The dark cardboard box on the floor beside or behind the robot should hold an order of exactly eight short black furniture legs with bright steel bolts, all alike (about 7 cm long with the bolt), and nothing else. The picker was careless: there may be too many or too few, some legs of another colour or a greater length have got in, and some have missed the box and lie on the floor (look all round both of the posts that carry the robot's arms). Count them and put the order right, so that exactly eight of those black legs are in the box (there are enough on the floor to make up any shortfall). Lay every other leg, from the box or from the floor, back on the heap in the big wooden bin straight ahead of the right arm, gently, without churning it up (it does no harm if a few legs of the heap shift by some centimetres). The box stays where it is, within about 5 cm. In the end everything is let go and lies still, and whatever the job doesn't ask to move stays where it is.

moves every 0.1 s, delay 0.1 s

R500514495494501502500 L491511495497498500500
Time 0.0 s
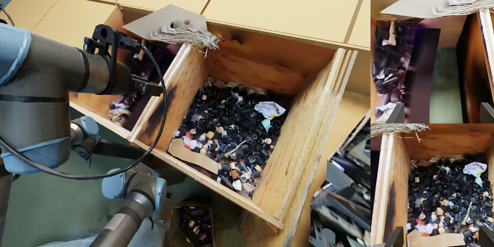C568 R453591315523588541587500450087 L325590387524588541587500450088

R500527490488503503500 L483522491494495500500
R501546482480505506500 L472537484490492500500
R501553478476506507500 L468543481488491500500
R502563469474507510500 L461552477486489499500
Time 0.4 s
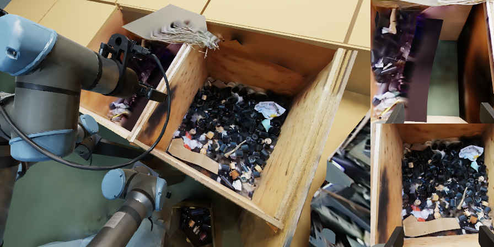C568 R453602311520595525585496447087 L319599383522591536590496456088

R502567464473508511500 L457556475485488499500
R504569456477509514500 L455559473485487498500
R504567454480510515500 L455559472484487498500
R504563449485511516500 L456559472484487497500
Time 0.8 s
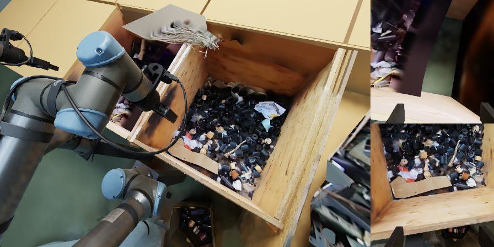C568 R454625298506600493580491441087 L304619374519596521595488472088

R503561448487512516500 L456559471484487496500
R503559445491512516500 L456559470485487495500
R503558444494513515500 L457559469486487495500
R502557443496513514500 L457559469487487495495
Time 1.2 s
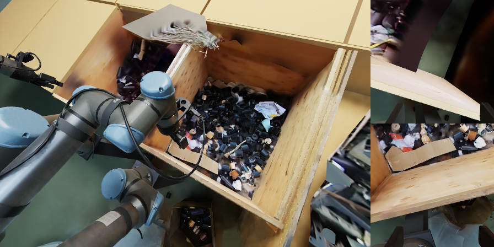C568 R455647279484596479572496431087 L288640364521598505597479491088

R501556443497514514500 L458559469487486495495
R500555442499515513500 L459559468488486494494
R499554441500515512500 L460560468488485493500
R498553441502515509500 L461560467490485493500
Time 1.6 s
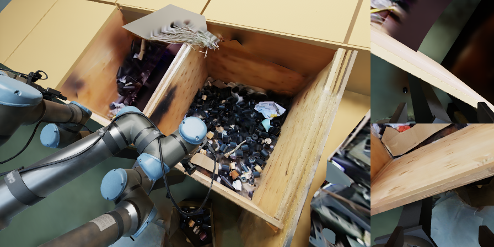C568 R455668258464591480558505419087 L272661352528596494596473512082

R496552441503515507500 L463561468490485494500
R494552440504516505500 L465562468491485494500
R493552440504516504500 L467564470492484494500
R493553440504517503500 L470567472493482495500
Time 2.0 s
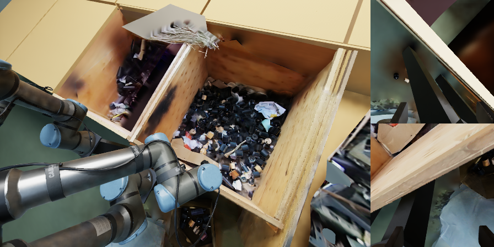C568 R453686237454588492541513410087 L259683341537592489589468533081

R492553441504517501500 L474570475493482497500
R492556443504517500500 L479573481493482498500
R492557445504516500500 L483574486494482499500
R492561449503516500500 L488570493495483500500
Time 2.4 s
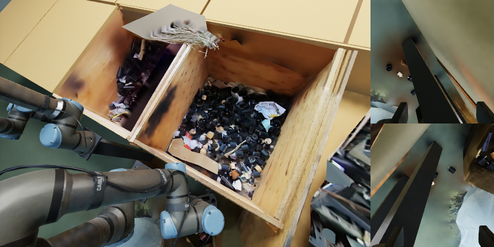C568 R451706216453588506521518404087 L249709333543590490578469554081

R492562451502516500500 L492565496495484501500
R492565454502516499500 L495554499496487502500
R493565455501515498500 L496546500496489502500
R493568457501514498500 L497526500498494501500
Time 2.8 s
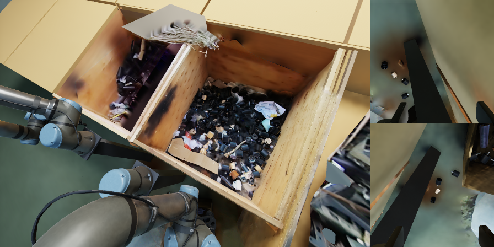C568 R448729198456588518501521402087 L246731331543590493567474569081

R493569458500514498500 L499511500
R493570459500514497500
R492570460499514496500
R492570461499513496500
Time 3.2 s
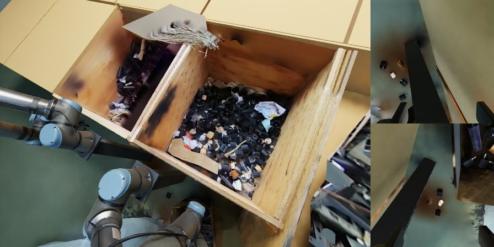C568 R445753183463589526485521404087 L246736331543590493564475572081

R492571462498513496500
R492572463498513495500
R492572464497513494500
R493572464497512494500
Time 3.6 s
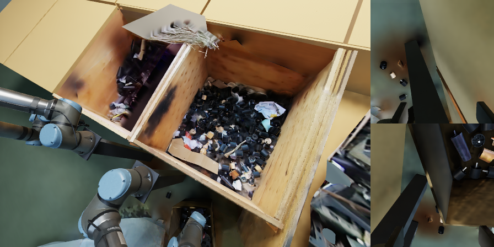C568 R443779169472592529470520407087 L246736331543590493564475572081

R493572465496512494500
R493573465496512494500
R493573466495512494500
R494573465495511494500
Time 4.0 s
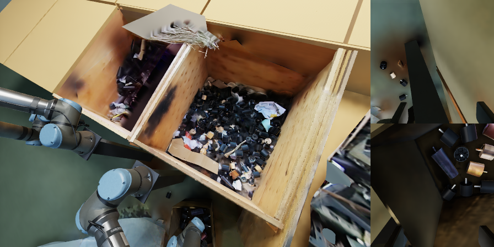C568 R440805157484595528458519411087 L246736331543590493564475572081

R494572466494511493500
R494573466493511493500
R495574467493511493500
R497573467492510494500
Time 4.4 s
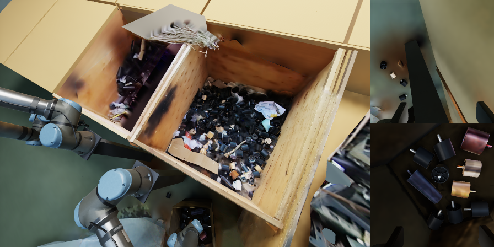C568 R438831144495598521448516416087 L246736331543590493564475572081

R497571468492510494500
R499563472492508495500
R499556475492507496500
R501543480493505497500
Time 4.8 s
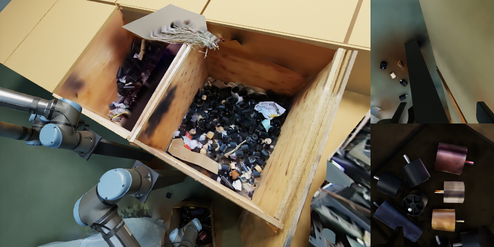C568 R438855133504599511439512421087 L246736331543590493564475572081

R501536484494504498500
R501520491497502499500
R500509497
hold
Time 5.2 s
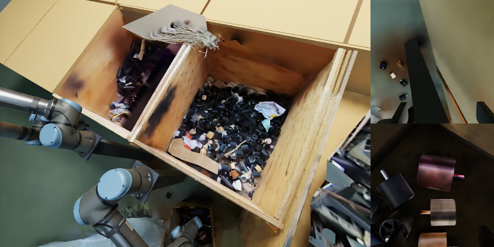C568 R439866127507600505436508423087 L246736331543590493564475572081

hold
hold
hold
R500512500500499500494
R501524501501498499494
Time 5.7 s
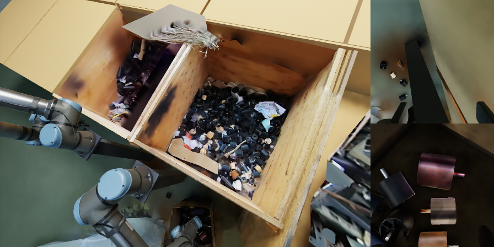C568 R438867128507600505436508423087 L246736331543590493564475572081

R501533503501498499494
R501531505
R500526504
R501522504
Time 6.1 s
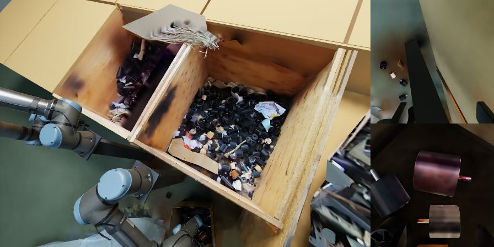C568 R439877128508600505438509422081 L246736331543590493564475572081

R500516503
R500513503
R500510503
R500510503
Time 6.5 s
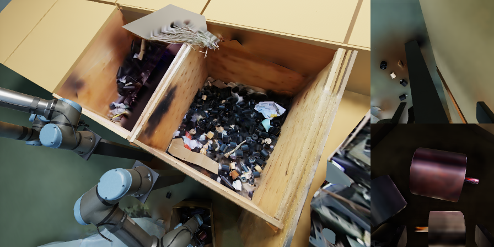C568 R439882128508600505438509422081 L246736331543590493564475572081

R501511503
R501512503
R501509503
R499505503
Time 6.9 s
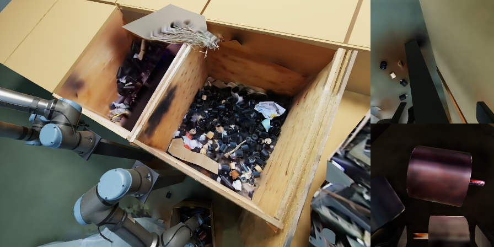C568 R440886128508600505438509422081 L246736331543590493564475572081

R499501502
R499501502
R500500502501500500460
R500500501500500500460
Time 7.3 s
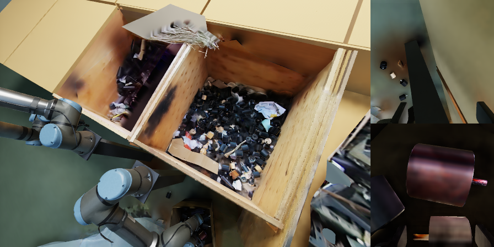C568 R440886129508600506438509422081 L246736331543590493564475572081

R500499501500500500460
R500498499500500500460
R500498500500500500460
R501498499500500500460
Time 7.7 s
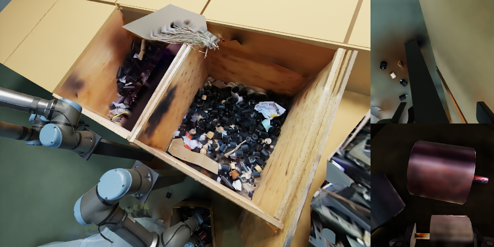C568 R439886129508600506438509422061 L246736331543590493564475572081

R501499499500500500460
R501499499
hold
hold
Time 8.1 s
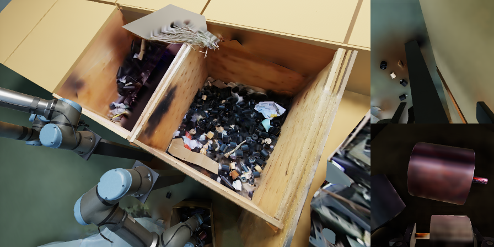C568 R439886129507600506438509422061 L246736331543590493564475572081

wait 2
R500488499 L501511494499494499500
R499475498 L502521488498489497500
R498457497 L504535480496481495500
R497450497 L505541477495478494500
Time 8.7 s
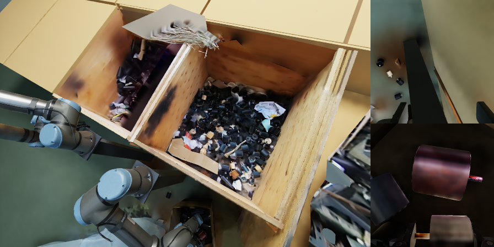C568 R439880129508600506438510422061 L246740329545589496557475578081

R499437502501499500490 L506550471494473493500
R502431507502498501490 L507555469494471493500
R506424512503496501490 L508559466494469493500
R510425515503495501490 L509561467493469494500
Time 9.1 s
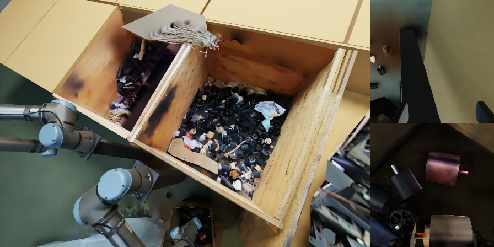C568 R439858130507599508439510422061 L248758319552585506527477594081

R512424518503494501490 L509562466493469495500
R513425521504494501490 L510562467492469496500
R514426523504494501490 L510562466493468496500
R514427524504494501490 L511562467492468496500
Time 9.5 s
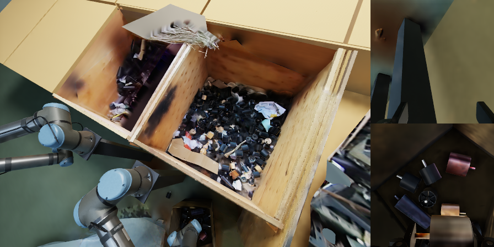C568 R443831137505599513444513418061 L251780306552584519487486598081

R515427526504493501490 L511563467492468497500
R516428526504493501490 L512563468491469498500
R517429528504493500490 L512563468491469499500
R517429529503493500490 L512563468491469499500
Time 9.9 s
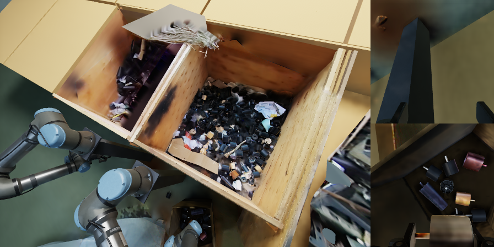C568 R448805146503598518451517414061 L254803294544585529450496586081

R517429530503492500490 L512562468491469499500
R517429530503492500490 L512562468490468499500
R517430531503492499490 L513562468490468499500
R517431532502493499490 L513562468490469500500
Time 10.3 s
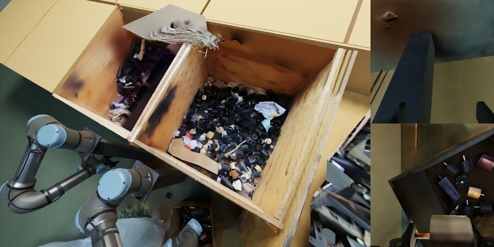C568 R455779157501598522460520411061 L258825282532588534420506560081

R518431534502492498490 L514562467490469500500
R518431534501492498490 L514562468490469500500
R518432535501492497490 L514561468490469500500
R517432536501492497490 L514561467490469500500
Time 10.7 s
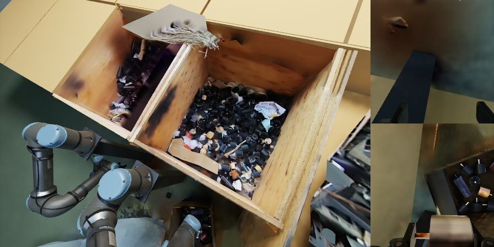C568 R461754168501597524469523408061 L263848270519593533404511524081

R518433537501492496490 L515560466490469500500
R518433538500492495490 L515561465491468501500
R519435539500492495490 L515560464491469501500
R518436540500492494490 L516560463492468501500
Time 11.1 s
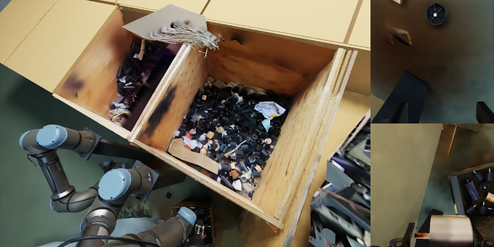C568 R468730182504597525480525405061 L268869256507596526402511484081

R519437543499491494490 L516557463492469501500
R518438545499491493490 L516555463493470502500
R520440548499490493490 L514547468494474502500
R519443549499490492490 L513541472495477502500
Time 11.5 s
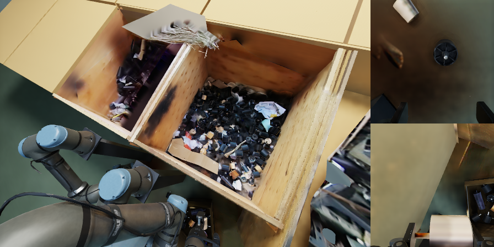C568 R475707197509597524492525403061 L274890242497599516415506448081

R521449555499489492490 L510531479496482502500
R521453558499488493490 L508527482496485502500
R522463565499487494490 L503515492498492501500
R522470568498487495490 L501507498499496501500
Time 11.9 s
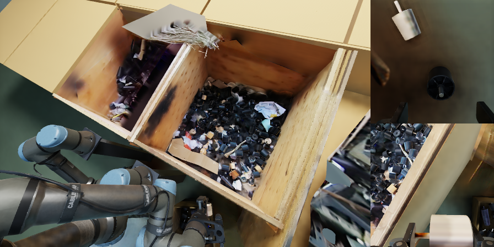C568 R482688217515596525508524403061 L277901233492599509429501430081

R521486572498487497490 L499500503
R521497573497486498490 L499500502
R517518571496486501490 L498500503
R514532568494487502490 L499500502
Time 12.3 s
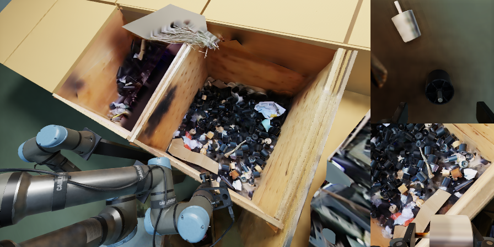C568 R490684242515596525526520406061 L278902233491599509430500429081

R506550559493489505490
R503557553493490505490
R499565545493491505490
R498567541493492505490
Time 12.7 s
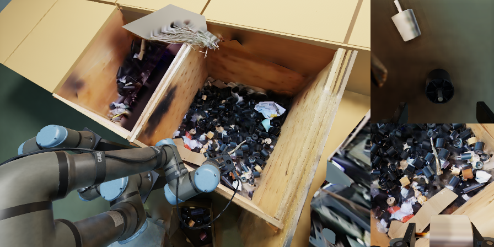C568 R493701263507598519538515409061 L277902233491599509430500429081

R495570536493493505490
R494571534493494504490
R492572531493494503490
R491573530493494502490
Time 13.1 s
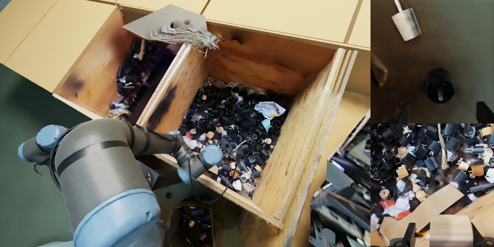C568 R492725277500599511545509411061 L277902233491599509430500429081

R491573528494494502490
R490573527494494501490
R491566524495495500490
R491560521496495499490
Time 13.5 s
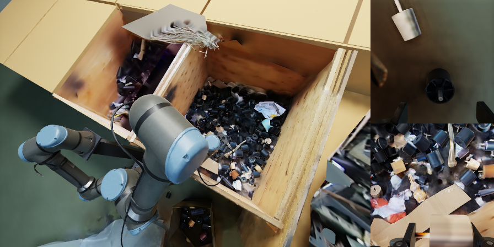C568 R489751287498600503552504414061 L277902233491599509430500429081

R492548516498497499490
R493542513498497500490
R496524507
R498511503
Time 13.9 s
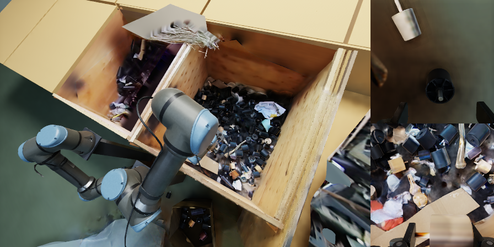C568 R486768293499600500555501417061 L277902233491599509430500429081

hold
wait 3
R493512506500494499490
R486523512500488499490
R477538520499480499490
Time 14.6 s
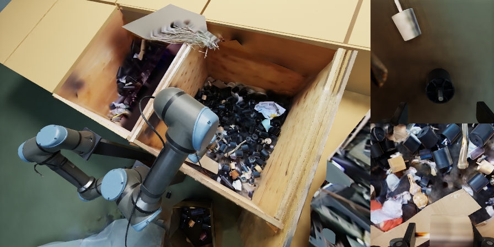C568 R485771295499600500559500419061 L277902233491599509430500429081

R474543523499478500490
R472546525499476500490
R473544524500477500490
R477537521500480499490
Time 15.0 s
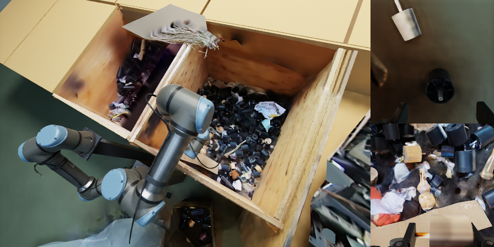C568 R476786303500600499578499438061 L277902233491599509430500429081

R480532517500483499490
R489518509500491499490
R495509503499496500490
hold
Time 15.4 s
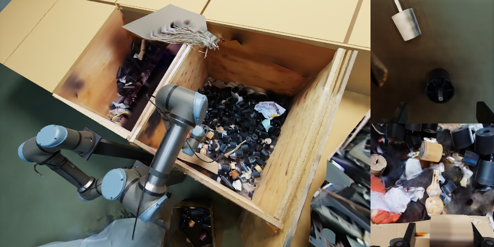C568 R470795308501600499588498453061 L277902233491599509430500429081

hold
hold
hold
R499511508501503500490
R498522514501506500490
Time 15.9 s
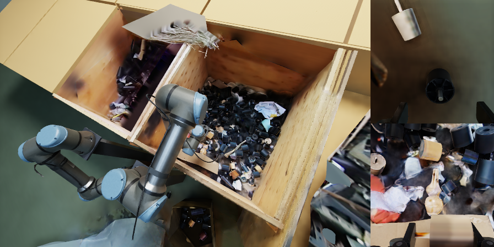C568 R470796308501600498588498453061 L277902233491599509430500429081

R496537520501510501490
R495543520501510501490
R495555519501510501490
R495562517500509501490
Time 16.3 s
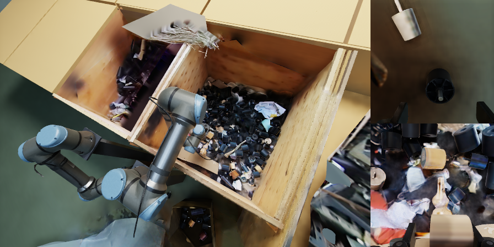C568 R469808316501600500582500443061 L277902233491599509430500429081

R497566510500506501490
R497565505499503501490
R498558499
R498553498
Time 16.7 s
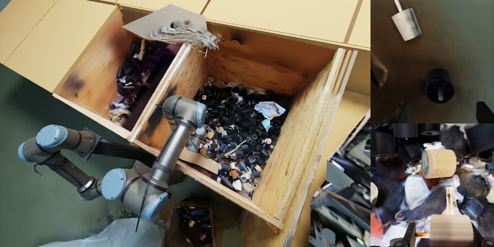C568 R468831320500600501578500438061 L277902233491599509430500429081

R498543497
R499537497
R499526497
R499521497
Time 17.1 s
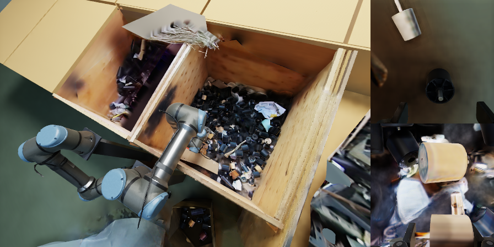C568 R468846320500600500578500438061 L277902233491599509430500429081

R499514497
R499512498
R499506497500500500517
R499503497500500500517
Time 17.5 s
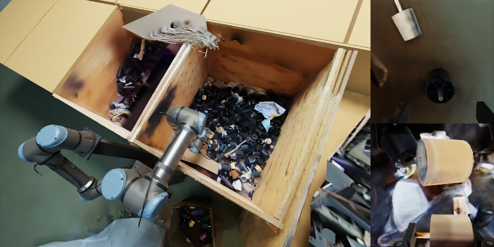C568 R468851320500600500578500438061 L277902233491599509430500429081

R499500497500500500517
R499501498500500500510
hold
hold
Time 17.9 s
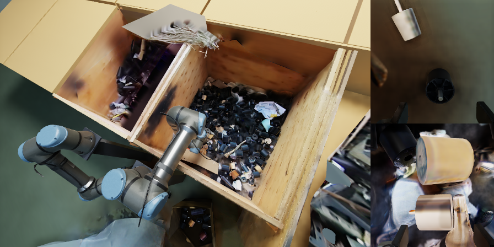C568 R468851320500600501578500438078 L277902233491599509430500429081

hold
hold
hold
L498511502498496498500
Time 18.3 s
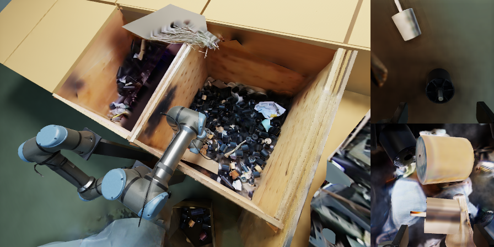C568 R468851320500600501578500438078 L277902233491599509430500429081

L495522504496492496500
L495533503496493496500
L496534503498496498500
L498530502
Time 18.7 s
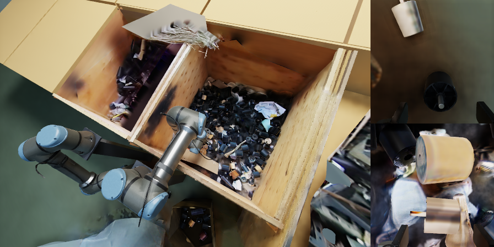C568 R468851320500600501578500438078 L276910234494600505435500424081

L498525502
L498518501
L498515501
L499510501
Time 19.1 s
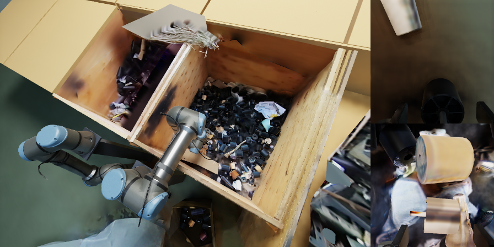C568 R468851320500600501578500438078 L276918235494600505436500423081

L499508500
L499504500
hold
hold
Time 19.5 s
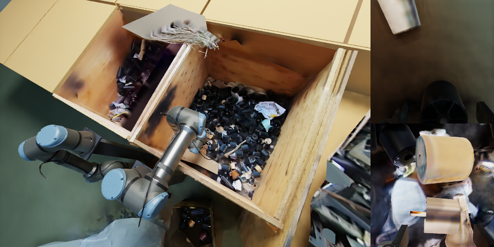C568 R468851320500600501578500438078 L275921235494600505436500423081

hold
L500499499500500500460
L500499499500500500460
L501498499500500500460
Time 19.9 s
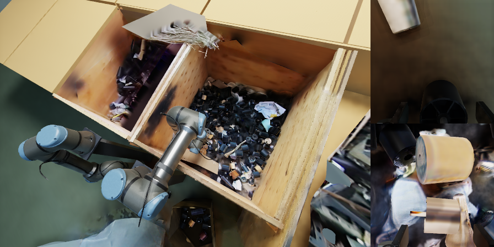C568 R468851320500600501578500438078 L275921235494600505436500423072

L501498499500500500460
L501498499500500500460
L500499499500500500460
L500499499500500500460
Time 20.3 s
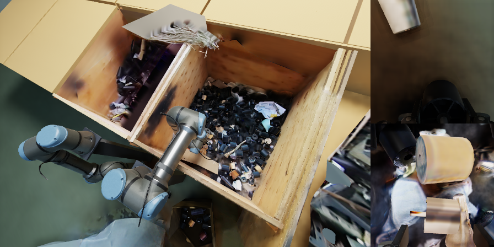C568 R468851320500600501578500438078 L275920235494600505436500423048

hold
hold
hold
hold
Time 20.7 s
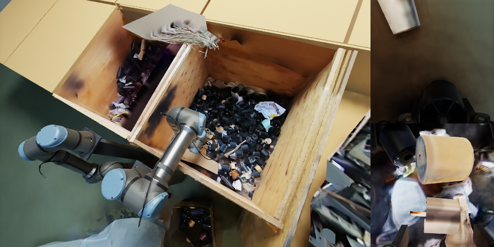C568 R468851320500600501578500438078 L275920235494600505436500423048

R500485500 L501493500
R500470500 L501485499
R501449500 L502469499
R503441500 L503458497
R505430495499500501500 L501438502501505498490
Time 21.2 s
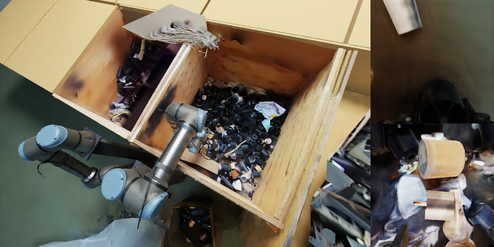C568 R468840319500600500578500438078 L275913235494600505436500423048

R507425491499499502500 L499427505501509497490
R508421485 L492417516503515495490
R508422483500498502500 L489417519504518494490
R510423480500498502500 L485417526506523492490
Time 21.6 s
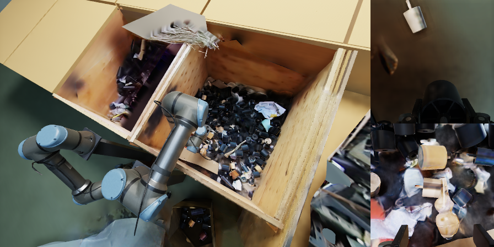C568 R470813315498600499579501439078 L274887238499600508427504432048

R510423479500497502500 L485419528506526492490
R511424475500497502500 L484421532506528492490
R511424474501497502500 L483422533506528492490
R511425472501498501500 L482422535506529492490
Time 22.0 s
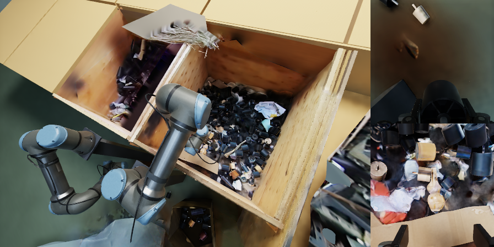C568 R473786306495600499581503442078 L269858249512598513410517459048

R511425472502498501500 L482422536507530492490
R511426470502498500500 L483422537507531493490
R511426469503497500500 L484422537507531492490
R510427467504497499500 L485422538507531493490
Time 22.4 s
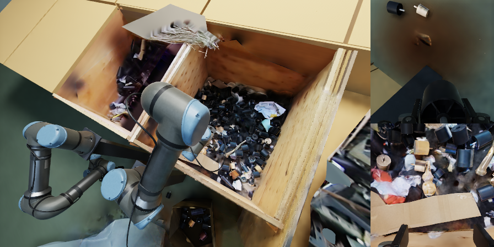C568 R477759296494600501583505444078 L262830262527595514404528496048

R510428466504497498500 L485423538507531492490
R510429464505498497500 L486423538507531493490
R509429463505498497500 L487422538507531492490
R508431460506498496500 L489421538507531493490
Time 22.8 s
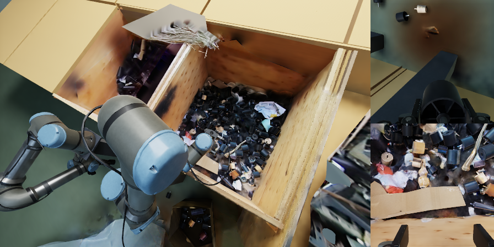C568 R480734283497600506585506447078 L257802276540591509413535535048

R508431459506498495500 L489421537506531493490
R506434456507498493500 L491421537505531493490
R506434454507499493500 L491421537505531493490
R502440448507499493500 L494420537505532493490
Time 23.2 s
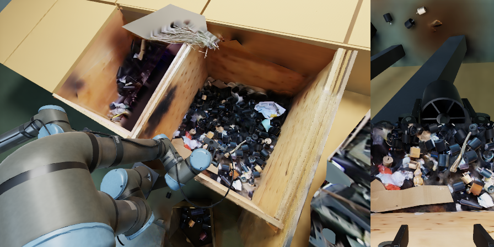C568 R483709268503599513586504450078 L254774290550587498436538567048

R501442444506500493500 L495420537505532493490
R495456436505501494500 L498420537504532494490
R492466431505502495500 L499421536503531494490
R485493426504503500500 L504421536503531496490
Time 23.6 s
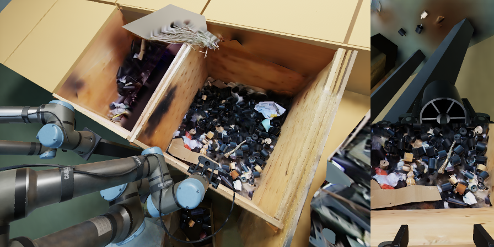C568 R483690247511597521586501450078 L252745303554583482471538588048

R483509426503503503500 L506421536503532496490
R481532432502503507500 L513421536504533498490
R481543438502502508500 L517422535504533499490
R481555446502502510500 L526425535505534503490
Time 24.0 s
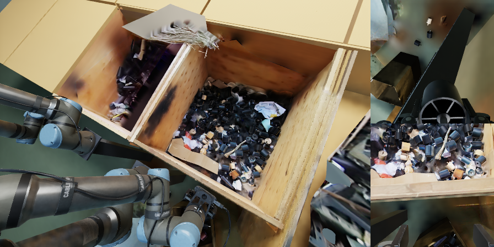C568 R476695222508597524584506447078 L255717316547581465509534593048

R482559450502501510500 L532428535506535504490
R483563455503501510500 L541437532508536506490
R482565456503501509500 L547443529509537505490
R483567459503501509500 L557456524510537504490
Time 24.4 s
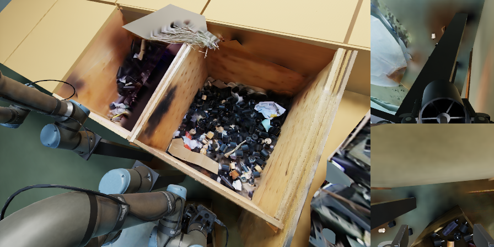C568 R470716204496596527582518446078 L267692328525586456547529583048

R482567461502501508500 L564464521509537503490
R483569463502501507500 L572477514509536500490
R482569464502501506500 L578484509509536498490
R483570466502501505500 L583492502508536494490
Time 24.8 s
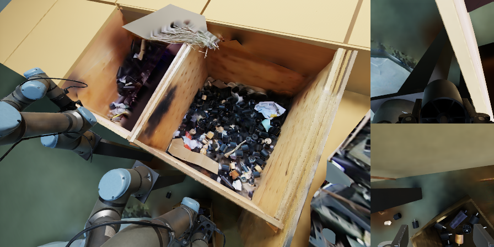C568 R463741190488595530579528445078 L291680335503592461579522557048

R482570466502501504500 L586494497507536492490
R482571467502501503500 L586495492505535490490
R482571467502501503500 L587495489504534490490
R481571469 L586495485502532490490
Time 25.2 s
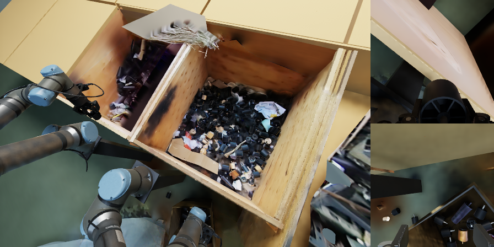C568 R457766178483593532577533445078 L321677333497595469598509518048

R481571469 L586495483502531490490
R481572470 L585495480501530490490
R481572470 L585496479501530491490
R481571470500501500500 L585500477501530493490
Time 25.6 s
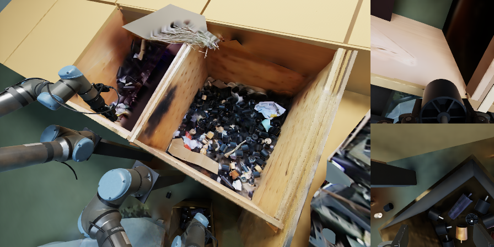C568 R451792167482593533576534445078 L352676327497596473598497479048

R480571470499502500500 L584504477502530494490
R480571470499502499500 L583513476502529496490
R479572471498501498500 L581520478502529497490
R479572470498501497500 L575536481503528500490
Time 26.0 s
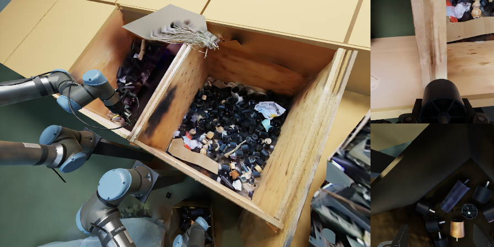C568 R444818156484593532576533443078 L383678319495597476583491445048

R478572471498501497500 L569548485504528502490
R478570471497501496500 L557564489504525505490
R478568473497501496500 L549571493504524506490
R480560476496501496500 L537579496504521507490
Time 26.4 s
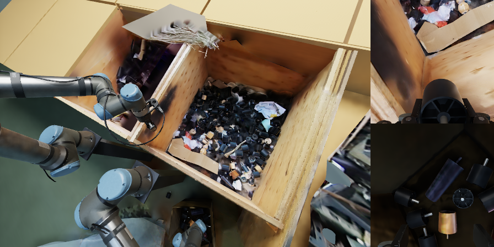C568 R436844145488595529576528442078 L406696314485598484560496420048

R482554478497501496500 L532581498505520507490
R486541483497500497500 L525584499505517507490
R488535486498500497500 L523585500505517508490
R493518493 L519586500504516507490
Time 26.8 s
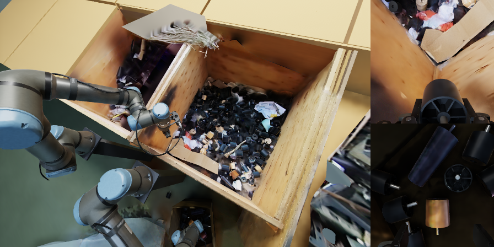C568 R431862138493596525577521440078 L418725313474596495539506408048

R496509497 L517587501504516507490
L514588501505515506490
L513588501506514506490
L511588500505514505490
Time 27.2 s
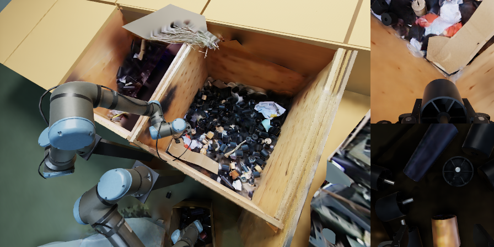C568 R429865136494597525577520440078 L424756313466594506520514403048

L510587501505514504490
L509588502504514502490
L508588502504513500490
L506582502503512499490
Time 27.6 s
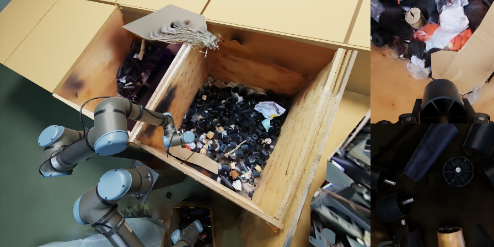C568 R429865136494597525577520440078 L428787314465592518503520402048

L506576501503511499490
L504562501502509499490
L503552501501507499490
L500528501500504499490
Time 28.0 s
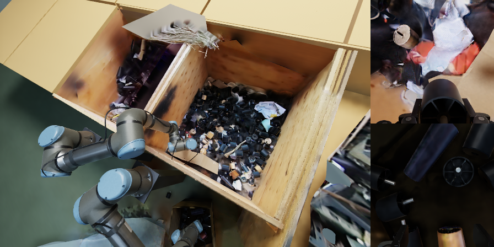C568 R429865136494597525577520440078 L431813315469592525491523403048

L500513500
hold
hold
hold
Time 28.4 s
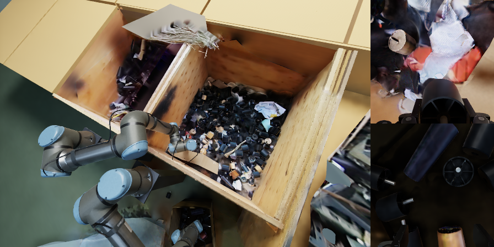C568 R429865136494597525577520440078 L431818315470592526489523403048

L507510492498500497490
L513519484495500494490
L516534479494500493490
L513540480494500494490
L508542487497500496490
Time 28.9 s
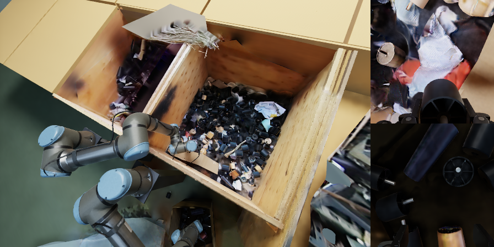C568 R429865136494597525577520440078 L435825310476595520490519402048

L503538494
L499529499
L499523500
L498515499
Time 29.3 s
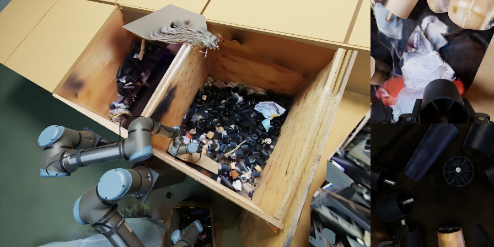C568 R429865136494597525577520440078 L437838307479596519491517402048

L499513500
L498506500500500500517
L499503500500500500517
L498500500500500500517
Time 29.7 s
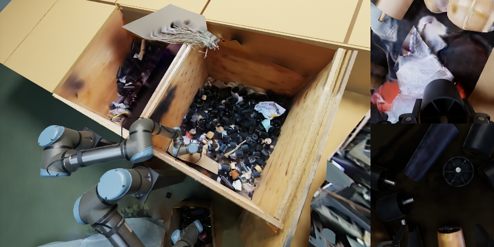C568 R429865136494597525577520440078 L437842307479596519491517402051

L500499500500500500510
hold
hold
hold
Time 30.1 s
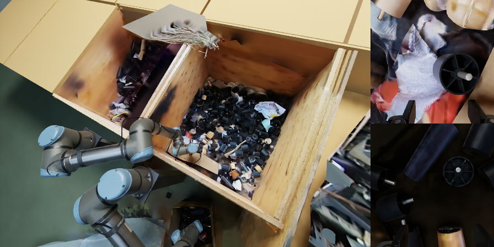C568 R429865136494597525577520440078 L436842307479596519491517402065

hold
hold
R497502490495497502500
R494504479490493503500
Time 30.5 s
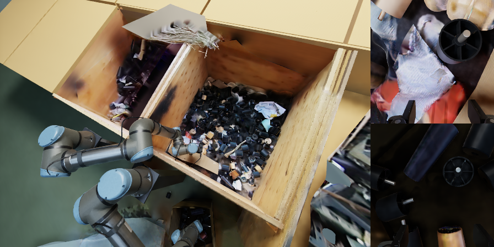C568 R429865136494597525577520440078 L436841307479596519491517402065

R491514470486488504500
R489522470486487504500
R490532481490491503500
R492536491494495502500
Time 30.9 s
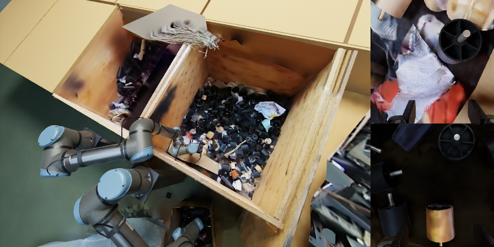C568 R426871126487599508584515448078 L436841307479596519491517402065

R494535501
R495530502
R496522503
R496518502
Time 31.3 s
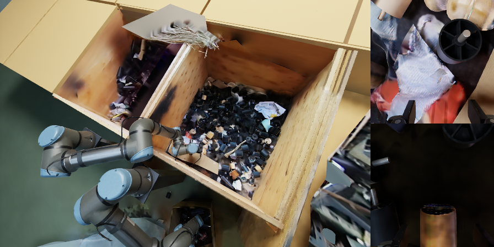C568 R424882125486599504585514450078 L436841307479596519491517402065

R497510503
R498505502
R499501502501500500460
R499500501501500500460
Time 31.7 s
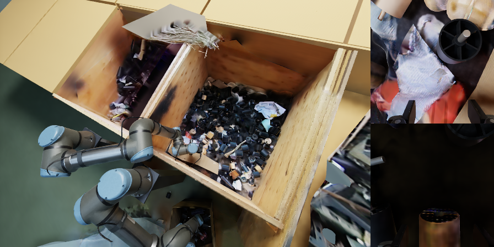C568 R424885125486599504585514450077 L436841307479596519491517402065

R499499501500500500460
R499498501500500500460
R500498500500500500460
R502499499500500500460
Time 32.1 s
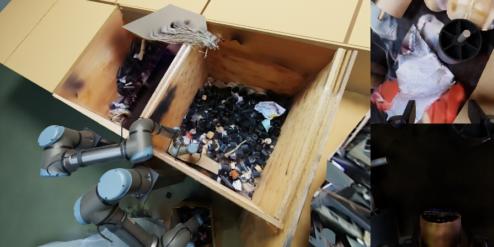C568 R423885126486599505585515450046 L436841307479596519491517402065

R501500499500500500460
hold
hold
hold
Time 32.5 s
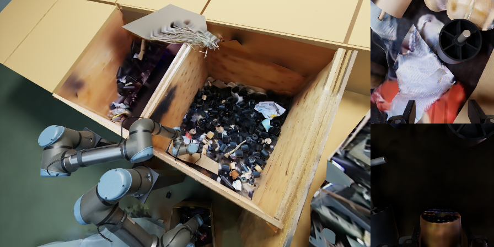C568 R424885125486599505585514450046 L436841307479596519491517402065

hold
R502487500 L500485500
R503475499 L500471500
R507457498 L501451501499499500500
R510449496 L501444502
R513436501501500501490 L499432506498499502500
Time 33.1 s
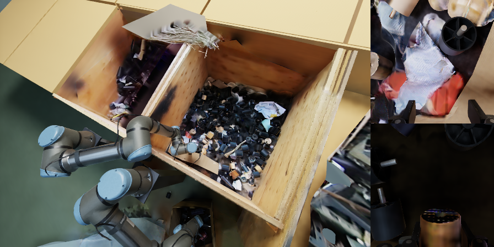C568 R424875126486599505585515450046 L436830307479596518491516402065

R516430504501499502490 L497427508498499503500
R519424511502499502490 L494423510497498504500
R520424514503498502490 L493423510498498503500
R521424518504499502490 L491423511498498503500
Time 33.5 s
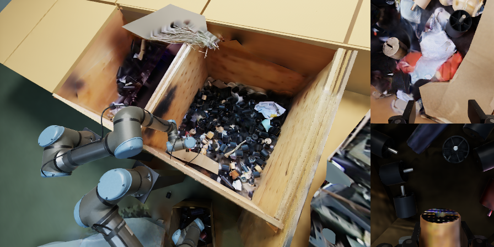C568 R429850128483598507585518451046 L434804310475596515492513401065

R522426519504498503490 L490422511499499503500
R522427523503498503490 L487423511500499503500
R522427524503498503490 L486423510501500503500
R522427526503498503490 L484424509502500503500
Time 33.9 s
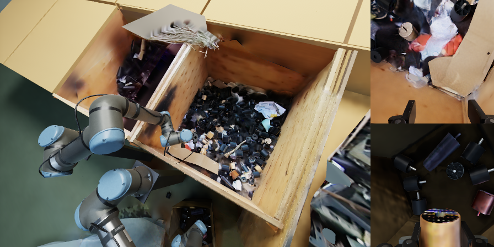C568 R437824136480597512585523454046 L430776313471595514493512401065

R522428526503498503490 L483424508503501502500
R523429528503497503490 L480424507505501501500
R523429528503497503490 L479424506505502501500
R523429530502497502490 L476425505506502501500
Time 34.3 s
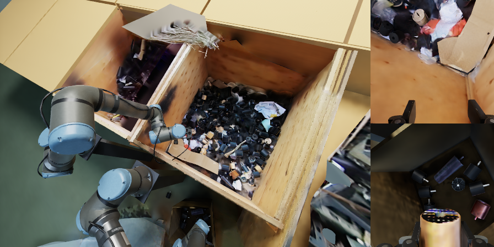C568 R444798146475596515586529457046 L424749316469593518492516402065

R523429530502497502490 L475426503506503501500
R523431532501497501490 L471427502508503500500
R523431532501497501490 L469428501508503500500
R522431534501497500490 L464430499508503499500
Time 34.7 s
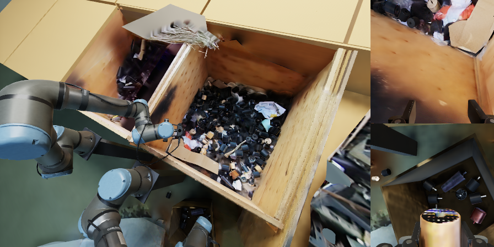C568 R452773157472595516586532461046 L414722317469591526488524404065

R522431534501497500490 L461432497508503499500
R523432535500497500490 L454437495509503499500
R523432535500497499490 L450441493509503500500
R523433537499496498490 L443450489509503500500
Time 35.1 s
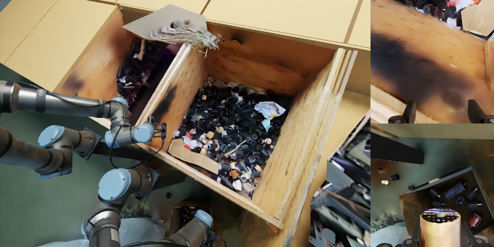C568 R460749169471594516588533465046 L399698316470588537485534407065

R522433538499496498490 L439455485509504500500
R522435540499496498490 L434465479509504500504
R523435540499496497490 L433469476509505500500
R523437542499496495490 L432478472508506499505
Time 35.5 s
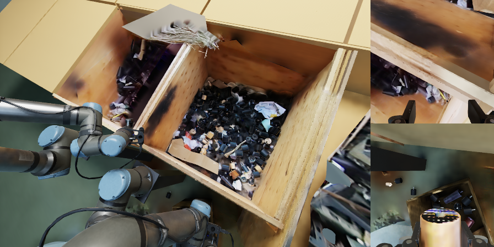C568 R468725183473595514590530469046 L377683311472583548481544412067

R523438543498495495490 L432483470508507499500
R523440546498495495490 L433491464507509498500
R523441548498495495490 L435496460506511498500
R524446553498495494490 L439504455505514498500
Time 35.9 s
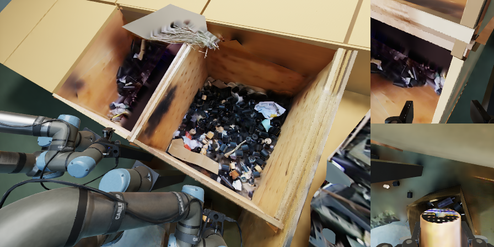C568 R476703199478597510593524474046 L352677299479579558473552419070

R525449555498495494490 L442510452504515498500
R527458561498494494490 L448522449504515499500
R528463564498494494490 L452531449503515500500
R528478570497494495490 L459545452504513501500
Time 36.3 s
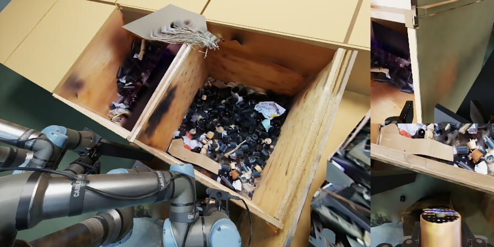C568 R485686219484599506596517479046 L332682282492576565461557428070

R528488572496494495490 L464552456504511501500
R525508572496495497490 L471562461504508501500
R523520571496495497490 L475565464504507501500
R517541562496497499490 L479569468503506501500
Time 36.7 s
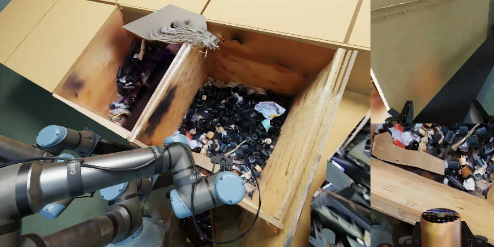C568 R495683244489599501598511486046 L319701266499573569451560437070

R512553554496498500490 L481570471502505500500
R505566542497499501490 L484572474501504500500
R501570536497500502490 L485574475500504499500
R498573529497500501490 L486575477500504499500
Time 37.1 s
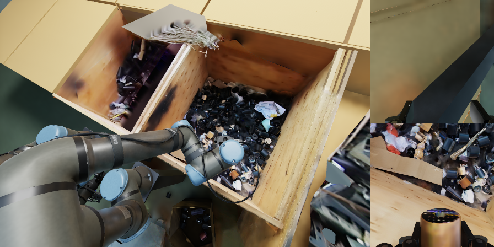C568 R499702263489599497599511487046 L312726256504571570447561441070

R497575526497501502490 L486575479499504498500
R495576523497500501490 L488576481498504499500
R494576521 L489576482497504499500
R492576519498501500490 L490577483496503499500
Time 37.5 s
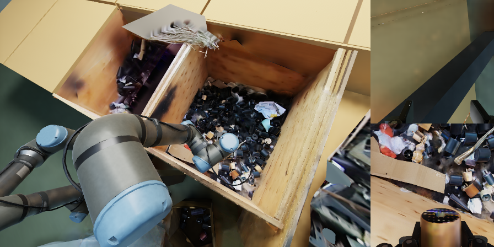C568 R498729272487599493598512486046 L308753248508572569445561443070

R492577517 L489577483496503498500
R491577515499502499490 L490577484495502498500
R491578514 L491578485494503498500
R489577514500501498490 L492578486493502499500
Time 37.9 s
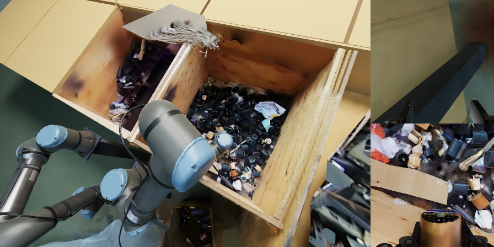C568 R495757278487599492598511485046 L304780242512576564444559441070

R489578513 L492579487493502500500
R488578512500501497490 L493579487493500501500
R489578511501501497490 L494579489492500501500
R487577511502501495490 L497579489491498502500
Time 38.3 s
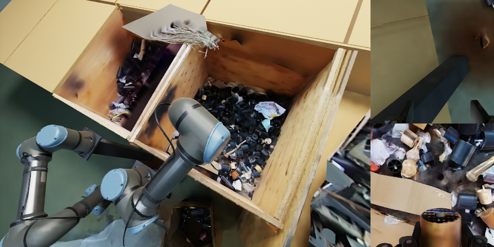C568 R491785283490599492598509484046 L302808237513581557443553437070

R487576511503501495490 L498579490490497503500
R487570509502501495490 L500579491490495505500
R489563508502501496490 L501579491489494506500
R491551506502501497490 L503579492489493507500
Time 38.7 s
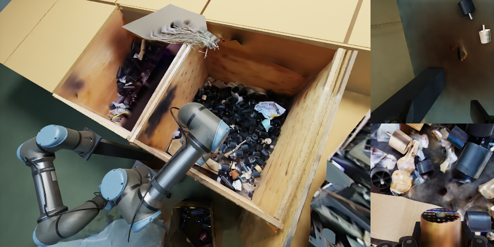C568 R487811287496600495598503483046 L301837233508588546444542429070

R492543505503500497490 L504579492488492507500
R495524503 L505579494487491508500
R497510501 L505579494486491508500
L506577494485491508500
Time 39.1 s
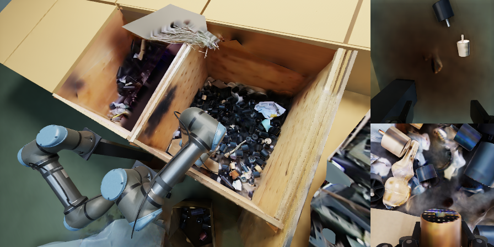C568 R485825288499600498598501482046 L303865229495595532449525418070

L506576494484491507500
L505567496485491506500
L504559497486491505500
L503546498488493504500
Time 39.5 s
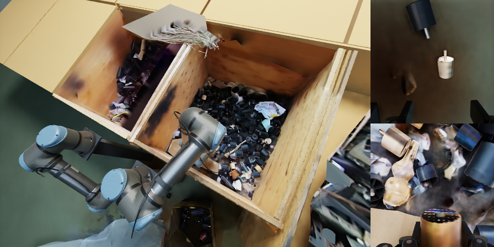C568 R484825288499600498598501482046 L306891227484598512457504410070

L503539499490494503500
L500521501494497502500
L499509501
L498500501
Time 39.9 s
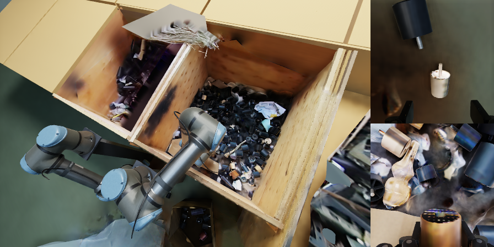C568 R485824288499600498598501482046 L307903226480598500463493407070

hold
hold
R501512507
R502524513500499499490
R502540515
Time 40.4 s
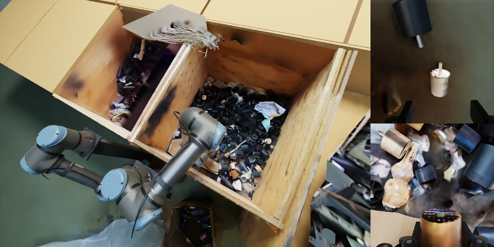C568 R485826290500600498598500483046 L307902226480598500463493407070

R501545510499498500490
R500544504
R499539500
R498530497
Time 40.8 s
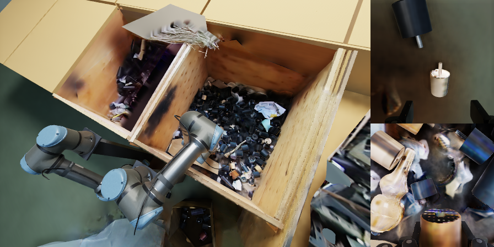C568 R486841294500600498599500484046 L307902226480598500463493407070

R498524498
R498516498
R498513498
R498507498500500500517
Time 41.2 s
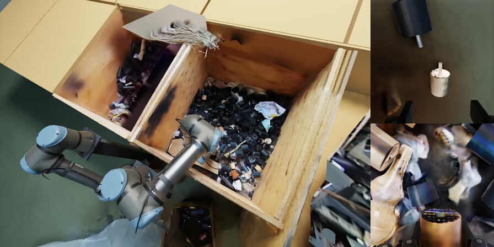C568 R486849294500600498599500484046 L306903226480598500463493407070

R498503498500500500517
R499500498500500500517
R499500498500500500510
hold
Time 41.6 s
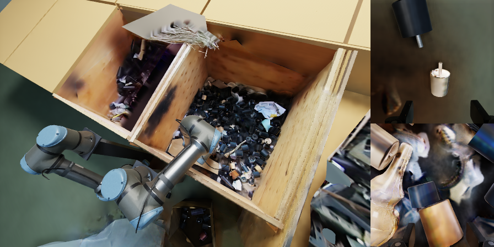C568 R486850294500600498599500485063 L306903226480598500463493407070

hold
hold
hold
L498511501499502499500
L496522502498504498500
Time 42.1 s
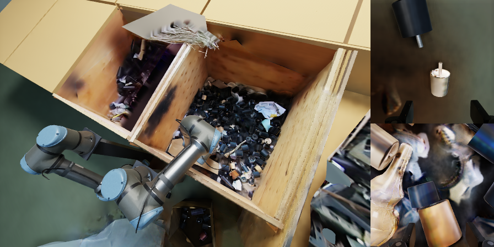C568 R486849294500600498599499485063 L307903226480598500463492407070

L493532502499504499500
L493532502
L494529500
L494526501
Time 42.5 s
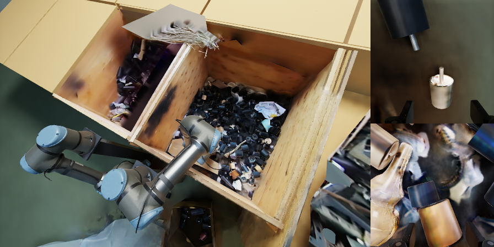C568 R486850294500600498599499484063 L305913226481598499460492409070

L495520501
L496516501
L497511501
L498508500
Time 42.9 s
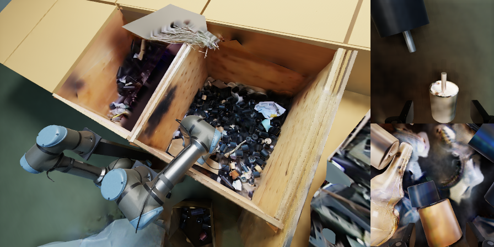C568 R486850293500600498599499484063 L303920226481598499460492409070

L498506501
L499504500
L499502500
hold
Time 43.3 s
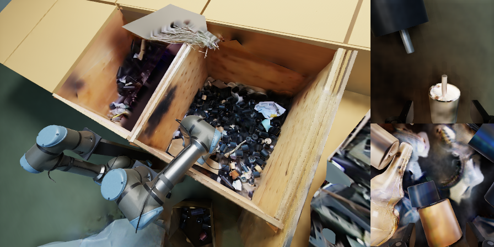C568 R486850293500600498599499484063 L303922226481598499460492409070

hold
hold
L501500500499500499460
L501499500499500499460
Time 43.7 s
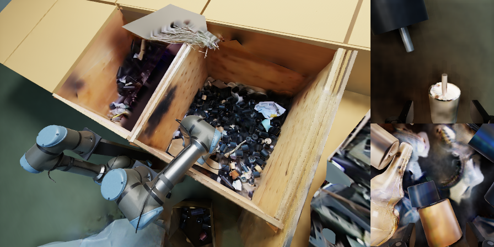C568 R486850293500600498599499484063 L303922226481598499460492409069

L500499500499500500460
L499498501500500501460
L501499499500500500464
L501499500500500499468
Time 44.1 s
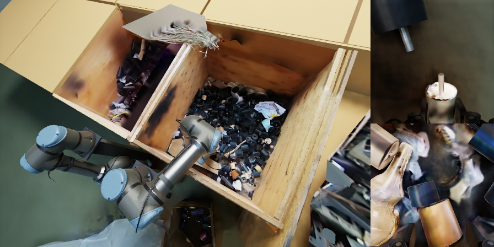C568 R486850293500600498599499484063 L302922226481598499460491409033

L501500499500500499468
L499500501500500500468
hold
hold
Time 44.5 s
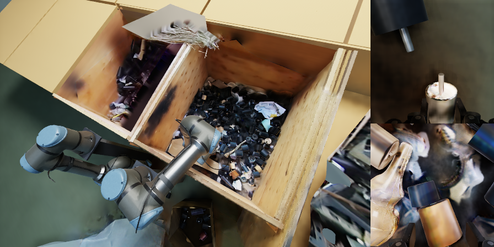C568 R486850293500600498599499484063 L303922226482598499460491409033

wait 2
R500485500 L502495500
R500471500 L503490500
R501451501500500501500 L505479500
R502443503500501501500 L506473499
R502431501500503502500 L507457500501501499490
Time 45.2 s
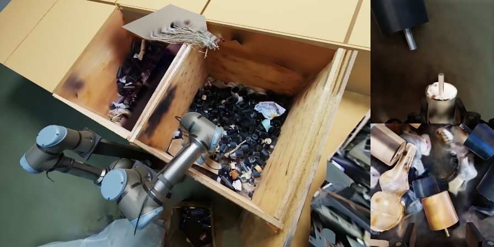C568 R485839293499600497599500484063 L303917227482598499460491409033

R501426499500504502500 L509446500
R501421497500506503500 L507430502504504496490
R500421496499506504500 L504424502506505495490
R500421495499508504500 L500420503509508492490
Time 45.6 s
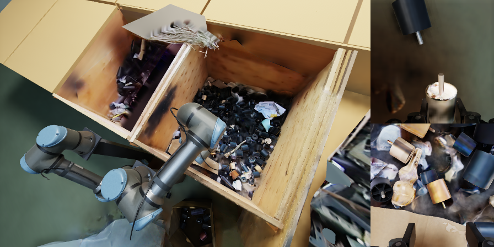C568 R485813291496600497598504479063 L305897227484599502457495410033

R499421494499508504500 L498420504510508492490
R498421493500509504500 L496420505511509490490
R498421493500509505500 L495419506511509490490
R498421492500510505500 L495420506511509490490
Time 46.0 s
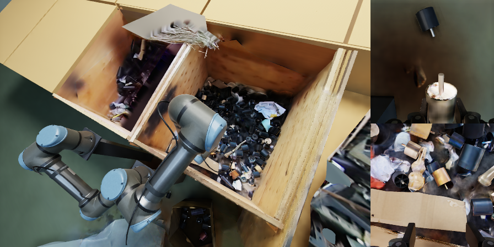C568 R484784288490599496595509469063 L304868230496599516449512415033

R497422491500510504500 L495420506511509490490
R496421490500511504505 L495420507511508491490
R496421490501511504505 L495420508511508491490
R495422489501512504506 L498420509510507493490
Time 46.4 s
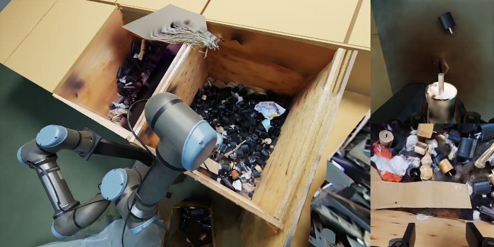C568 R482757284483599497589514457065 L302839232510595529442529424033

R494422487502512503500 L499420509510506493490
R492423486502513502500 L501420511510503496490
R492422485502513502500 L502420511509501497490
R490424482502514503500 L505420512509499500490
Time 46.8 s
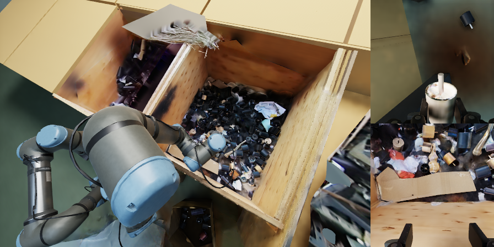C568 R479729279479598502581518444069 L302811236519590540440543432033

R488425480502515503500 L507420512508498500490
R484428475503517503505 L508421513508497501490
R481430472503518503505 L509421514508497501490
R474439462504521506507 L510421515507496502490
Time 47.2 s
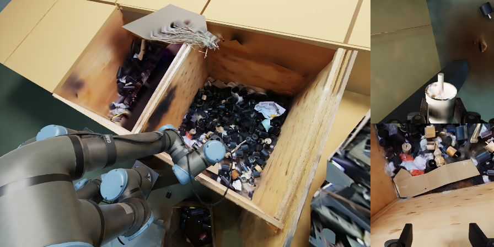C568 R474703271476597509568523430071 L304782241517585550442550436033

R468447456504523508500 L511421515507495503490
R460469447504526511500 L511422516506494503490
R456485444504527512500 L512422516505494503490
R453510443503528515500 L513423519504493502490
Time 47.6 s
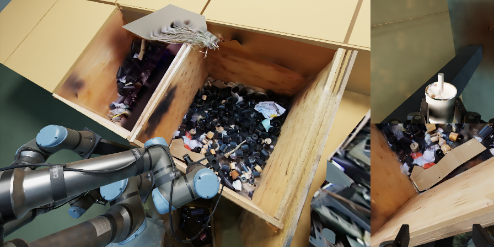C568 R462686255470593521542533415076 L308753247511581558444553437033

R454522447503527515500 L515423520503492502490
R454536452502526516505 L516425522503491502490
R455541455502525515505 L517425523501491502490
R456548460502524515505 L519427526500490501490
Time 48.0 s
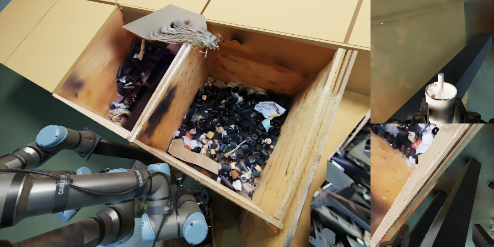C568 R445695236462585535505540408078 L313726254503578562449554433033

R458552463502524515500 L521428528499490500490
R458556469501524515500 L525431532497488500490
R459558471500523514500 L528434536496487499490
R459561475500523513500 L534443542494483498490
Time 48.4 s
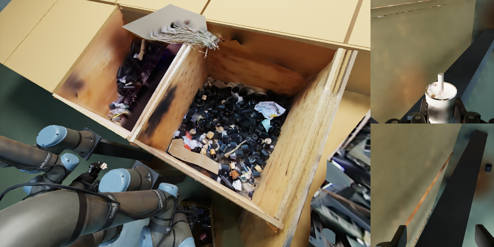C568 R429714223459577549470539413081 L321700264494580560458553426033

R461562477499522512500 L538450546493482498490
R462564480498522511500 L546462550492480498490
R462565481497522510500 L551468551491480498490
R462566484497522509500 L560479547491481497490
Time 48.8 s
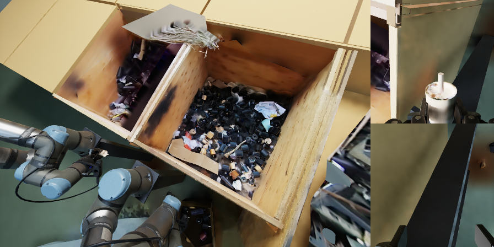C568 R415736215463572559442532425081 L336683281483585550478546414033

R463567485496522508500 L565484543490484498490
R464568487494521507500 L571495535490488499490
R464568488493520507500 L573500531490491499490
R465569490493520506500 L575510525490494499490
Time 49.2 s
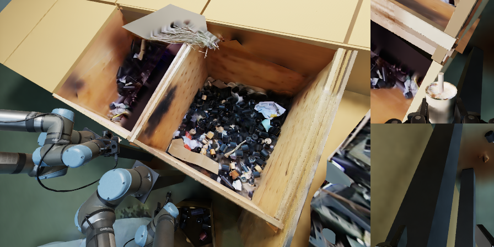C568 R401760210473572564421521442081 L359678296477591535496536407033

R466569490492520506500 L575514523491495499490
R467571491491520506500 L573525520491496501490
R467571491490519506500 L571532518492497501490
R469572492490518506500 L563546516492498502490
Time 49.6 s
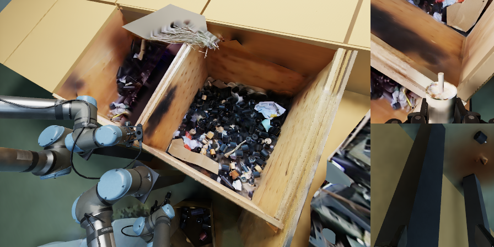C568 R389785207483577561408509462081 L386685304475594523502525403033

R469571492490518506500 L558553514493499503490
R471572492489518506500 L547563513494499504490
R472573492488518506500 L543567511495499504490
R474574491488516506500 L534573509496499503490
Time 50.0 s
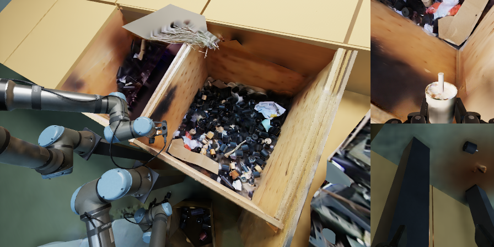C568 R378811204490583554401498484081 L406704308471595515503517401033

R476574491488515507500 L531574508497499503490
R479575489488514507500 L525576506498500503490
R482576489488513507500 L523577505498500503490
R485576487488511507500 L519579503
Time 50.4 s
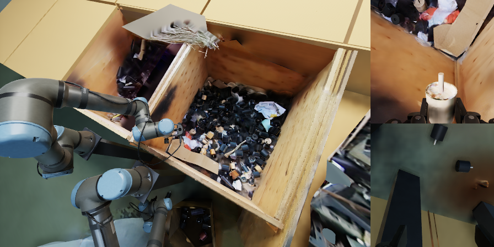C568 R370838201491590543401489503081 L417731311468594511503513401033

R487576487488510508500 L518579502498500502490
R490576486488509508500 L515579502
R491577485488509508500 L515580501
R493575484488508507500 L512581500501501499490
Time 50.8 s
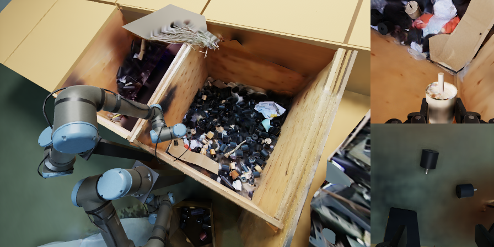C568 R365866196487594531403481518081 L423759312466593510503511401033

R494573484489508507500 L512581499
R496564486491507506500 L510580498502502498490
R496556486492506506500 L509579498502502497490
R497543489493505504500 L507573496503502496490
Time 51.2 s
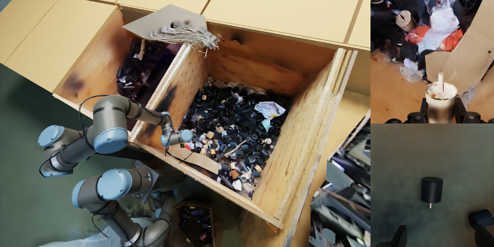C568 R363891191481596520408476530081 L427787312468594512502513401033

R498536490494504503500 L506566496503502497490
R499520495497503502500 L504554496503502497490
R500509497 L503546497502502497490
L501526498
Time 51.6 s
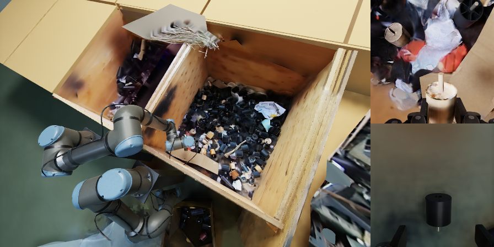C568 R362902188478596515410474536081 L429810311472595516500516401033

R501500497 L501512499
R501500497
R501500498
hold
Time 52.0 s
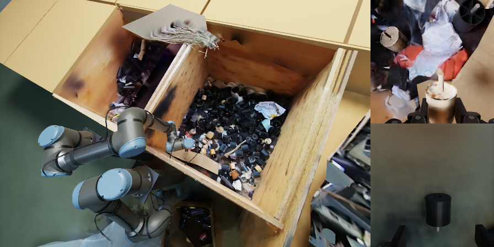C568 R362902188478596515410474536081 L430814311474595516500517401033

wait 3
L498504501503495500490
L497507502506491500490
L495511504510485499490
L495513505512483499490
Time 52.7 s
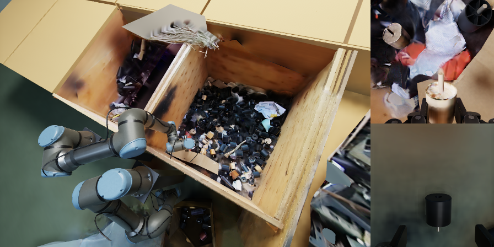C568 R362902188478596515410474536081 L429816311473594519507521403033

L494518506513480498490
L494522507514479498490
L494530506512482498490
L495535504510485499490
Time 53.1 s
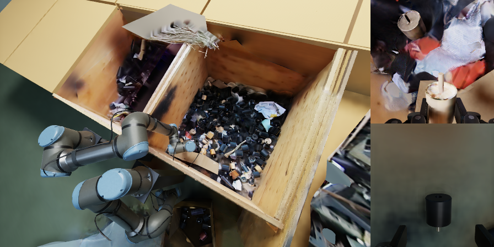C568 R362902188478596515410474536081 L427823313469591527530536412033

L497536502505492500490
L498533501502496500490
L499525500
L499519500
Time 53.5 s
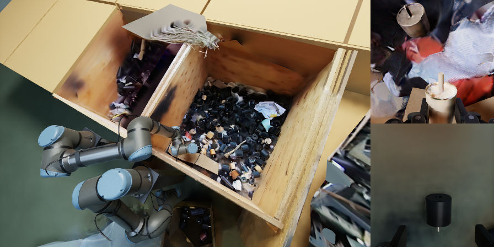C568 R362902188478596515410474536081 L426835314467590530539542418033

L499512500
L500511500
L500506500500500500517
L500502500500500500517
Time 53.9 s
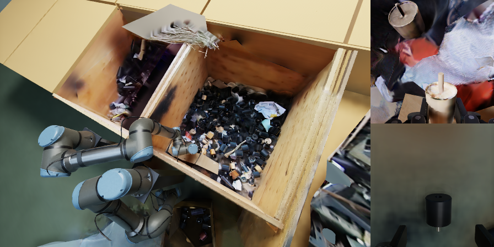C568 R362902188478596515410474536081 L426839314467590530539542418033

L499499500500500500517
L500499500500500500509
L501498501
L502498501
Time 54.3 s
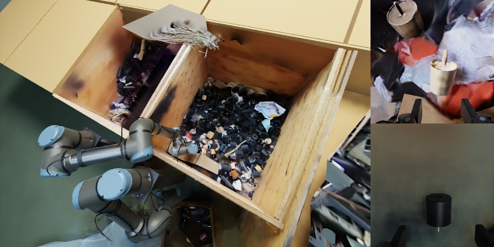C568 R362902188478596515410474536081 L426840314467590530538542418050

hold
hold
hold
R497512502499501499500
R495524504
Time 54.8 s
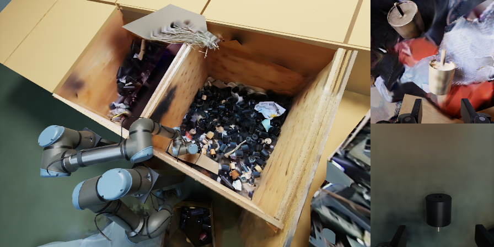C568 R362903188478596515410474536081 L426840314467590530538542418049

R492534507
R491534509500501500500
R492529507
R493525507
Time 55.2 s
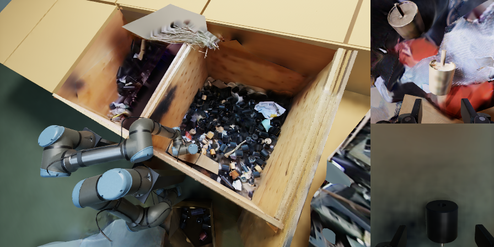C568 R360913189479597513411476537081 L426840314467590530538542418049

R495518506
R495515505
R497510504
R497508504
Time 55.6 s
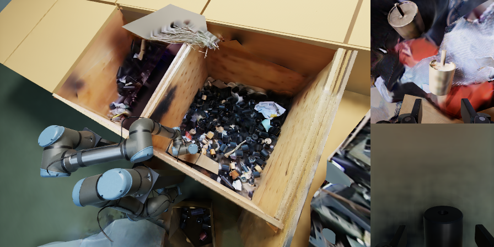C568 R358920190479597513411476538081 L426840314467590530539542418049

R498504504
R498502503
R499500502
hold
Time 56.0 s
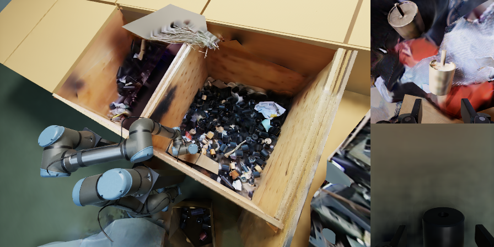C568 R358921190479597513411476538081 L426840314467590530539542418049

R499500502501500500460
R499500500500500500460
R500499500500500500460
R500498500500500500460
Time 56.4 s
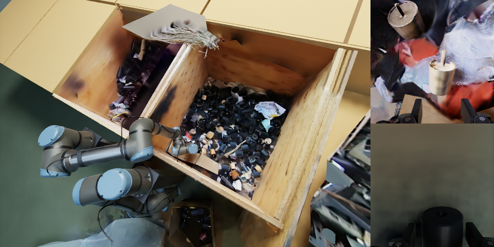C568 R358921190479597514411476538055 L426840314467590530539542418049

R500498501501500500460
R500499499500500500460
R500500499500500500460
hold
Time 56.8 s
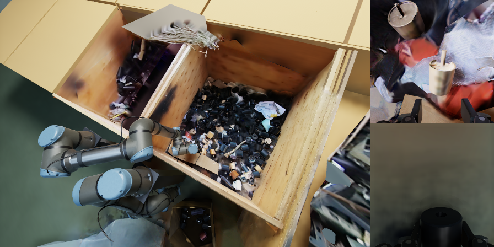C568 R358921190479597514411475538047 L426840314467590530539542418049

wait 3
R501493500
R503486499
R506474495 L500485500
R509467491 L500470500
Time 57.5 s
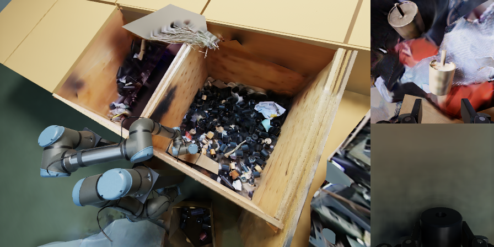C568 R358918191479597515411475538047 L426839314467590530538542418049

R510450490499499500490 L500450500
R511439489499497500490 L500443501499498500500
R509428487500494500490 L500431502498496500500
R508426485501492499490 L501425504497494499500
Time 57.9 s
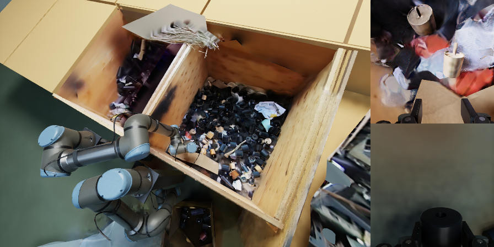C568 R361900189479597514410475536047 L427822315467590529539541418049

R506423483501491498490 L500420504497493499500
R506423483501490497490 L500420504497492498500
R505424481502489497490 L499420504498491498500
R505425481503488497490 L499421505498491497500
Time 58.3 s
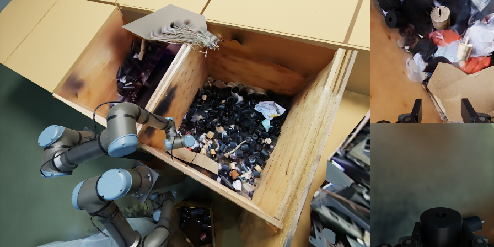C568 R363872184479597513406476525047 L427794316466591523547537420049

R506425479503486497490 L498420505498490497500
R508424479502485496490 L497421505498490497500
R511425477502483496490 L496420505498489496500
R513426476503482496490 L495421505499489496500
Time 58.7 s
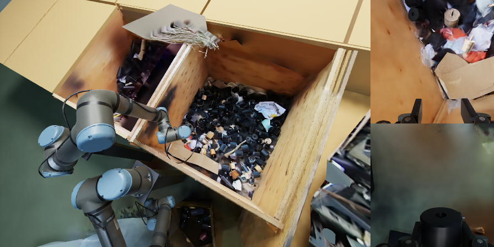C568 R365845177481597514402480507047 L426765318467593516558534426049

R518428474503479496490 L493421506499489495500
R522429473503478496490 L491421506499489496500
R530433471502475496490 L488422508499488495500
R534436469502474496490 L486422509500488495500
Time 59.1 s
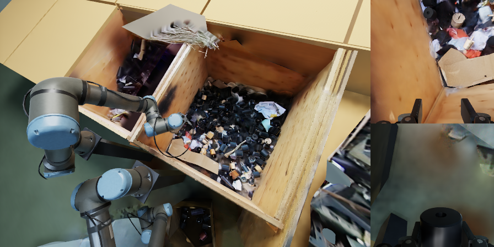C568 R371820168482598512403485481047 L424736320470595511570529434049

R543444467502471496490 L481424511500487494500
R549450466502470496490 L478425513499487494500
R560467464501468495490 L470429517499485494500
R565478463501468495490 L465433520499485494500
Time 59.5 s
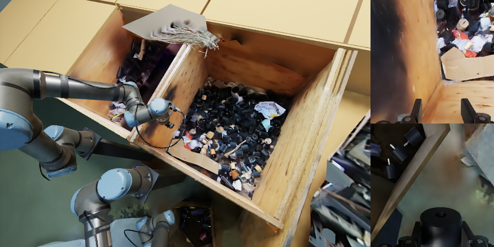C568 R387800157483598509416490447047 L417709325476597506581523447049

R569497463501468495490 L454441525499484494500
R568506463501468496490 L449448528499483494500
R562527465501469496490 L441458531499482495500
R555540468501470496490 L438464533499482496500
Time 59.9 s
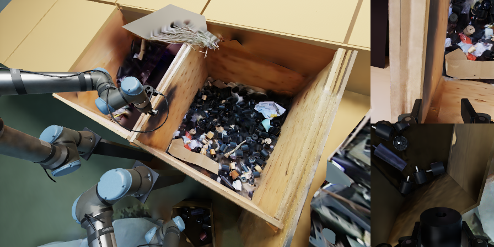C568 R410799143486599504443495418047 L401687334483599501592516464049

R543557471501472496490 L434472534499482496500
R536562474501474497490 L433476535500482496500
R526569478500478497490 L432481535500481496500
R523571479500480497490 L431484535501481496500
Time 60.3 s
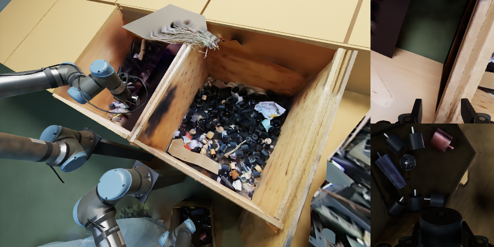C568 R426819132490600501473498404047 L378677347489599497598511486049

R516573482500482497490 L430487535501481496500
R513574481500483498490 L429489534502481496500
R506575485500487498490 L428490534502481497500
R503575486500489498490 L429491533503481497500
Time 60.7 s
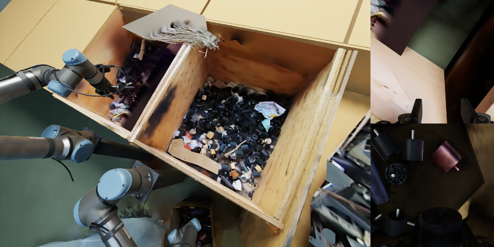C568 R432845125494600498496498400047 L353671360494600497599506510049

R500568491500493498490 L432492531503481497500
R499562494500496499490 L435493529503482497500
R498550498 L445495524503485497500
R498544500 L452496520503487497500
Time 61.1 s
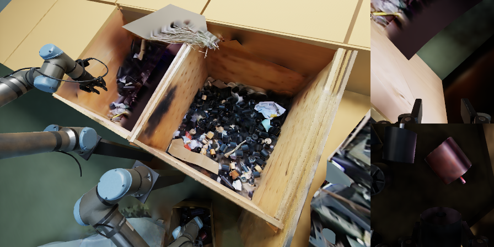C568 R432869122496600498504498400047 L329668371499600500594501533049

R498531501 L473498511502493498500
R498524501 L488499504501497500500
R498517500
R499515500
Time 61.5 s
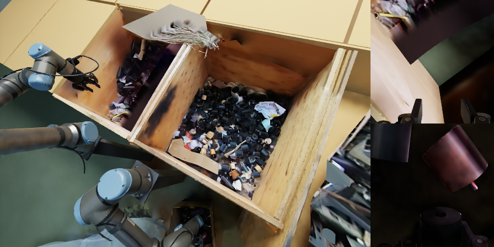C568 R432880121496600498504498400047 L319667375500600503591499541049

R499509500500500500519
R500503501500500500519
R500499501500500500519
R500499500500500500512
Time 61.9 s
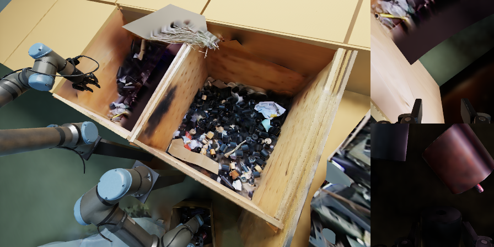C568 R431883122496600498504498400060 L319667375500600503591499541049

R502498498
R502498498
R501499499
hold
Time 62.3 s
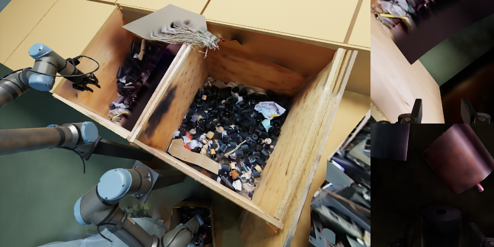C568 R431883122496600498504498400066 L319667375500600503591499541049

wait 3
R500488501
R501475501
R503459500500499499500
R506452498500498498500
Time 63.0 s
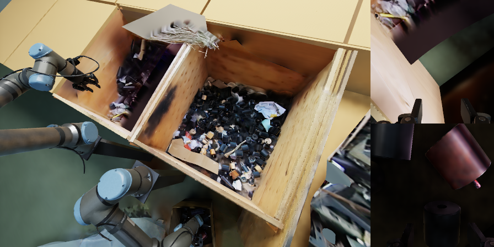C568 R431877122496600498504498400066 L319667375500600503591499541049

R512459498499488495506
R519469496498480492506
R523486495498472490515
R524493494498472489509
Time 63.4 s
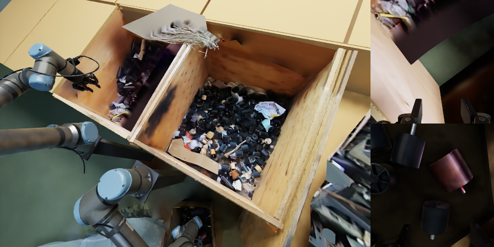C568 R436864122503600496520496402072 L319667375500600503591499541049

R522501494497473490515
R519504496497475490507
R516505497497479492507
R514505497497481492500
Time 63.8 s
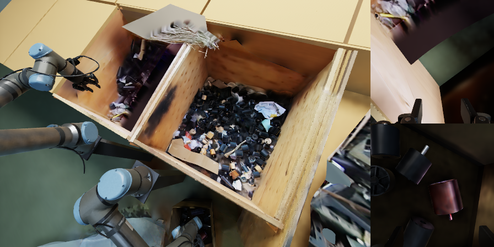C568 R444864119517599496550488414087 L319667375500600503591499541049

R511504499498485494500
R509504499498487495500
R504502499499493498500
R501502500
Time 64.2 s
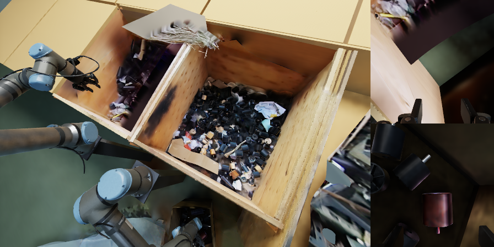C568 R449865118525597497564481426087 L319667375500600503591499541049

hold
hold
R502512502499500500500
R504523504498499500500
R507533503
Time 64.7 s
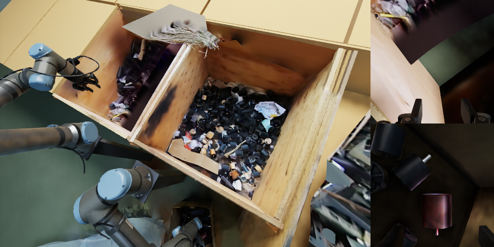C568 R449867118525597496565480427087 L319667375500600503591499541049

R507535503
R507531501
R506527501
R504520500
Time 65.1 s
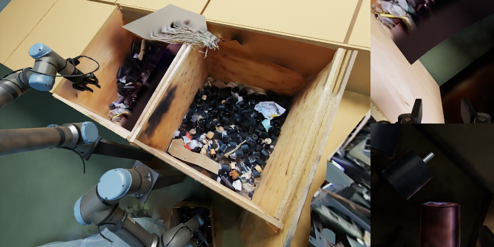C568 R452878119525597495566479428087 L319667375500600503591499541049

R503517500
R502512501
R502510501
R501506502
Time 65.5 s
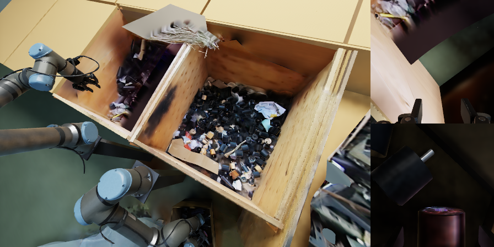C568 R453884118525597495566479428087 L319667375500600503591499541049

R500503501
R499500501499500500460
R499500501499500500460
R499499501499500500460
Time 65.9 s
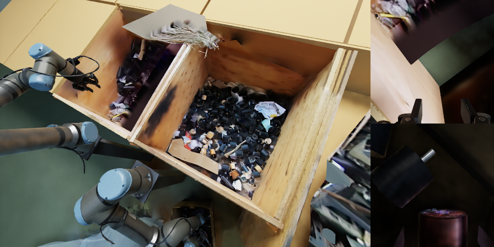C568 R453885119525597495566479428078 L319667375500600503591499541049

R500499500500500500460
R500499500500500500460
R501499499500500500460
R501499499500500500460
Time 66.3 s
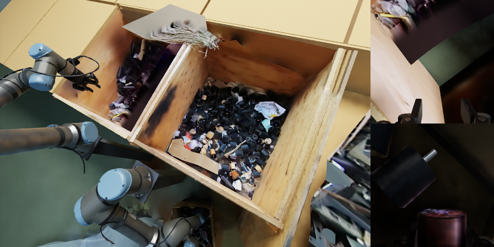C568 R453885119525597495566479428054 L319667375500600503591499541049

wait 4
R498490501
R495481501
R491464501
R489455501
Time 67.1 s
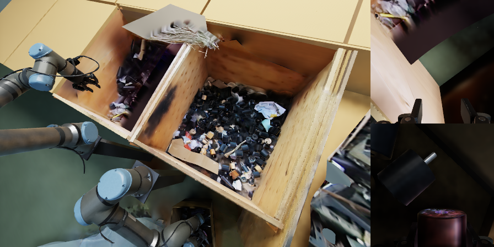C568 R452880119525597495566479428054 L319667375500600503591499541049

R490439507501498501490
R493430510502496501490
R499423516503493501490
R504423518503492501490
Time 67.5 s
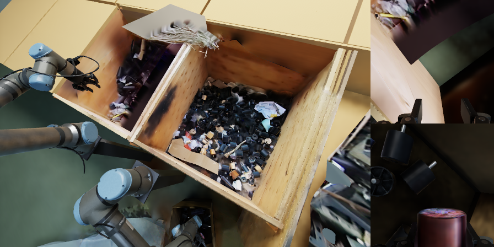C568 R449859122524597497568481429054 L319667375500600503591499541049

R508424522503490502490
R510424523503490502490
R514425525504489502490
R516426526504488502490
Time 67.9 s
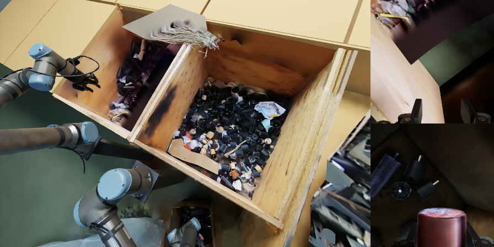C568 R452831131522598504577486437054 L319667375500600503591499541049

R519427528504487502490
R519428529503487501490
R520428529503488501490
R520429529503488501490
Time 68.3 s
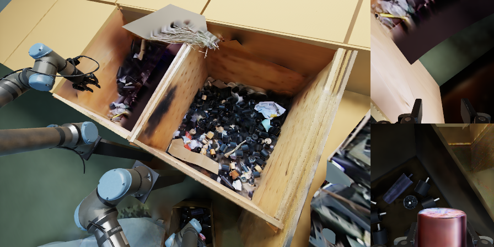C568 R458805141518598512586490449054 L319667375500600503591499541049

R521429530503487501490
R521430531503487500490
R522430531502487499490
R522430531502487499490
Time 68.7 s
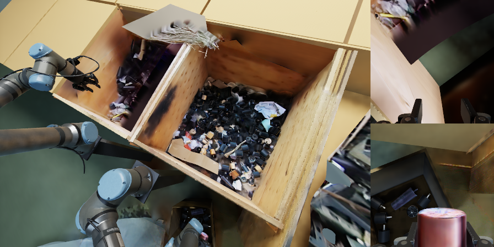C568 R466779151515597518593492463054 L319667375500600503591499541049

R522430532501486499490
R522430532501486498490
R523431534500487497490
R523431534500487497490
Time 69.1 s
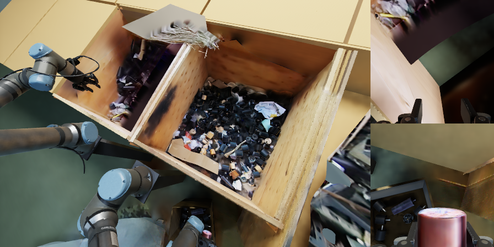C568 R473754163514597522597491479054 L319667375500600503591499541049

R523432535499487497490
R523432535499486496490
R523433537499486495490
R523434538499486495490
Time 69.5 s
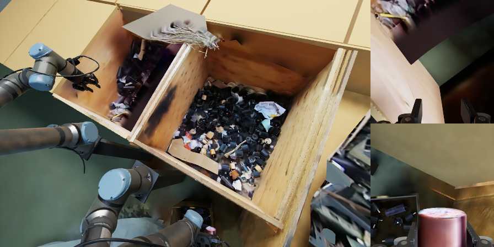C568 R482730175514596523599486496054 L319667375500600503591499541049

R523435540498486495490
R523436542498485494490
R524438545497484494490
R524440546497484494490
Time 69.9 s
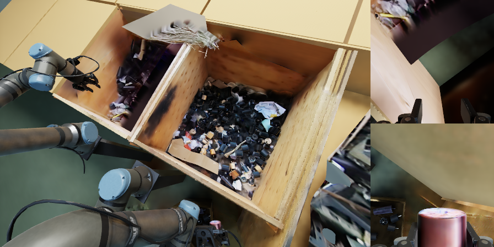C568 R490706190517596524597480514054 L319667375500600503591499541049

R526445550497483494490
R527448553497483494490
R530460561497481495490
R530470566496480497490
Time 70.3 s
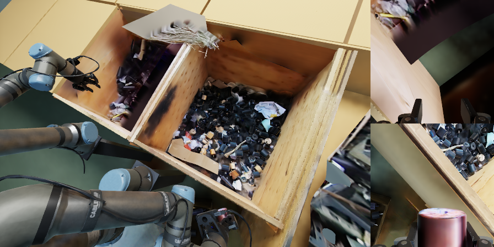C568 R500686208519595524590474535054 L319667375500600503591499541049

R530491570495478499490
R530503571494478501490
R525527566494480503490
R521541562494481505490
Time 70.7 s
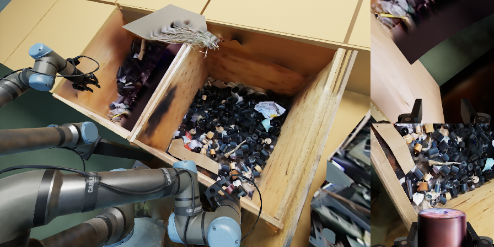C568 R511683233513597522577476559054 L319667375500600503591499541049

R514559551494484507490
R512564545494485507490
R506571535494487507490
R504573532494487507490
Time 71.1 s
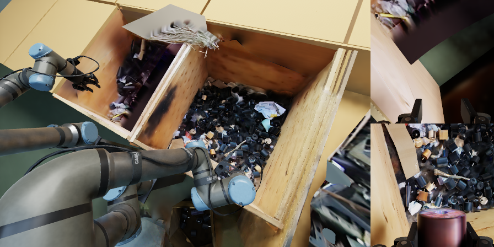C568 R516703251502599517565486575054 L319667375500600503591499541049

R501576527495488507490
R501577525495489507490
R499578521495489506490
R498578521495489506490
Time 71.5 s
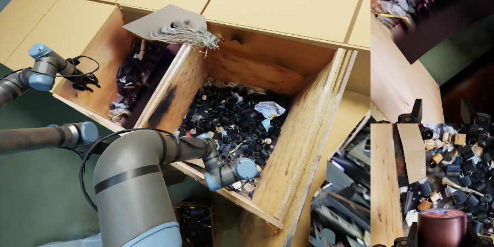C568 R517730261491599510554496584054 L319667375500600503591499541049

R496579519495490505490
R495579518495490504490
R494579516495491503490
R494579515496490503490
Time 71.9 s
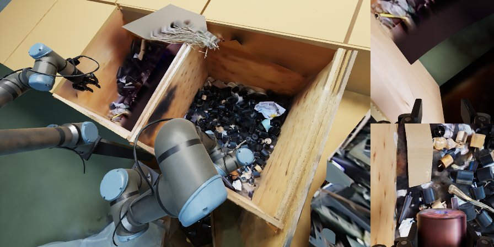C568 R516758268485599502543504590054 L319667375500600503591499541049

R494579515497491503490
R493580514497490502490
R492579514497491502490
R492578513497491501490
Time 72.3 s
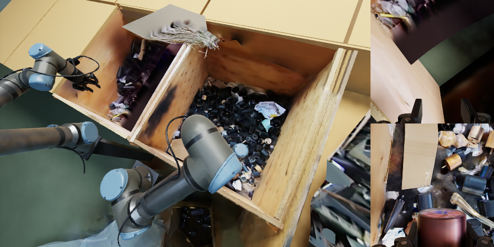C568 R514786274482598496532509594054 L319667375500600503591499541049

R493572512497492501490
R493566510498492500490
R494553508498494500490
R494545506499495499490
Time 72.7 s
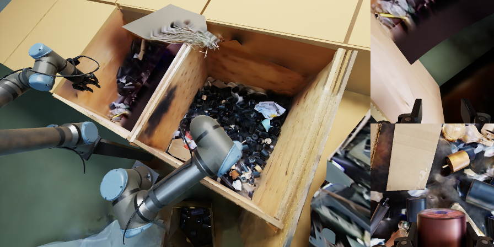C568 R512810278482598492522512597054 L319667375500600503591499541049

R496525503499497500490
R497512501
R499501499
hold
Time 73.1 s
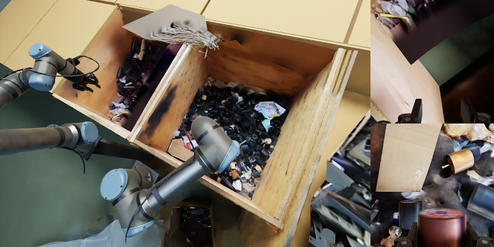C568 R510819280483598490519513597054 L319667375500600503591499541049

hold
R488510498500499500490
R477519496500498499490
R469533495500497499490
R470540495500497500490
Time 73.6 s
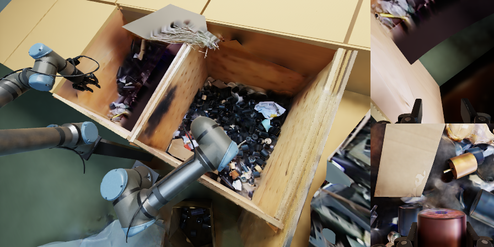C568 R506823279483598490517513598054 L319667375500600503591499541049

R480543497
R490541498
R498532499
R498525499
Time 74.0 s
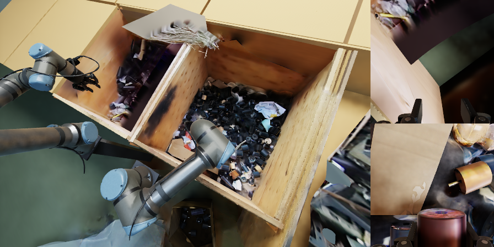C568 R500837278484598490515513598054 L319667375500600503591499541049

R499516499
R499513499
R498507499499500500517
R498503499499500500517
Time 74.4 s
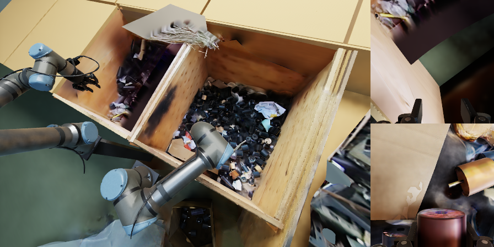C568 R500843278483598490515513598054 L319667375500600503591499541049

R499500499500500500517
R499500498500500500510
hold
hold
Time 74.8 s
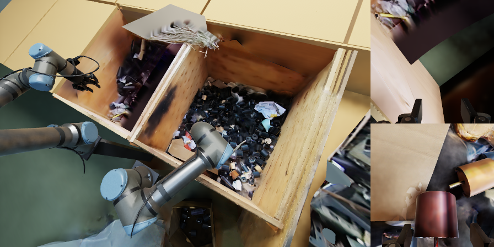C568 R500843278484598489515513598071 L319667375500600503591499541049

hold
hold
hold
R500485500
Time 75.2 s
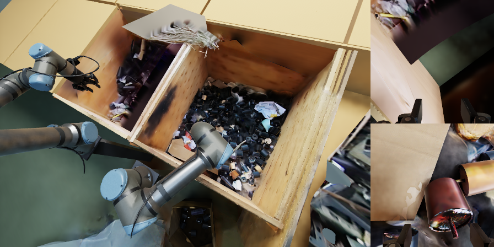C568 R500843278484598489515513598071 L319667375500600503591499541049

R500470500
R501450501
R502442502501502500500
R501431502502505502500
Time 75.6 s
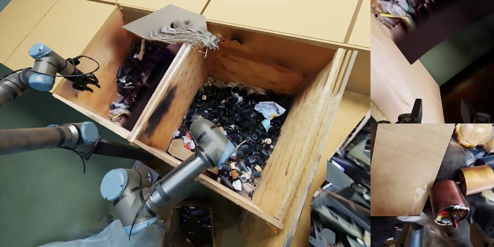C568 R499832278483598489515514598071 L319667375500600503591499541049

R501425502503508503500
R501420501503512504500
R501419500503513504500
R500419500504516504500
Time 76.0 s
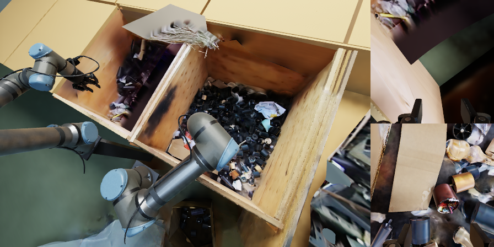C568 R499806278479598494525511596071 L319667375500600503591499541049

R499420499505516504500
R498420499505518505500
R498420498505518505500
R497419498505519505500
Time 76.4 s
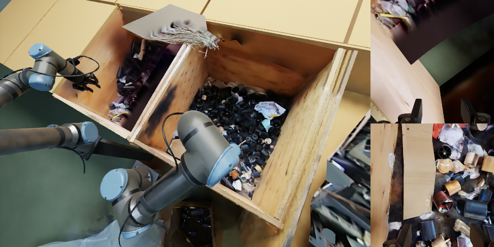C568 R498777278473596504544508590071 L319667375500600503591499541049

R497419496506520505500
R496419495506521505500
R495420494507521505500
R493421493507521505500
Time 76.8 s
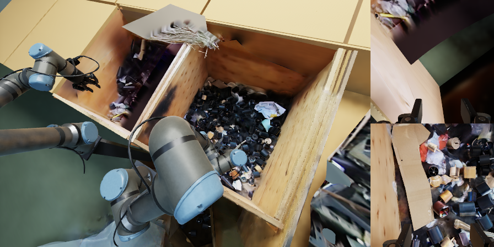C568 R496748277469593518564506577071 L319667375500600503591499541049

R492421491507522505500
R490421487507523506500
R488422484508523506500
R484425478509524506505
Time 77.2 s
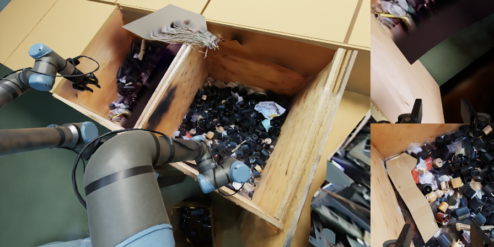C568 R493720273470589535582505557071 L319667375500600503591499541049

R481427474509525505505
R474437463508525505505
R469445456508525505500
R461462446508525505500
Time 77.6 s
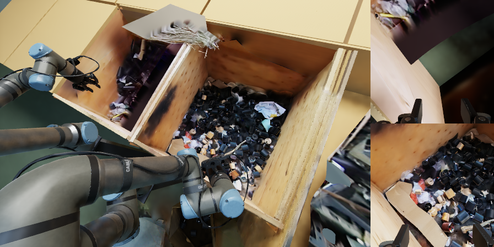C568 R485695263478582552595506530076 L319667375500600503591499541049

R457472443508525504500
R453491440506524504500
R451500441505523504500
R450518445504521506500
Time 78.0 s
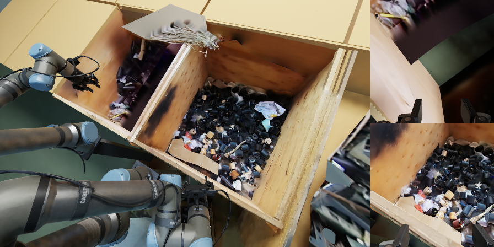C568 R469687242492576564599510501076 L319667375500600503591499541049

R450528449504520508500
R451543458503517510500
R452550463503516511500
R453557471503513511500
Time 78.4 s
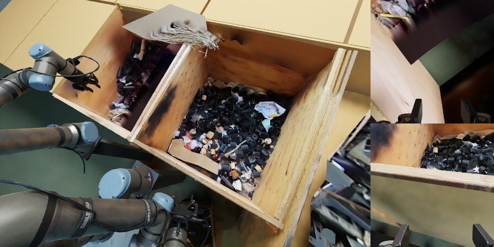C568 R451698225500573568595521478076 L319667375500600503591499541049

R454559473503512511500
R454561479502510511500
R455563481501510510500
R456564485501510510500
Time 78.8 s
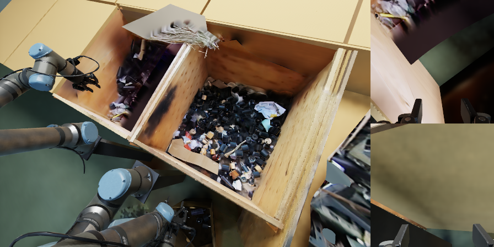C568 R435719216500571571587534465076 L319667375500600503591499541049

R456565486500510509500
R456566490500510508500
R456566492499510507500
R457567494499510507500
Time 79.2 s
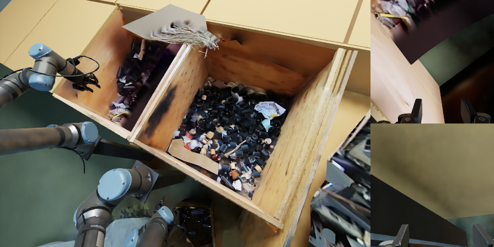C568 R419743212501571571578544455076 L319667375500600503591499541049

R458567495498510507500
R459569497497510507500
R460569499497510506500
R461570500496510506500
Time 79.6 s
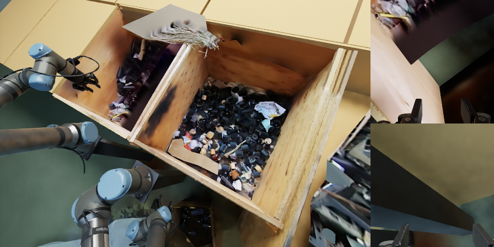C568 R404767210504573568568548445076 L319667375500600503591499541049

R462569501496511505500
R462570503494511505500
R462570504494511505500
R463571506493511505500
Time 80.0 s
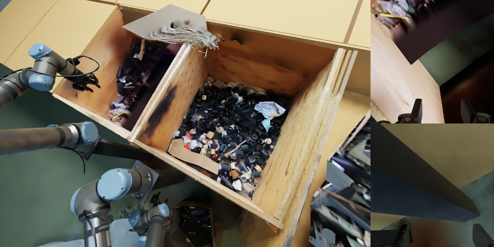C568 R390792211507577563557549434076 L319667375500600503591499541049

R464571506493512506500
R464571507492512506500
R464571507492512506500
R464571508492512505500
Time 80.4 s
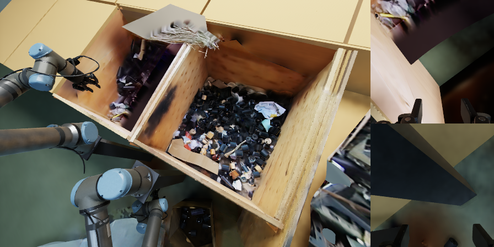C568 R377818213510583554543546422076 L319667375500600503591499541049

R465571508492512506500
R465571509491512506500
R465571509491512507500
R464571509491513507500
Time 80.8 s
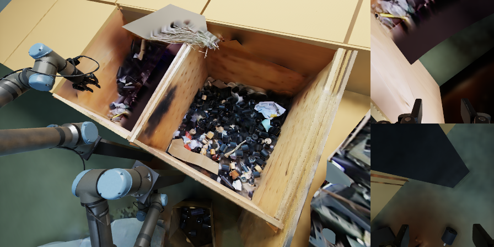C568 R365844215511589543527539412076 L319667375500600503591499541049

R464571508491513507500
R464570508491513507500
R464570507491513507500
R464568507491513507500
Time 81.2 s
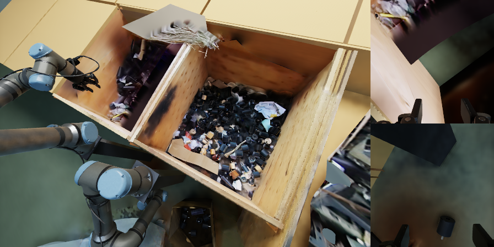C568 R352869218509595531509530405076 L319667375500600503591499541049

R464567509491514507500
R468559509492512507500
R471553508493511506500
R478540506494508505500
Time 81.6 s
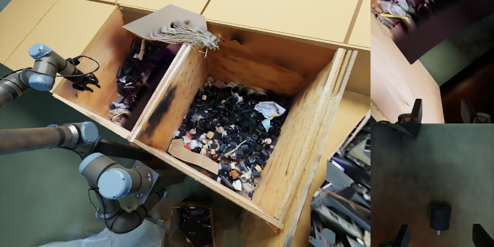C568 R339892220504598519491520402076 L319667375500600503591499541049

R480534505495508504500
R490518504498504502500
R495508502
hold
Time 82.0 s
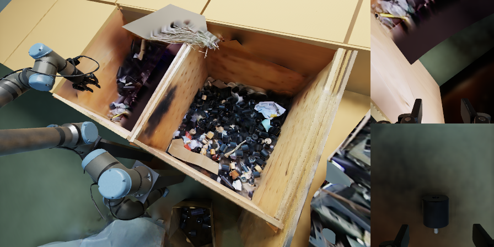C568 R333903222501599514483514402076 L319667375500600503591499541049

hold
hold
R500512502499501502500
R501525504499502504500
R501535507499502503500
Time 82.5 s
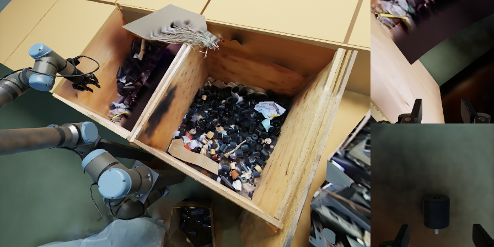C568 R333905222500599514482514402076 L319667375500600503591499541049

R502535507
R501530506
R501525505
R501518505
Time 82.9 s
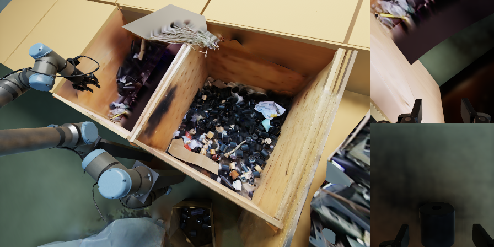C568 R333916224499599513481513403076 L319667375500600503591499541049

R500514504
R501509504
R500507503
R501504502
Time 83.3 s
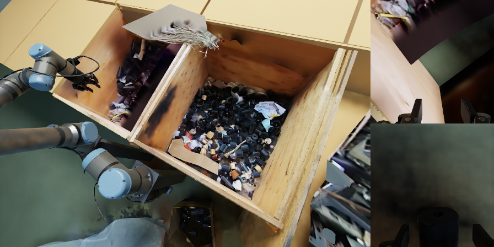C568 R333921225499599513481513403076 L319667375500600503591499541049

R501502501
hold
hold
R499500500500500501460
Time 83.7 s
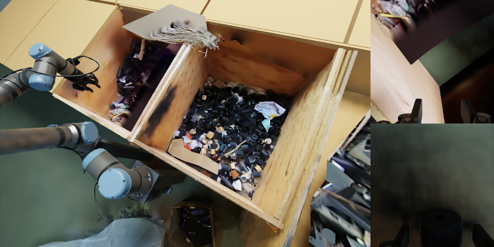C568 R334922225499599513481513403076 L319667375500600503591499541049

R499499500500500501460
R500498500500500501460
R501498500500500500460
R500499499500500500460
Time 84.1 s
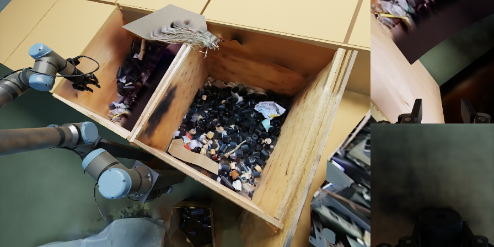C568 R334922225498599514481513403047 L319667375500600503591499541049

R499500499500500500460
R499500500500500500460
hold
hold
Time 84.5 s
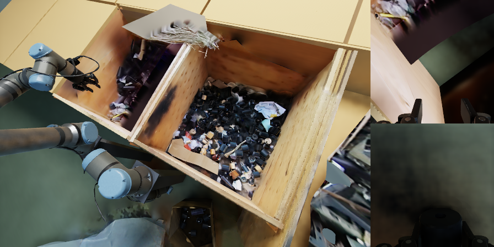C568 R333921225498599513481513403047 L319667375500600503591499541049

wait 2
R500494499
R500488498
R500476496
R500469494
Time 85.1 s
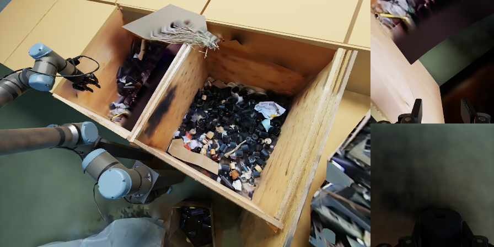C568 R334919225498599514481513403047 L319667375500600503591499541049

R503453490499499499490
R505443486499498499490
R510433480499495498490
R514431476499493498490
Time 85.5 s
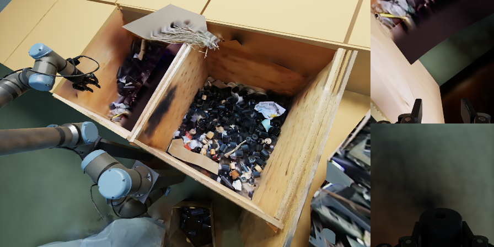C568 R335902222499599513483513402047 L319667375500600503591499541049

R519429473499491496490
R521430471499491495490
R524432469499490495490
R526433469499490495490
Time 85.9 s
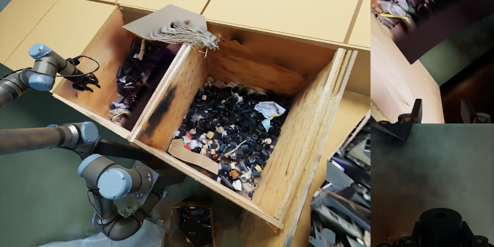C568 R342877213503599513494513401047 L319667375500600503591499541049

R528434468499489496490
R528435468499489496490
R530436467498488496490
R531437467498488496490
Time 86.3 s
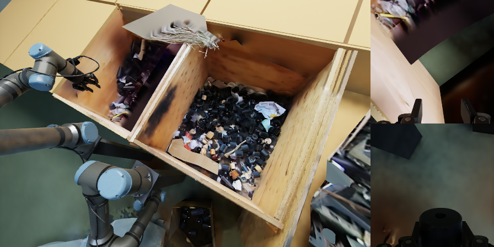C568 R352853202506599512508512401047 L319667375500600503591499541049

R534438466497488496490
R535439465497488496490
R537440464497487496490
R538441463497487496490
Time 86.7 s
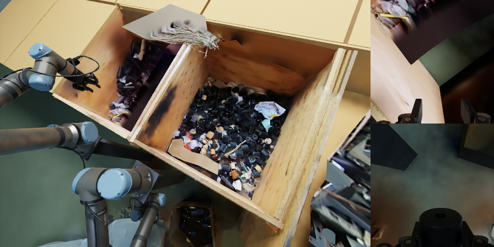C568 R364831190510599510523508403047 L319667375500600503591499541049

R541444463496487497490
R542446462495487497490
R546450461495486497490
R548452459495486496490
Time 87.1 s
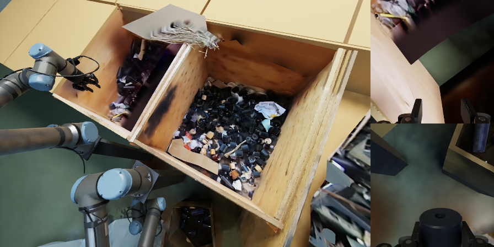C568 R378811177512599507539502408047 L319667375500600503591499541049

R553461457494486496490
R556468456493485497490
R560485455493485497490
R562495454493485497490
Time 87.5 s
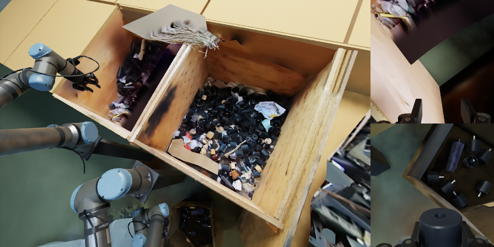C568 R397797162515599502555494417047 L319667375500600503591499541049

R559516455494487497490
R557528457495488498490
R550544461496490498490
R546550465497491498490
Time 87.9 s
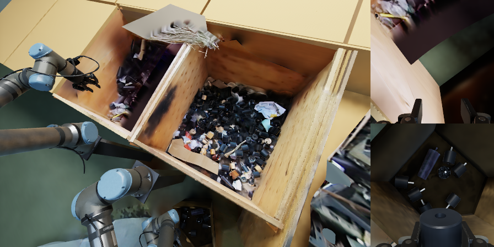C568 R418803145519598498567486427047 L319667375500600503591499541049

R540557468497492498490
R538559469498493499490
R534563471498494499490
R532564472498495499490
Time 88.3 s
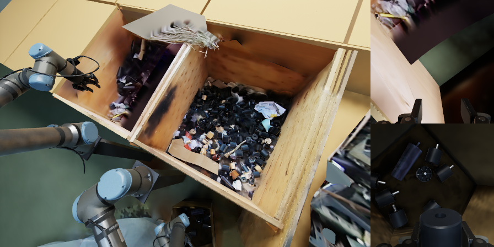C568 R432823133521598496573482434047 L319667375500600503591499541049

R529567475498495499490
R529568477499495500490
R526570480499496500490
R524570482499497500490
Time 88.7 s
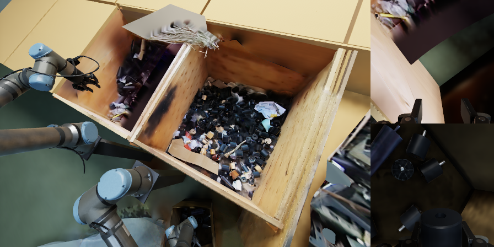C568 R443847123522597495577480439047 L319667375500600503591499541049

R519565488
R516561493
R511549498
R509542500
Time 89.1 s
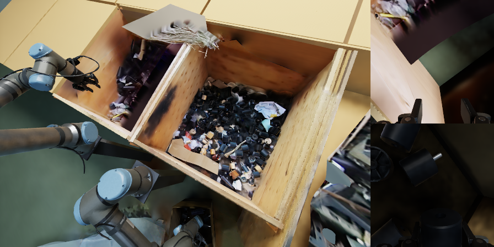C568 R450870118522597495578479441047 L319667375500600503591499541049

R506528501
R504521501
R502514501
R502513501
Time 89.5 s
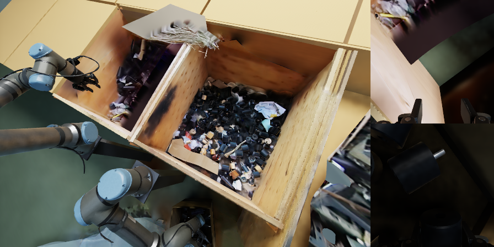C568 R453879118522597495578479441047 L319667375500600503591499541049

R501508501500499500517
R500503501500499500517
R500500501500499500517
R500499501500500500510
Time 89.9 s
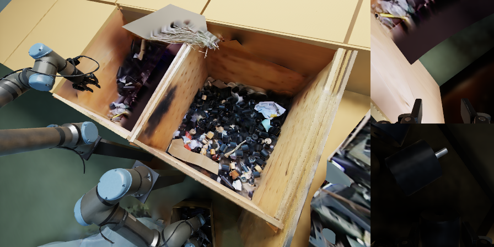C568 R453882118522597495578479442059 L319667375500600503591499541049

R501499499
hold
hold
hold
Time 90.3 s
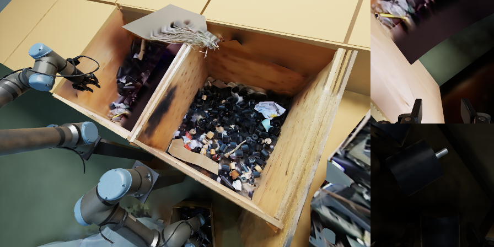C568 R453882118522597495578479442064 L319667375500600503591499541049

hold
R498489501
R495478502
R492461502
R490453502501501500500
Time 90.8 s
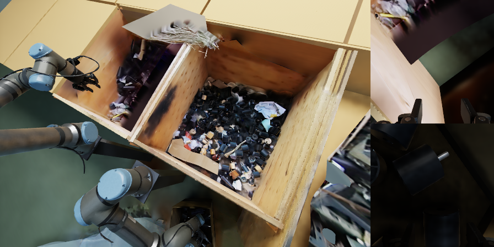C568 R452877119522597495579479442064 L319667375500600503591499541049

R483456514508509504500
R478464524514516507500
R476480534519521510495
R478490535519521511495
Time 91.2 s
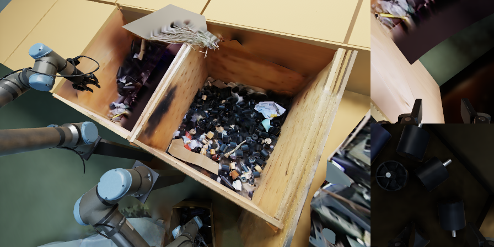C568 R445863125516599504571491431064 L319667375500600503591499541049

R481499536519521512493
R482502536519522513500
R485504535518521513500
R486506533517520513500
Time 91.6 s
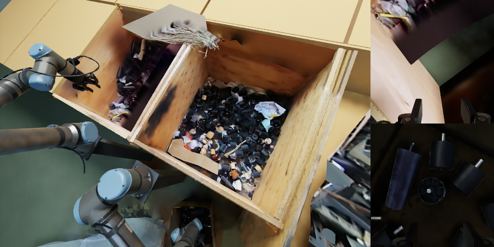C568 R438863139505597525550519415057 L319667375500600503591499541049

R488505529514517511500
R489506527512515510500
R491505523510512509500
R493504518508510508500
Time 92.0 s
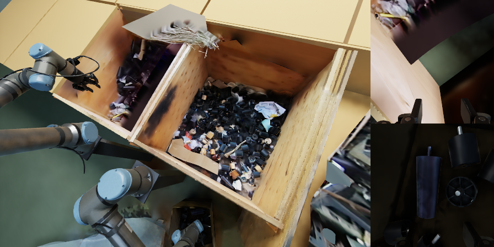C568 R434864149499591541527540412056 L319667375500600503591499541049

R496502511505506504500
R498501505502502502500
hold
hold
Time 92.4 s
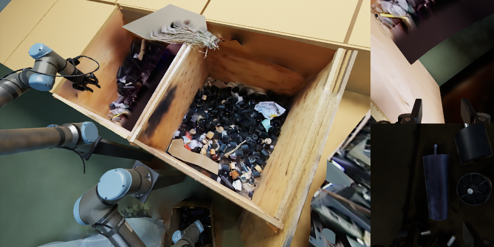C568 R433865153497589546519546413056 L319667375500600503591499541049

hold
hold
R499512506500500498500
R498523512499500496500
R498530516499500496500
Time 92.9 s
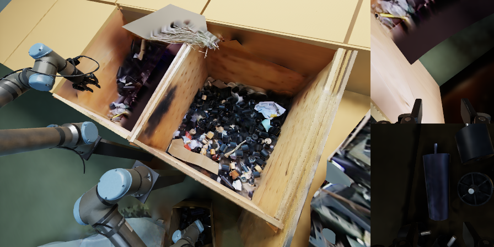C568 R432867154498589546520546413056 L319667375500600503591499541049

R498528515
R499523512
R500520510
R500514507
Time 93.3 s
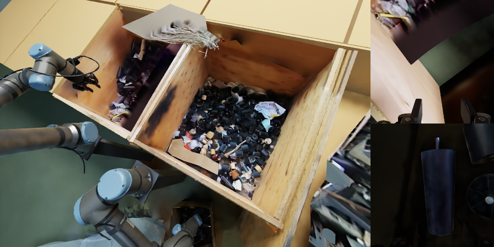C568 R432877159500589545521544413056 L319667375500600503591499541049

R500512506
R499508505
R500508505
R500506504
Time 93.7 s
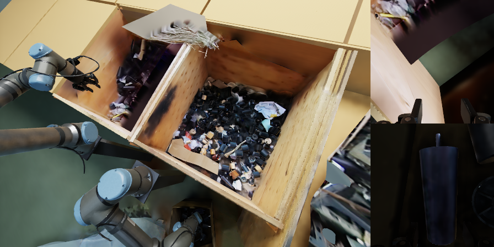C568 R432881161500589545521544413056 L319667375500600503591499541049

R500505503
R500504502
R500504502
R500503502
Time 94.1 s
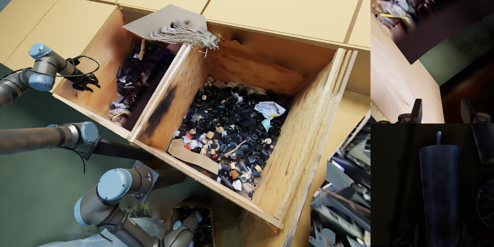C568 R432883162500589545521544413056 L319667375500600503591499541049

hold
R500500500500500500460
R500500500500500500460
R500500500500500500460
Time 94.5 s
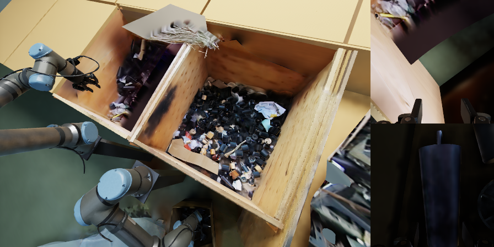C568 R432883162500589546521544413047 L319667375500600503591499541049

R500500500500500500461
R500500500500500500461
R500500500500500500461
hold
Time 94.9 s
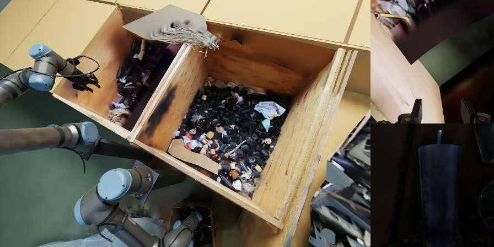C568 R432883162500589546521544413039 L319667375500600503591499541049

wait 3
R500498499
R500496498
R501492496
R501488493
R501483491
R501480490
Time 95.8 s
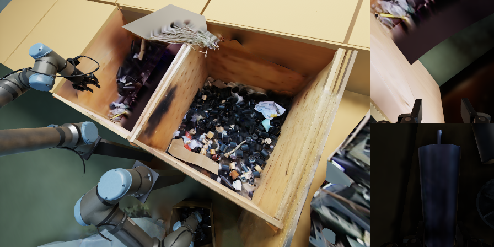C568 R432880161500589546521545413039 L319667375500600503591499541049

R501478489
R501477489
R501478489
R501479489
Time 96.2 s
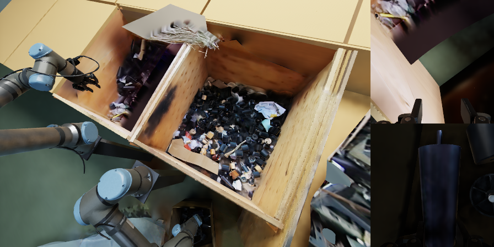C568 R432873159500589546521545413039 L319667375500600503591499541049

R501487492
R500494496
R501500498
hold
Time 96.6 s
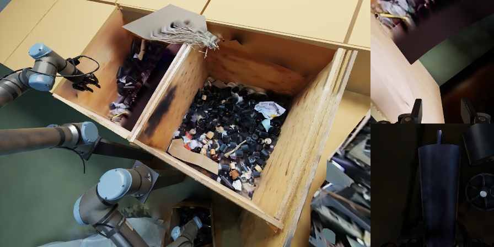C568 R432869157500589546521545413039 L319667375500600503591499541049

hold
hold
hold
R499488497
R499476493
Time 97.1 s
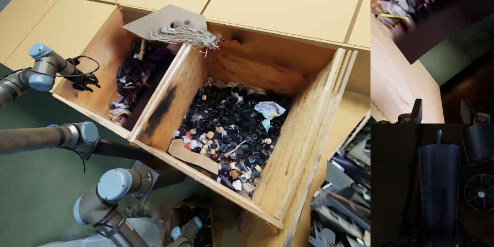C568 R432869156500589546521545413039 L319667375500600503591499541049

R500460488
R502454485500499500490
R500442488501497499490
R499435491502496499490
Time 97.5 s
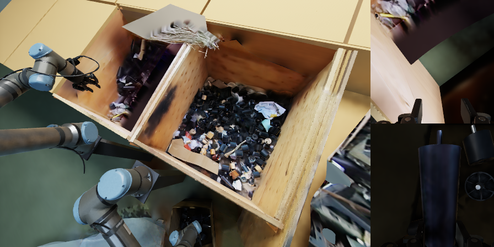C568 R431855153499589546522545413039 L319667375500600503591499541049

R498426497504494498490
R498423501505493498490
R500420507506491497490
R502420510505491496490
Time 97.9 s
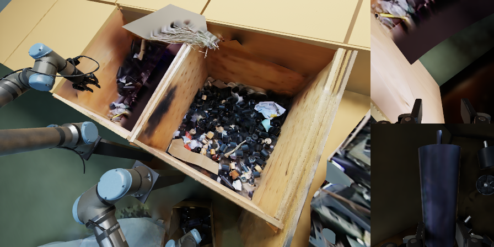C568 R430829153497586551529549418039 L319667375500600503591499541049

R505420514506490496490
R506421517506490495490
R508422520507490495490
R509423521506490495490
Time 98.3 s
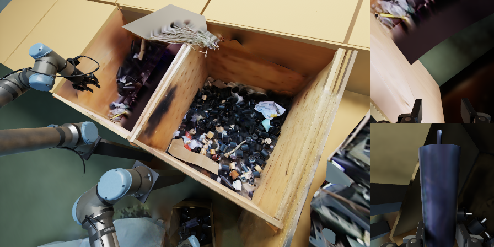C568 R431801159495582557541554426039 L319667375500600503591499541049

R511423523506489495490
R511424525506489494490
R511425527506489494490
R511425528506489494490
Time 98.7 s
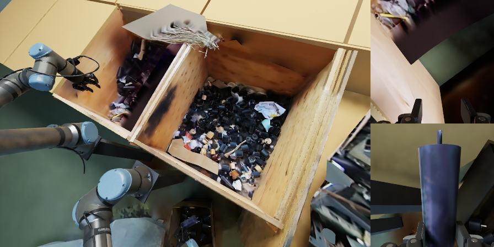C568 R434774168492578563553556437039 L319667375500600503591499541049

R512426530505489494490
R513427531505489493490
R514428533504489493490
R514428534505488492490
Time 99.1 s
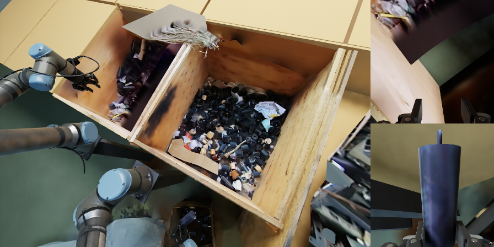C568 R438747179489574567565556449039 L319667375500600503591499541049

R514430537504488492490
R515431539504488492490
R516433542503488492490
R516434543503488492490
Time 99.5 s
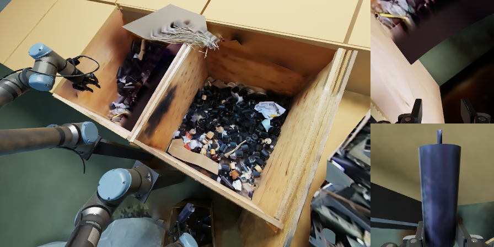C568 R443722193486571569577551462039 L319667375500600503591499541049

R517438547502487492490
R518440550502487492490
R520445555502486492490
R520448557502485493490
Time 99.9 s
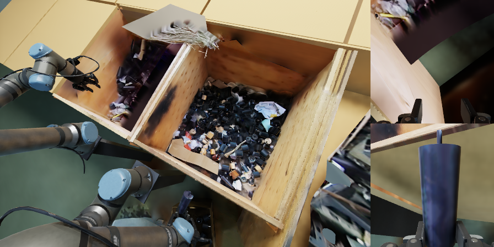C568 R449700210482571568587544477039 L319667375500600503591499541049

R521455562501484493490
R521459565501483493490
R521469570500482493490
R521476572500481493490
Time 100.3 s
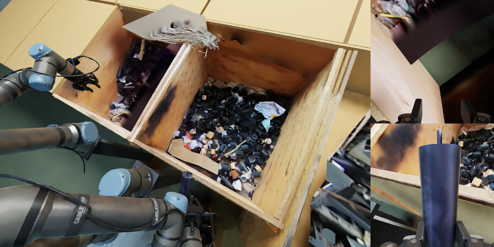C568 R457684232475572565593537496039 L319667375500600503591499541049

R520493575499480494490
R519504575499479494490
R513526571497478495490
R510539566496478495490
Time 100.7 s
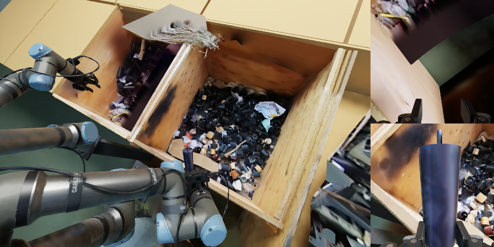C568 R464682258465575556593530519039 L319667375500600503591499541049

R504554557494480496490
R502560551493481496490
R498566543492482495490
R497569540493483495490
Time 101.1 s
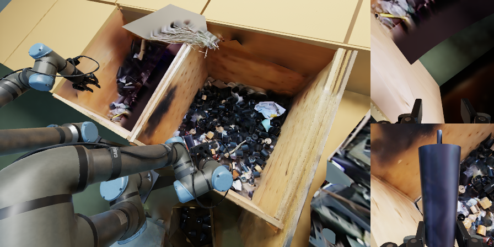C568 R465701278457581540587527540039 L319667375500600503591499541049

R495570537493484495490
R495571535494485494490
R494572533494485493490
R493573531494486493490
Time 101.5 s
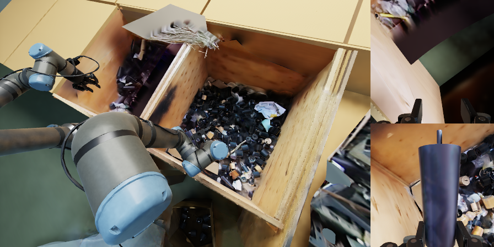C568 R464726291456586524580525555039 L319667375500600503591499541049

R492574530494487493490
R491574529495487492490
R491575528496488491490
R491575527497488490490
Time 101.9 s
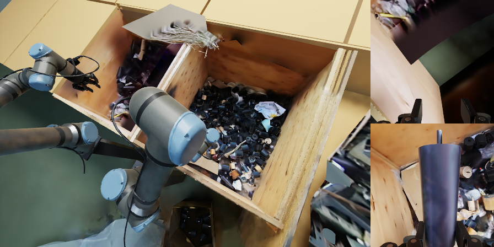C568 R461753302461592511572523566039 L319667375500600503591499541049

R490575526497489490490
R489575525498488489490
R489575525498489489490
R488575524499489488490
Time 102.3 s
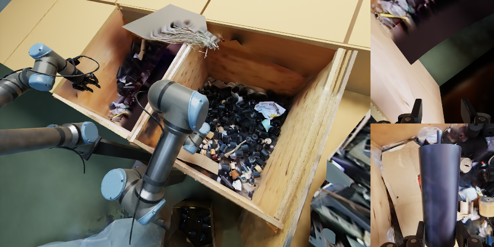C568 R458780311473596503564516575039 L319667375500600503591499541049

R489571524500490489490
R489568522501490489490
R490559519502491490490
R491553516502492490490
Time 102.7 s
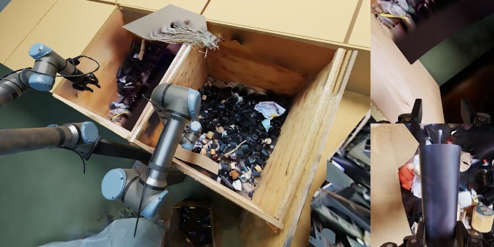C568 R454806320486599500556508583039 L319667375500600503591499541049

R492542513502494492490
R494537512502495493490
R496521507501497496490
R498509503
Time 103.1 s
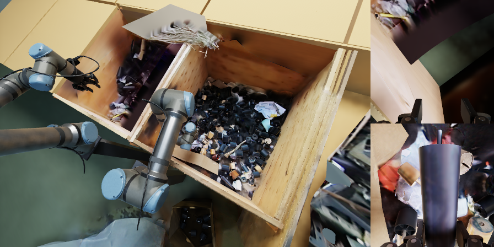C568 R451821324496600502550501587039 L319667375500600503591499541049

hold
hold
R500499502
R500499502
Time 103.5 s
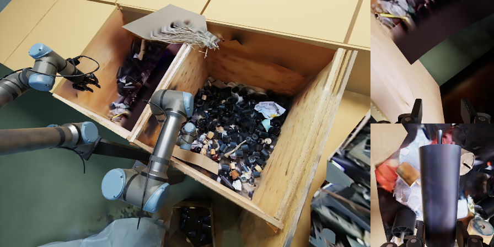C568 R451822324497600502549500587039 L319667375500600503591499541049

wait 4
R501511508
R502523516500500501490
R501538519
R500544514
R500544506
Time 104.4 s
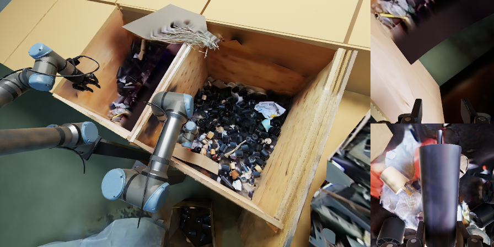C568 R452830330496600502549500587039 L319667375500600503591499541049

R500539501
R499529497
R499523497
R499516497
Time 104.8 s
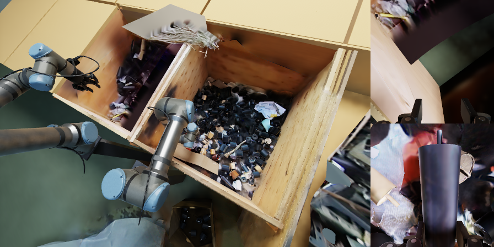C568 R452843332496600502549500587039 L319667375500600503591499541049

R499513498
R499507498500501500517
R499504498500501500517
R500501498500500500517
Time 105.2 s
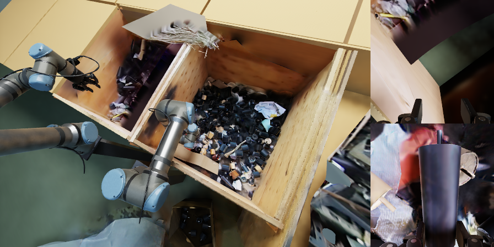C568 R452846332496600502550500587042 L319667375500600503591499541049

R500500497500500500510
R500500498
R500500498
hold
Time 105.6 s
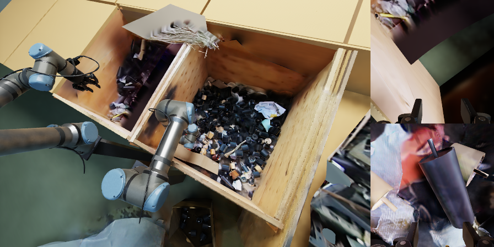C568 R451846331496600502550500587056 L319667375500600503591499541049

hold
hold
R500488499
R500476499
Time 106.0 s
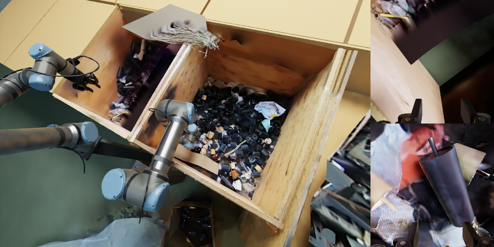C568 R451846331496600502550500587056 L319667375500600503591499541049

R500459500
R501452502
R500442500
R500437500
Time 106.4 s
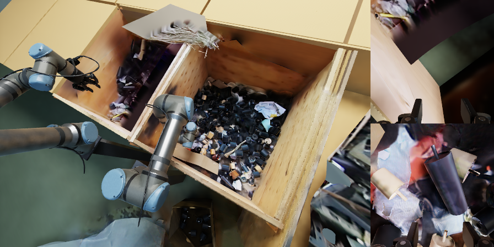C568 R451832330496600502550500587056 L319667375500600503591499541049

R499436498
R499439497
R499447497500499500500
R499453498
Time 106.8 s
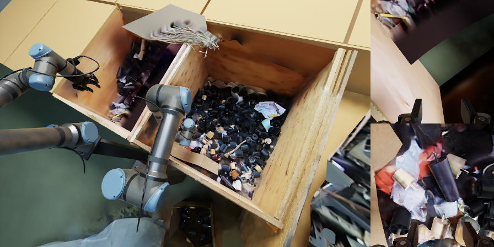C568 R451810329496600502550500587056 L319667375500600503591499541049

R499463498
R499470497501500499500
R499484499
R500492501
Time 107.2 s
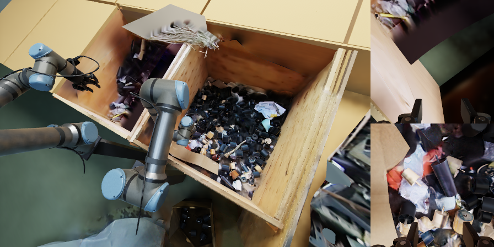C568 R451798328497600502549500587056 L319667375500600503591499541049

R500499502
hold
hold
hold
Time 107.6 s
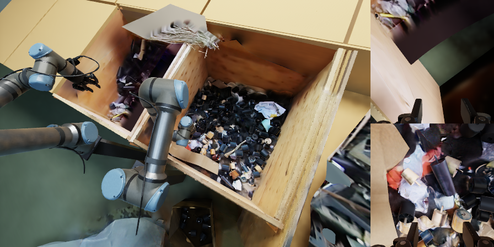C568 R451797328497600503549499587056 L319667375500600503591499541049

hold
hold
hold
hold
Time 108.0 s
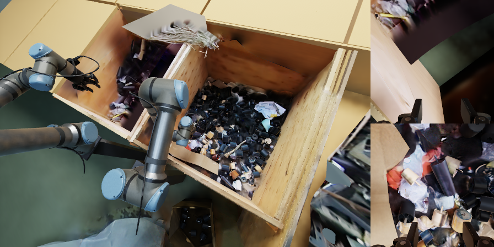C568 R451797328497600503549499587056 L319667375500600503591499541049

hold
hold
hold
hold
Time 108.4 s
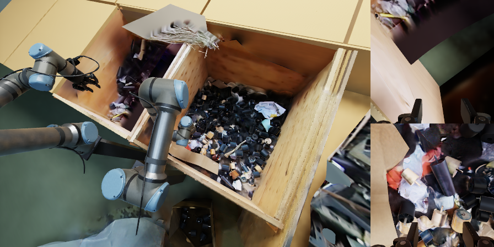C568 R451797328497600503549499587056 L319667375500600503591499541049

done
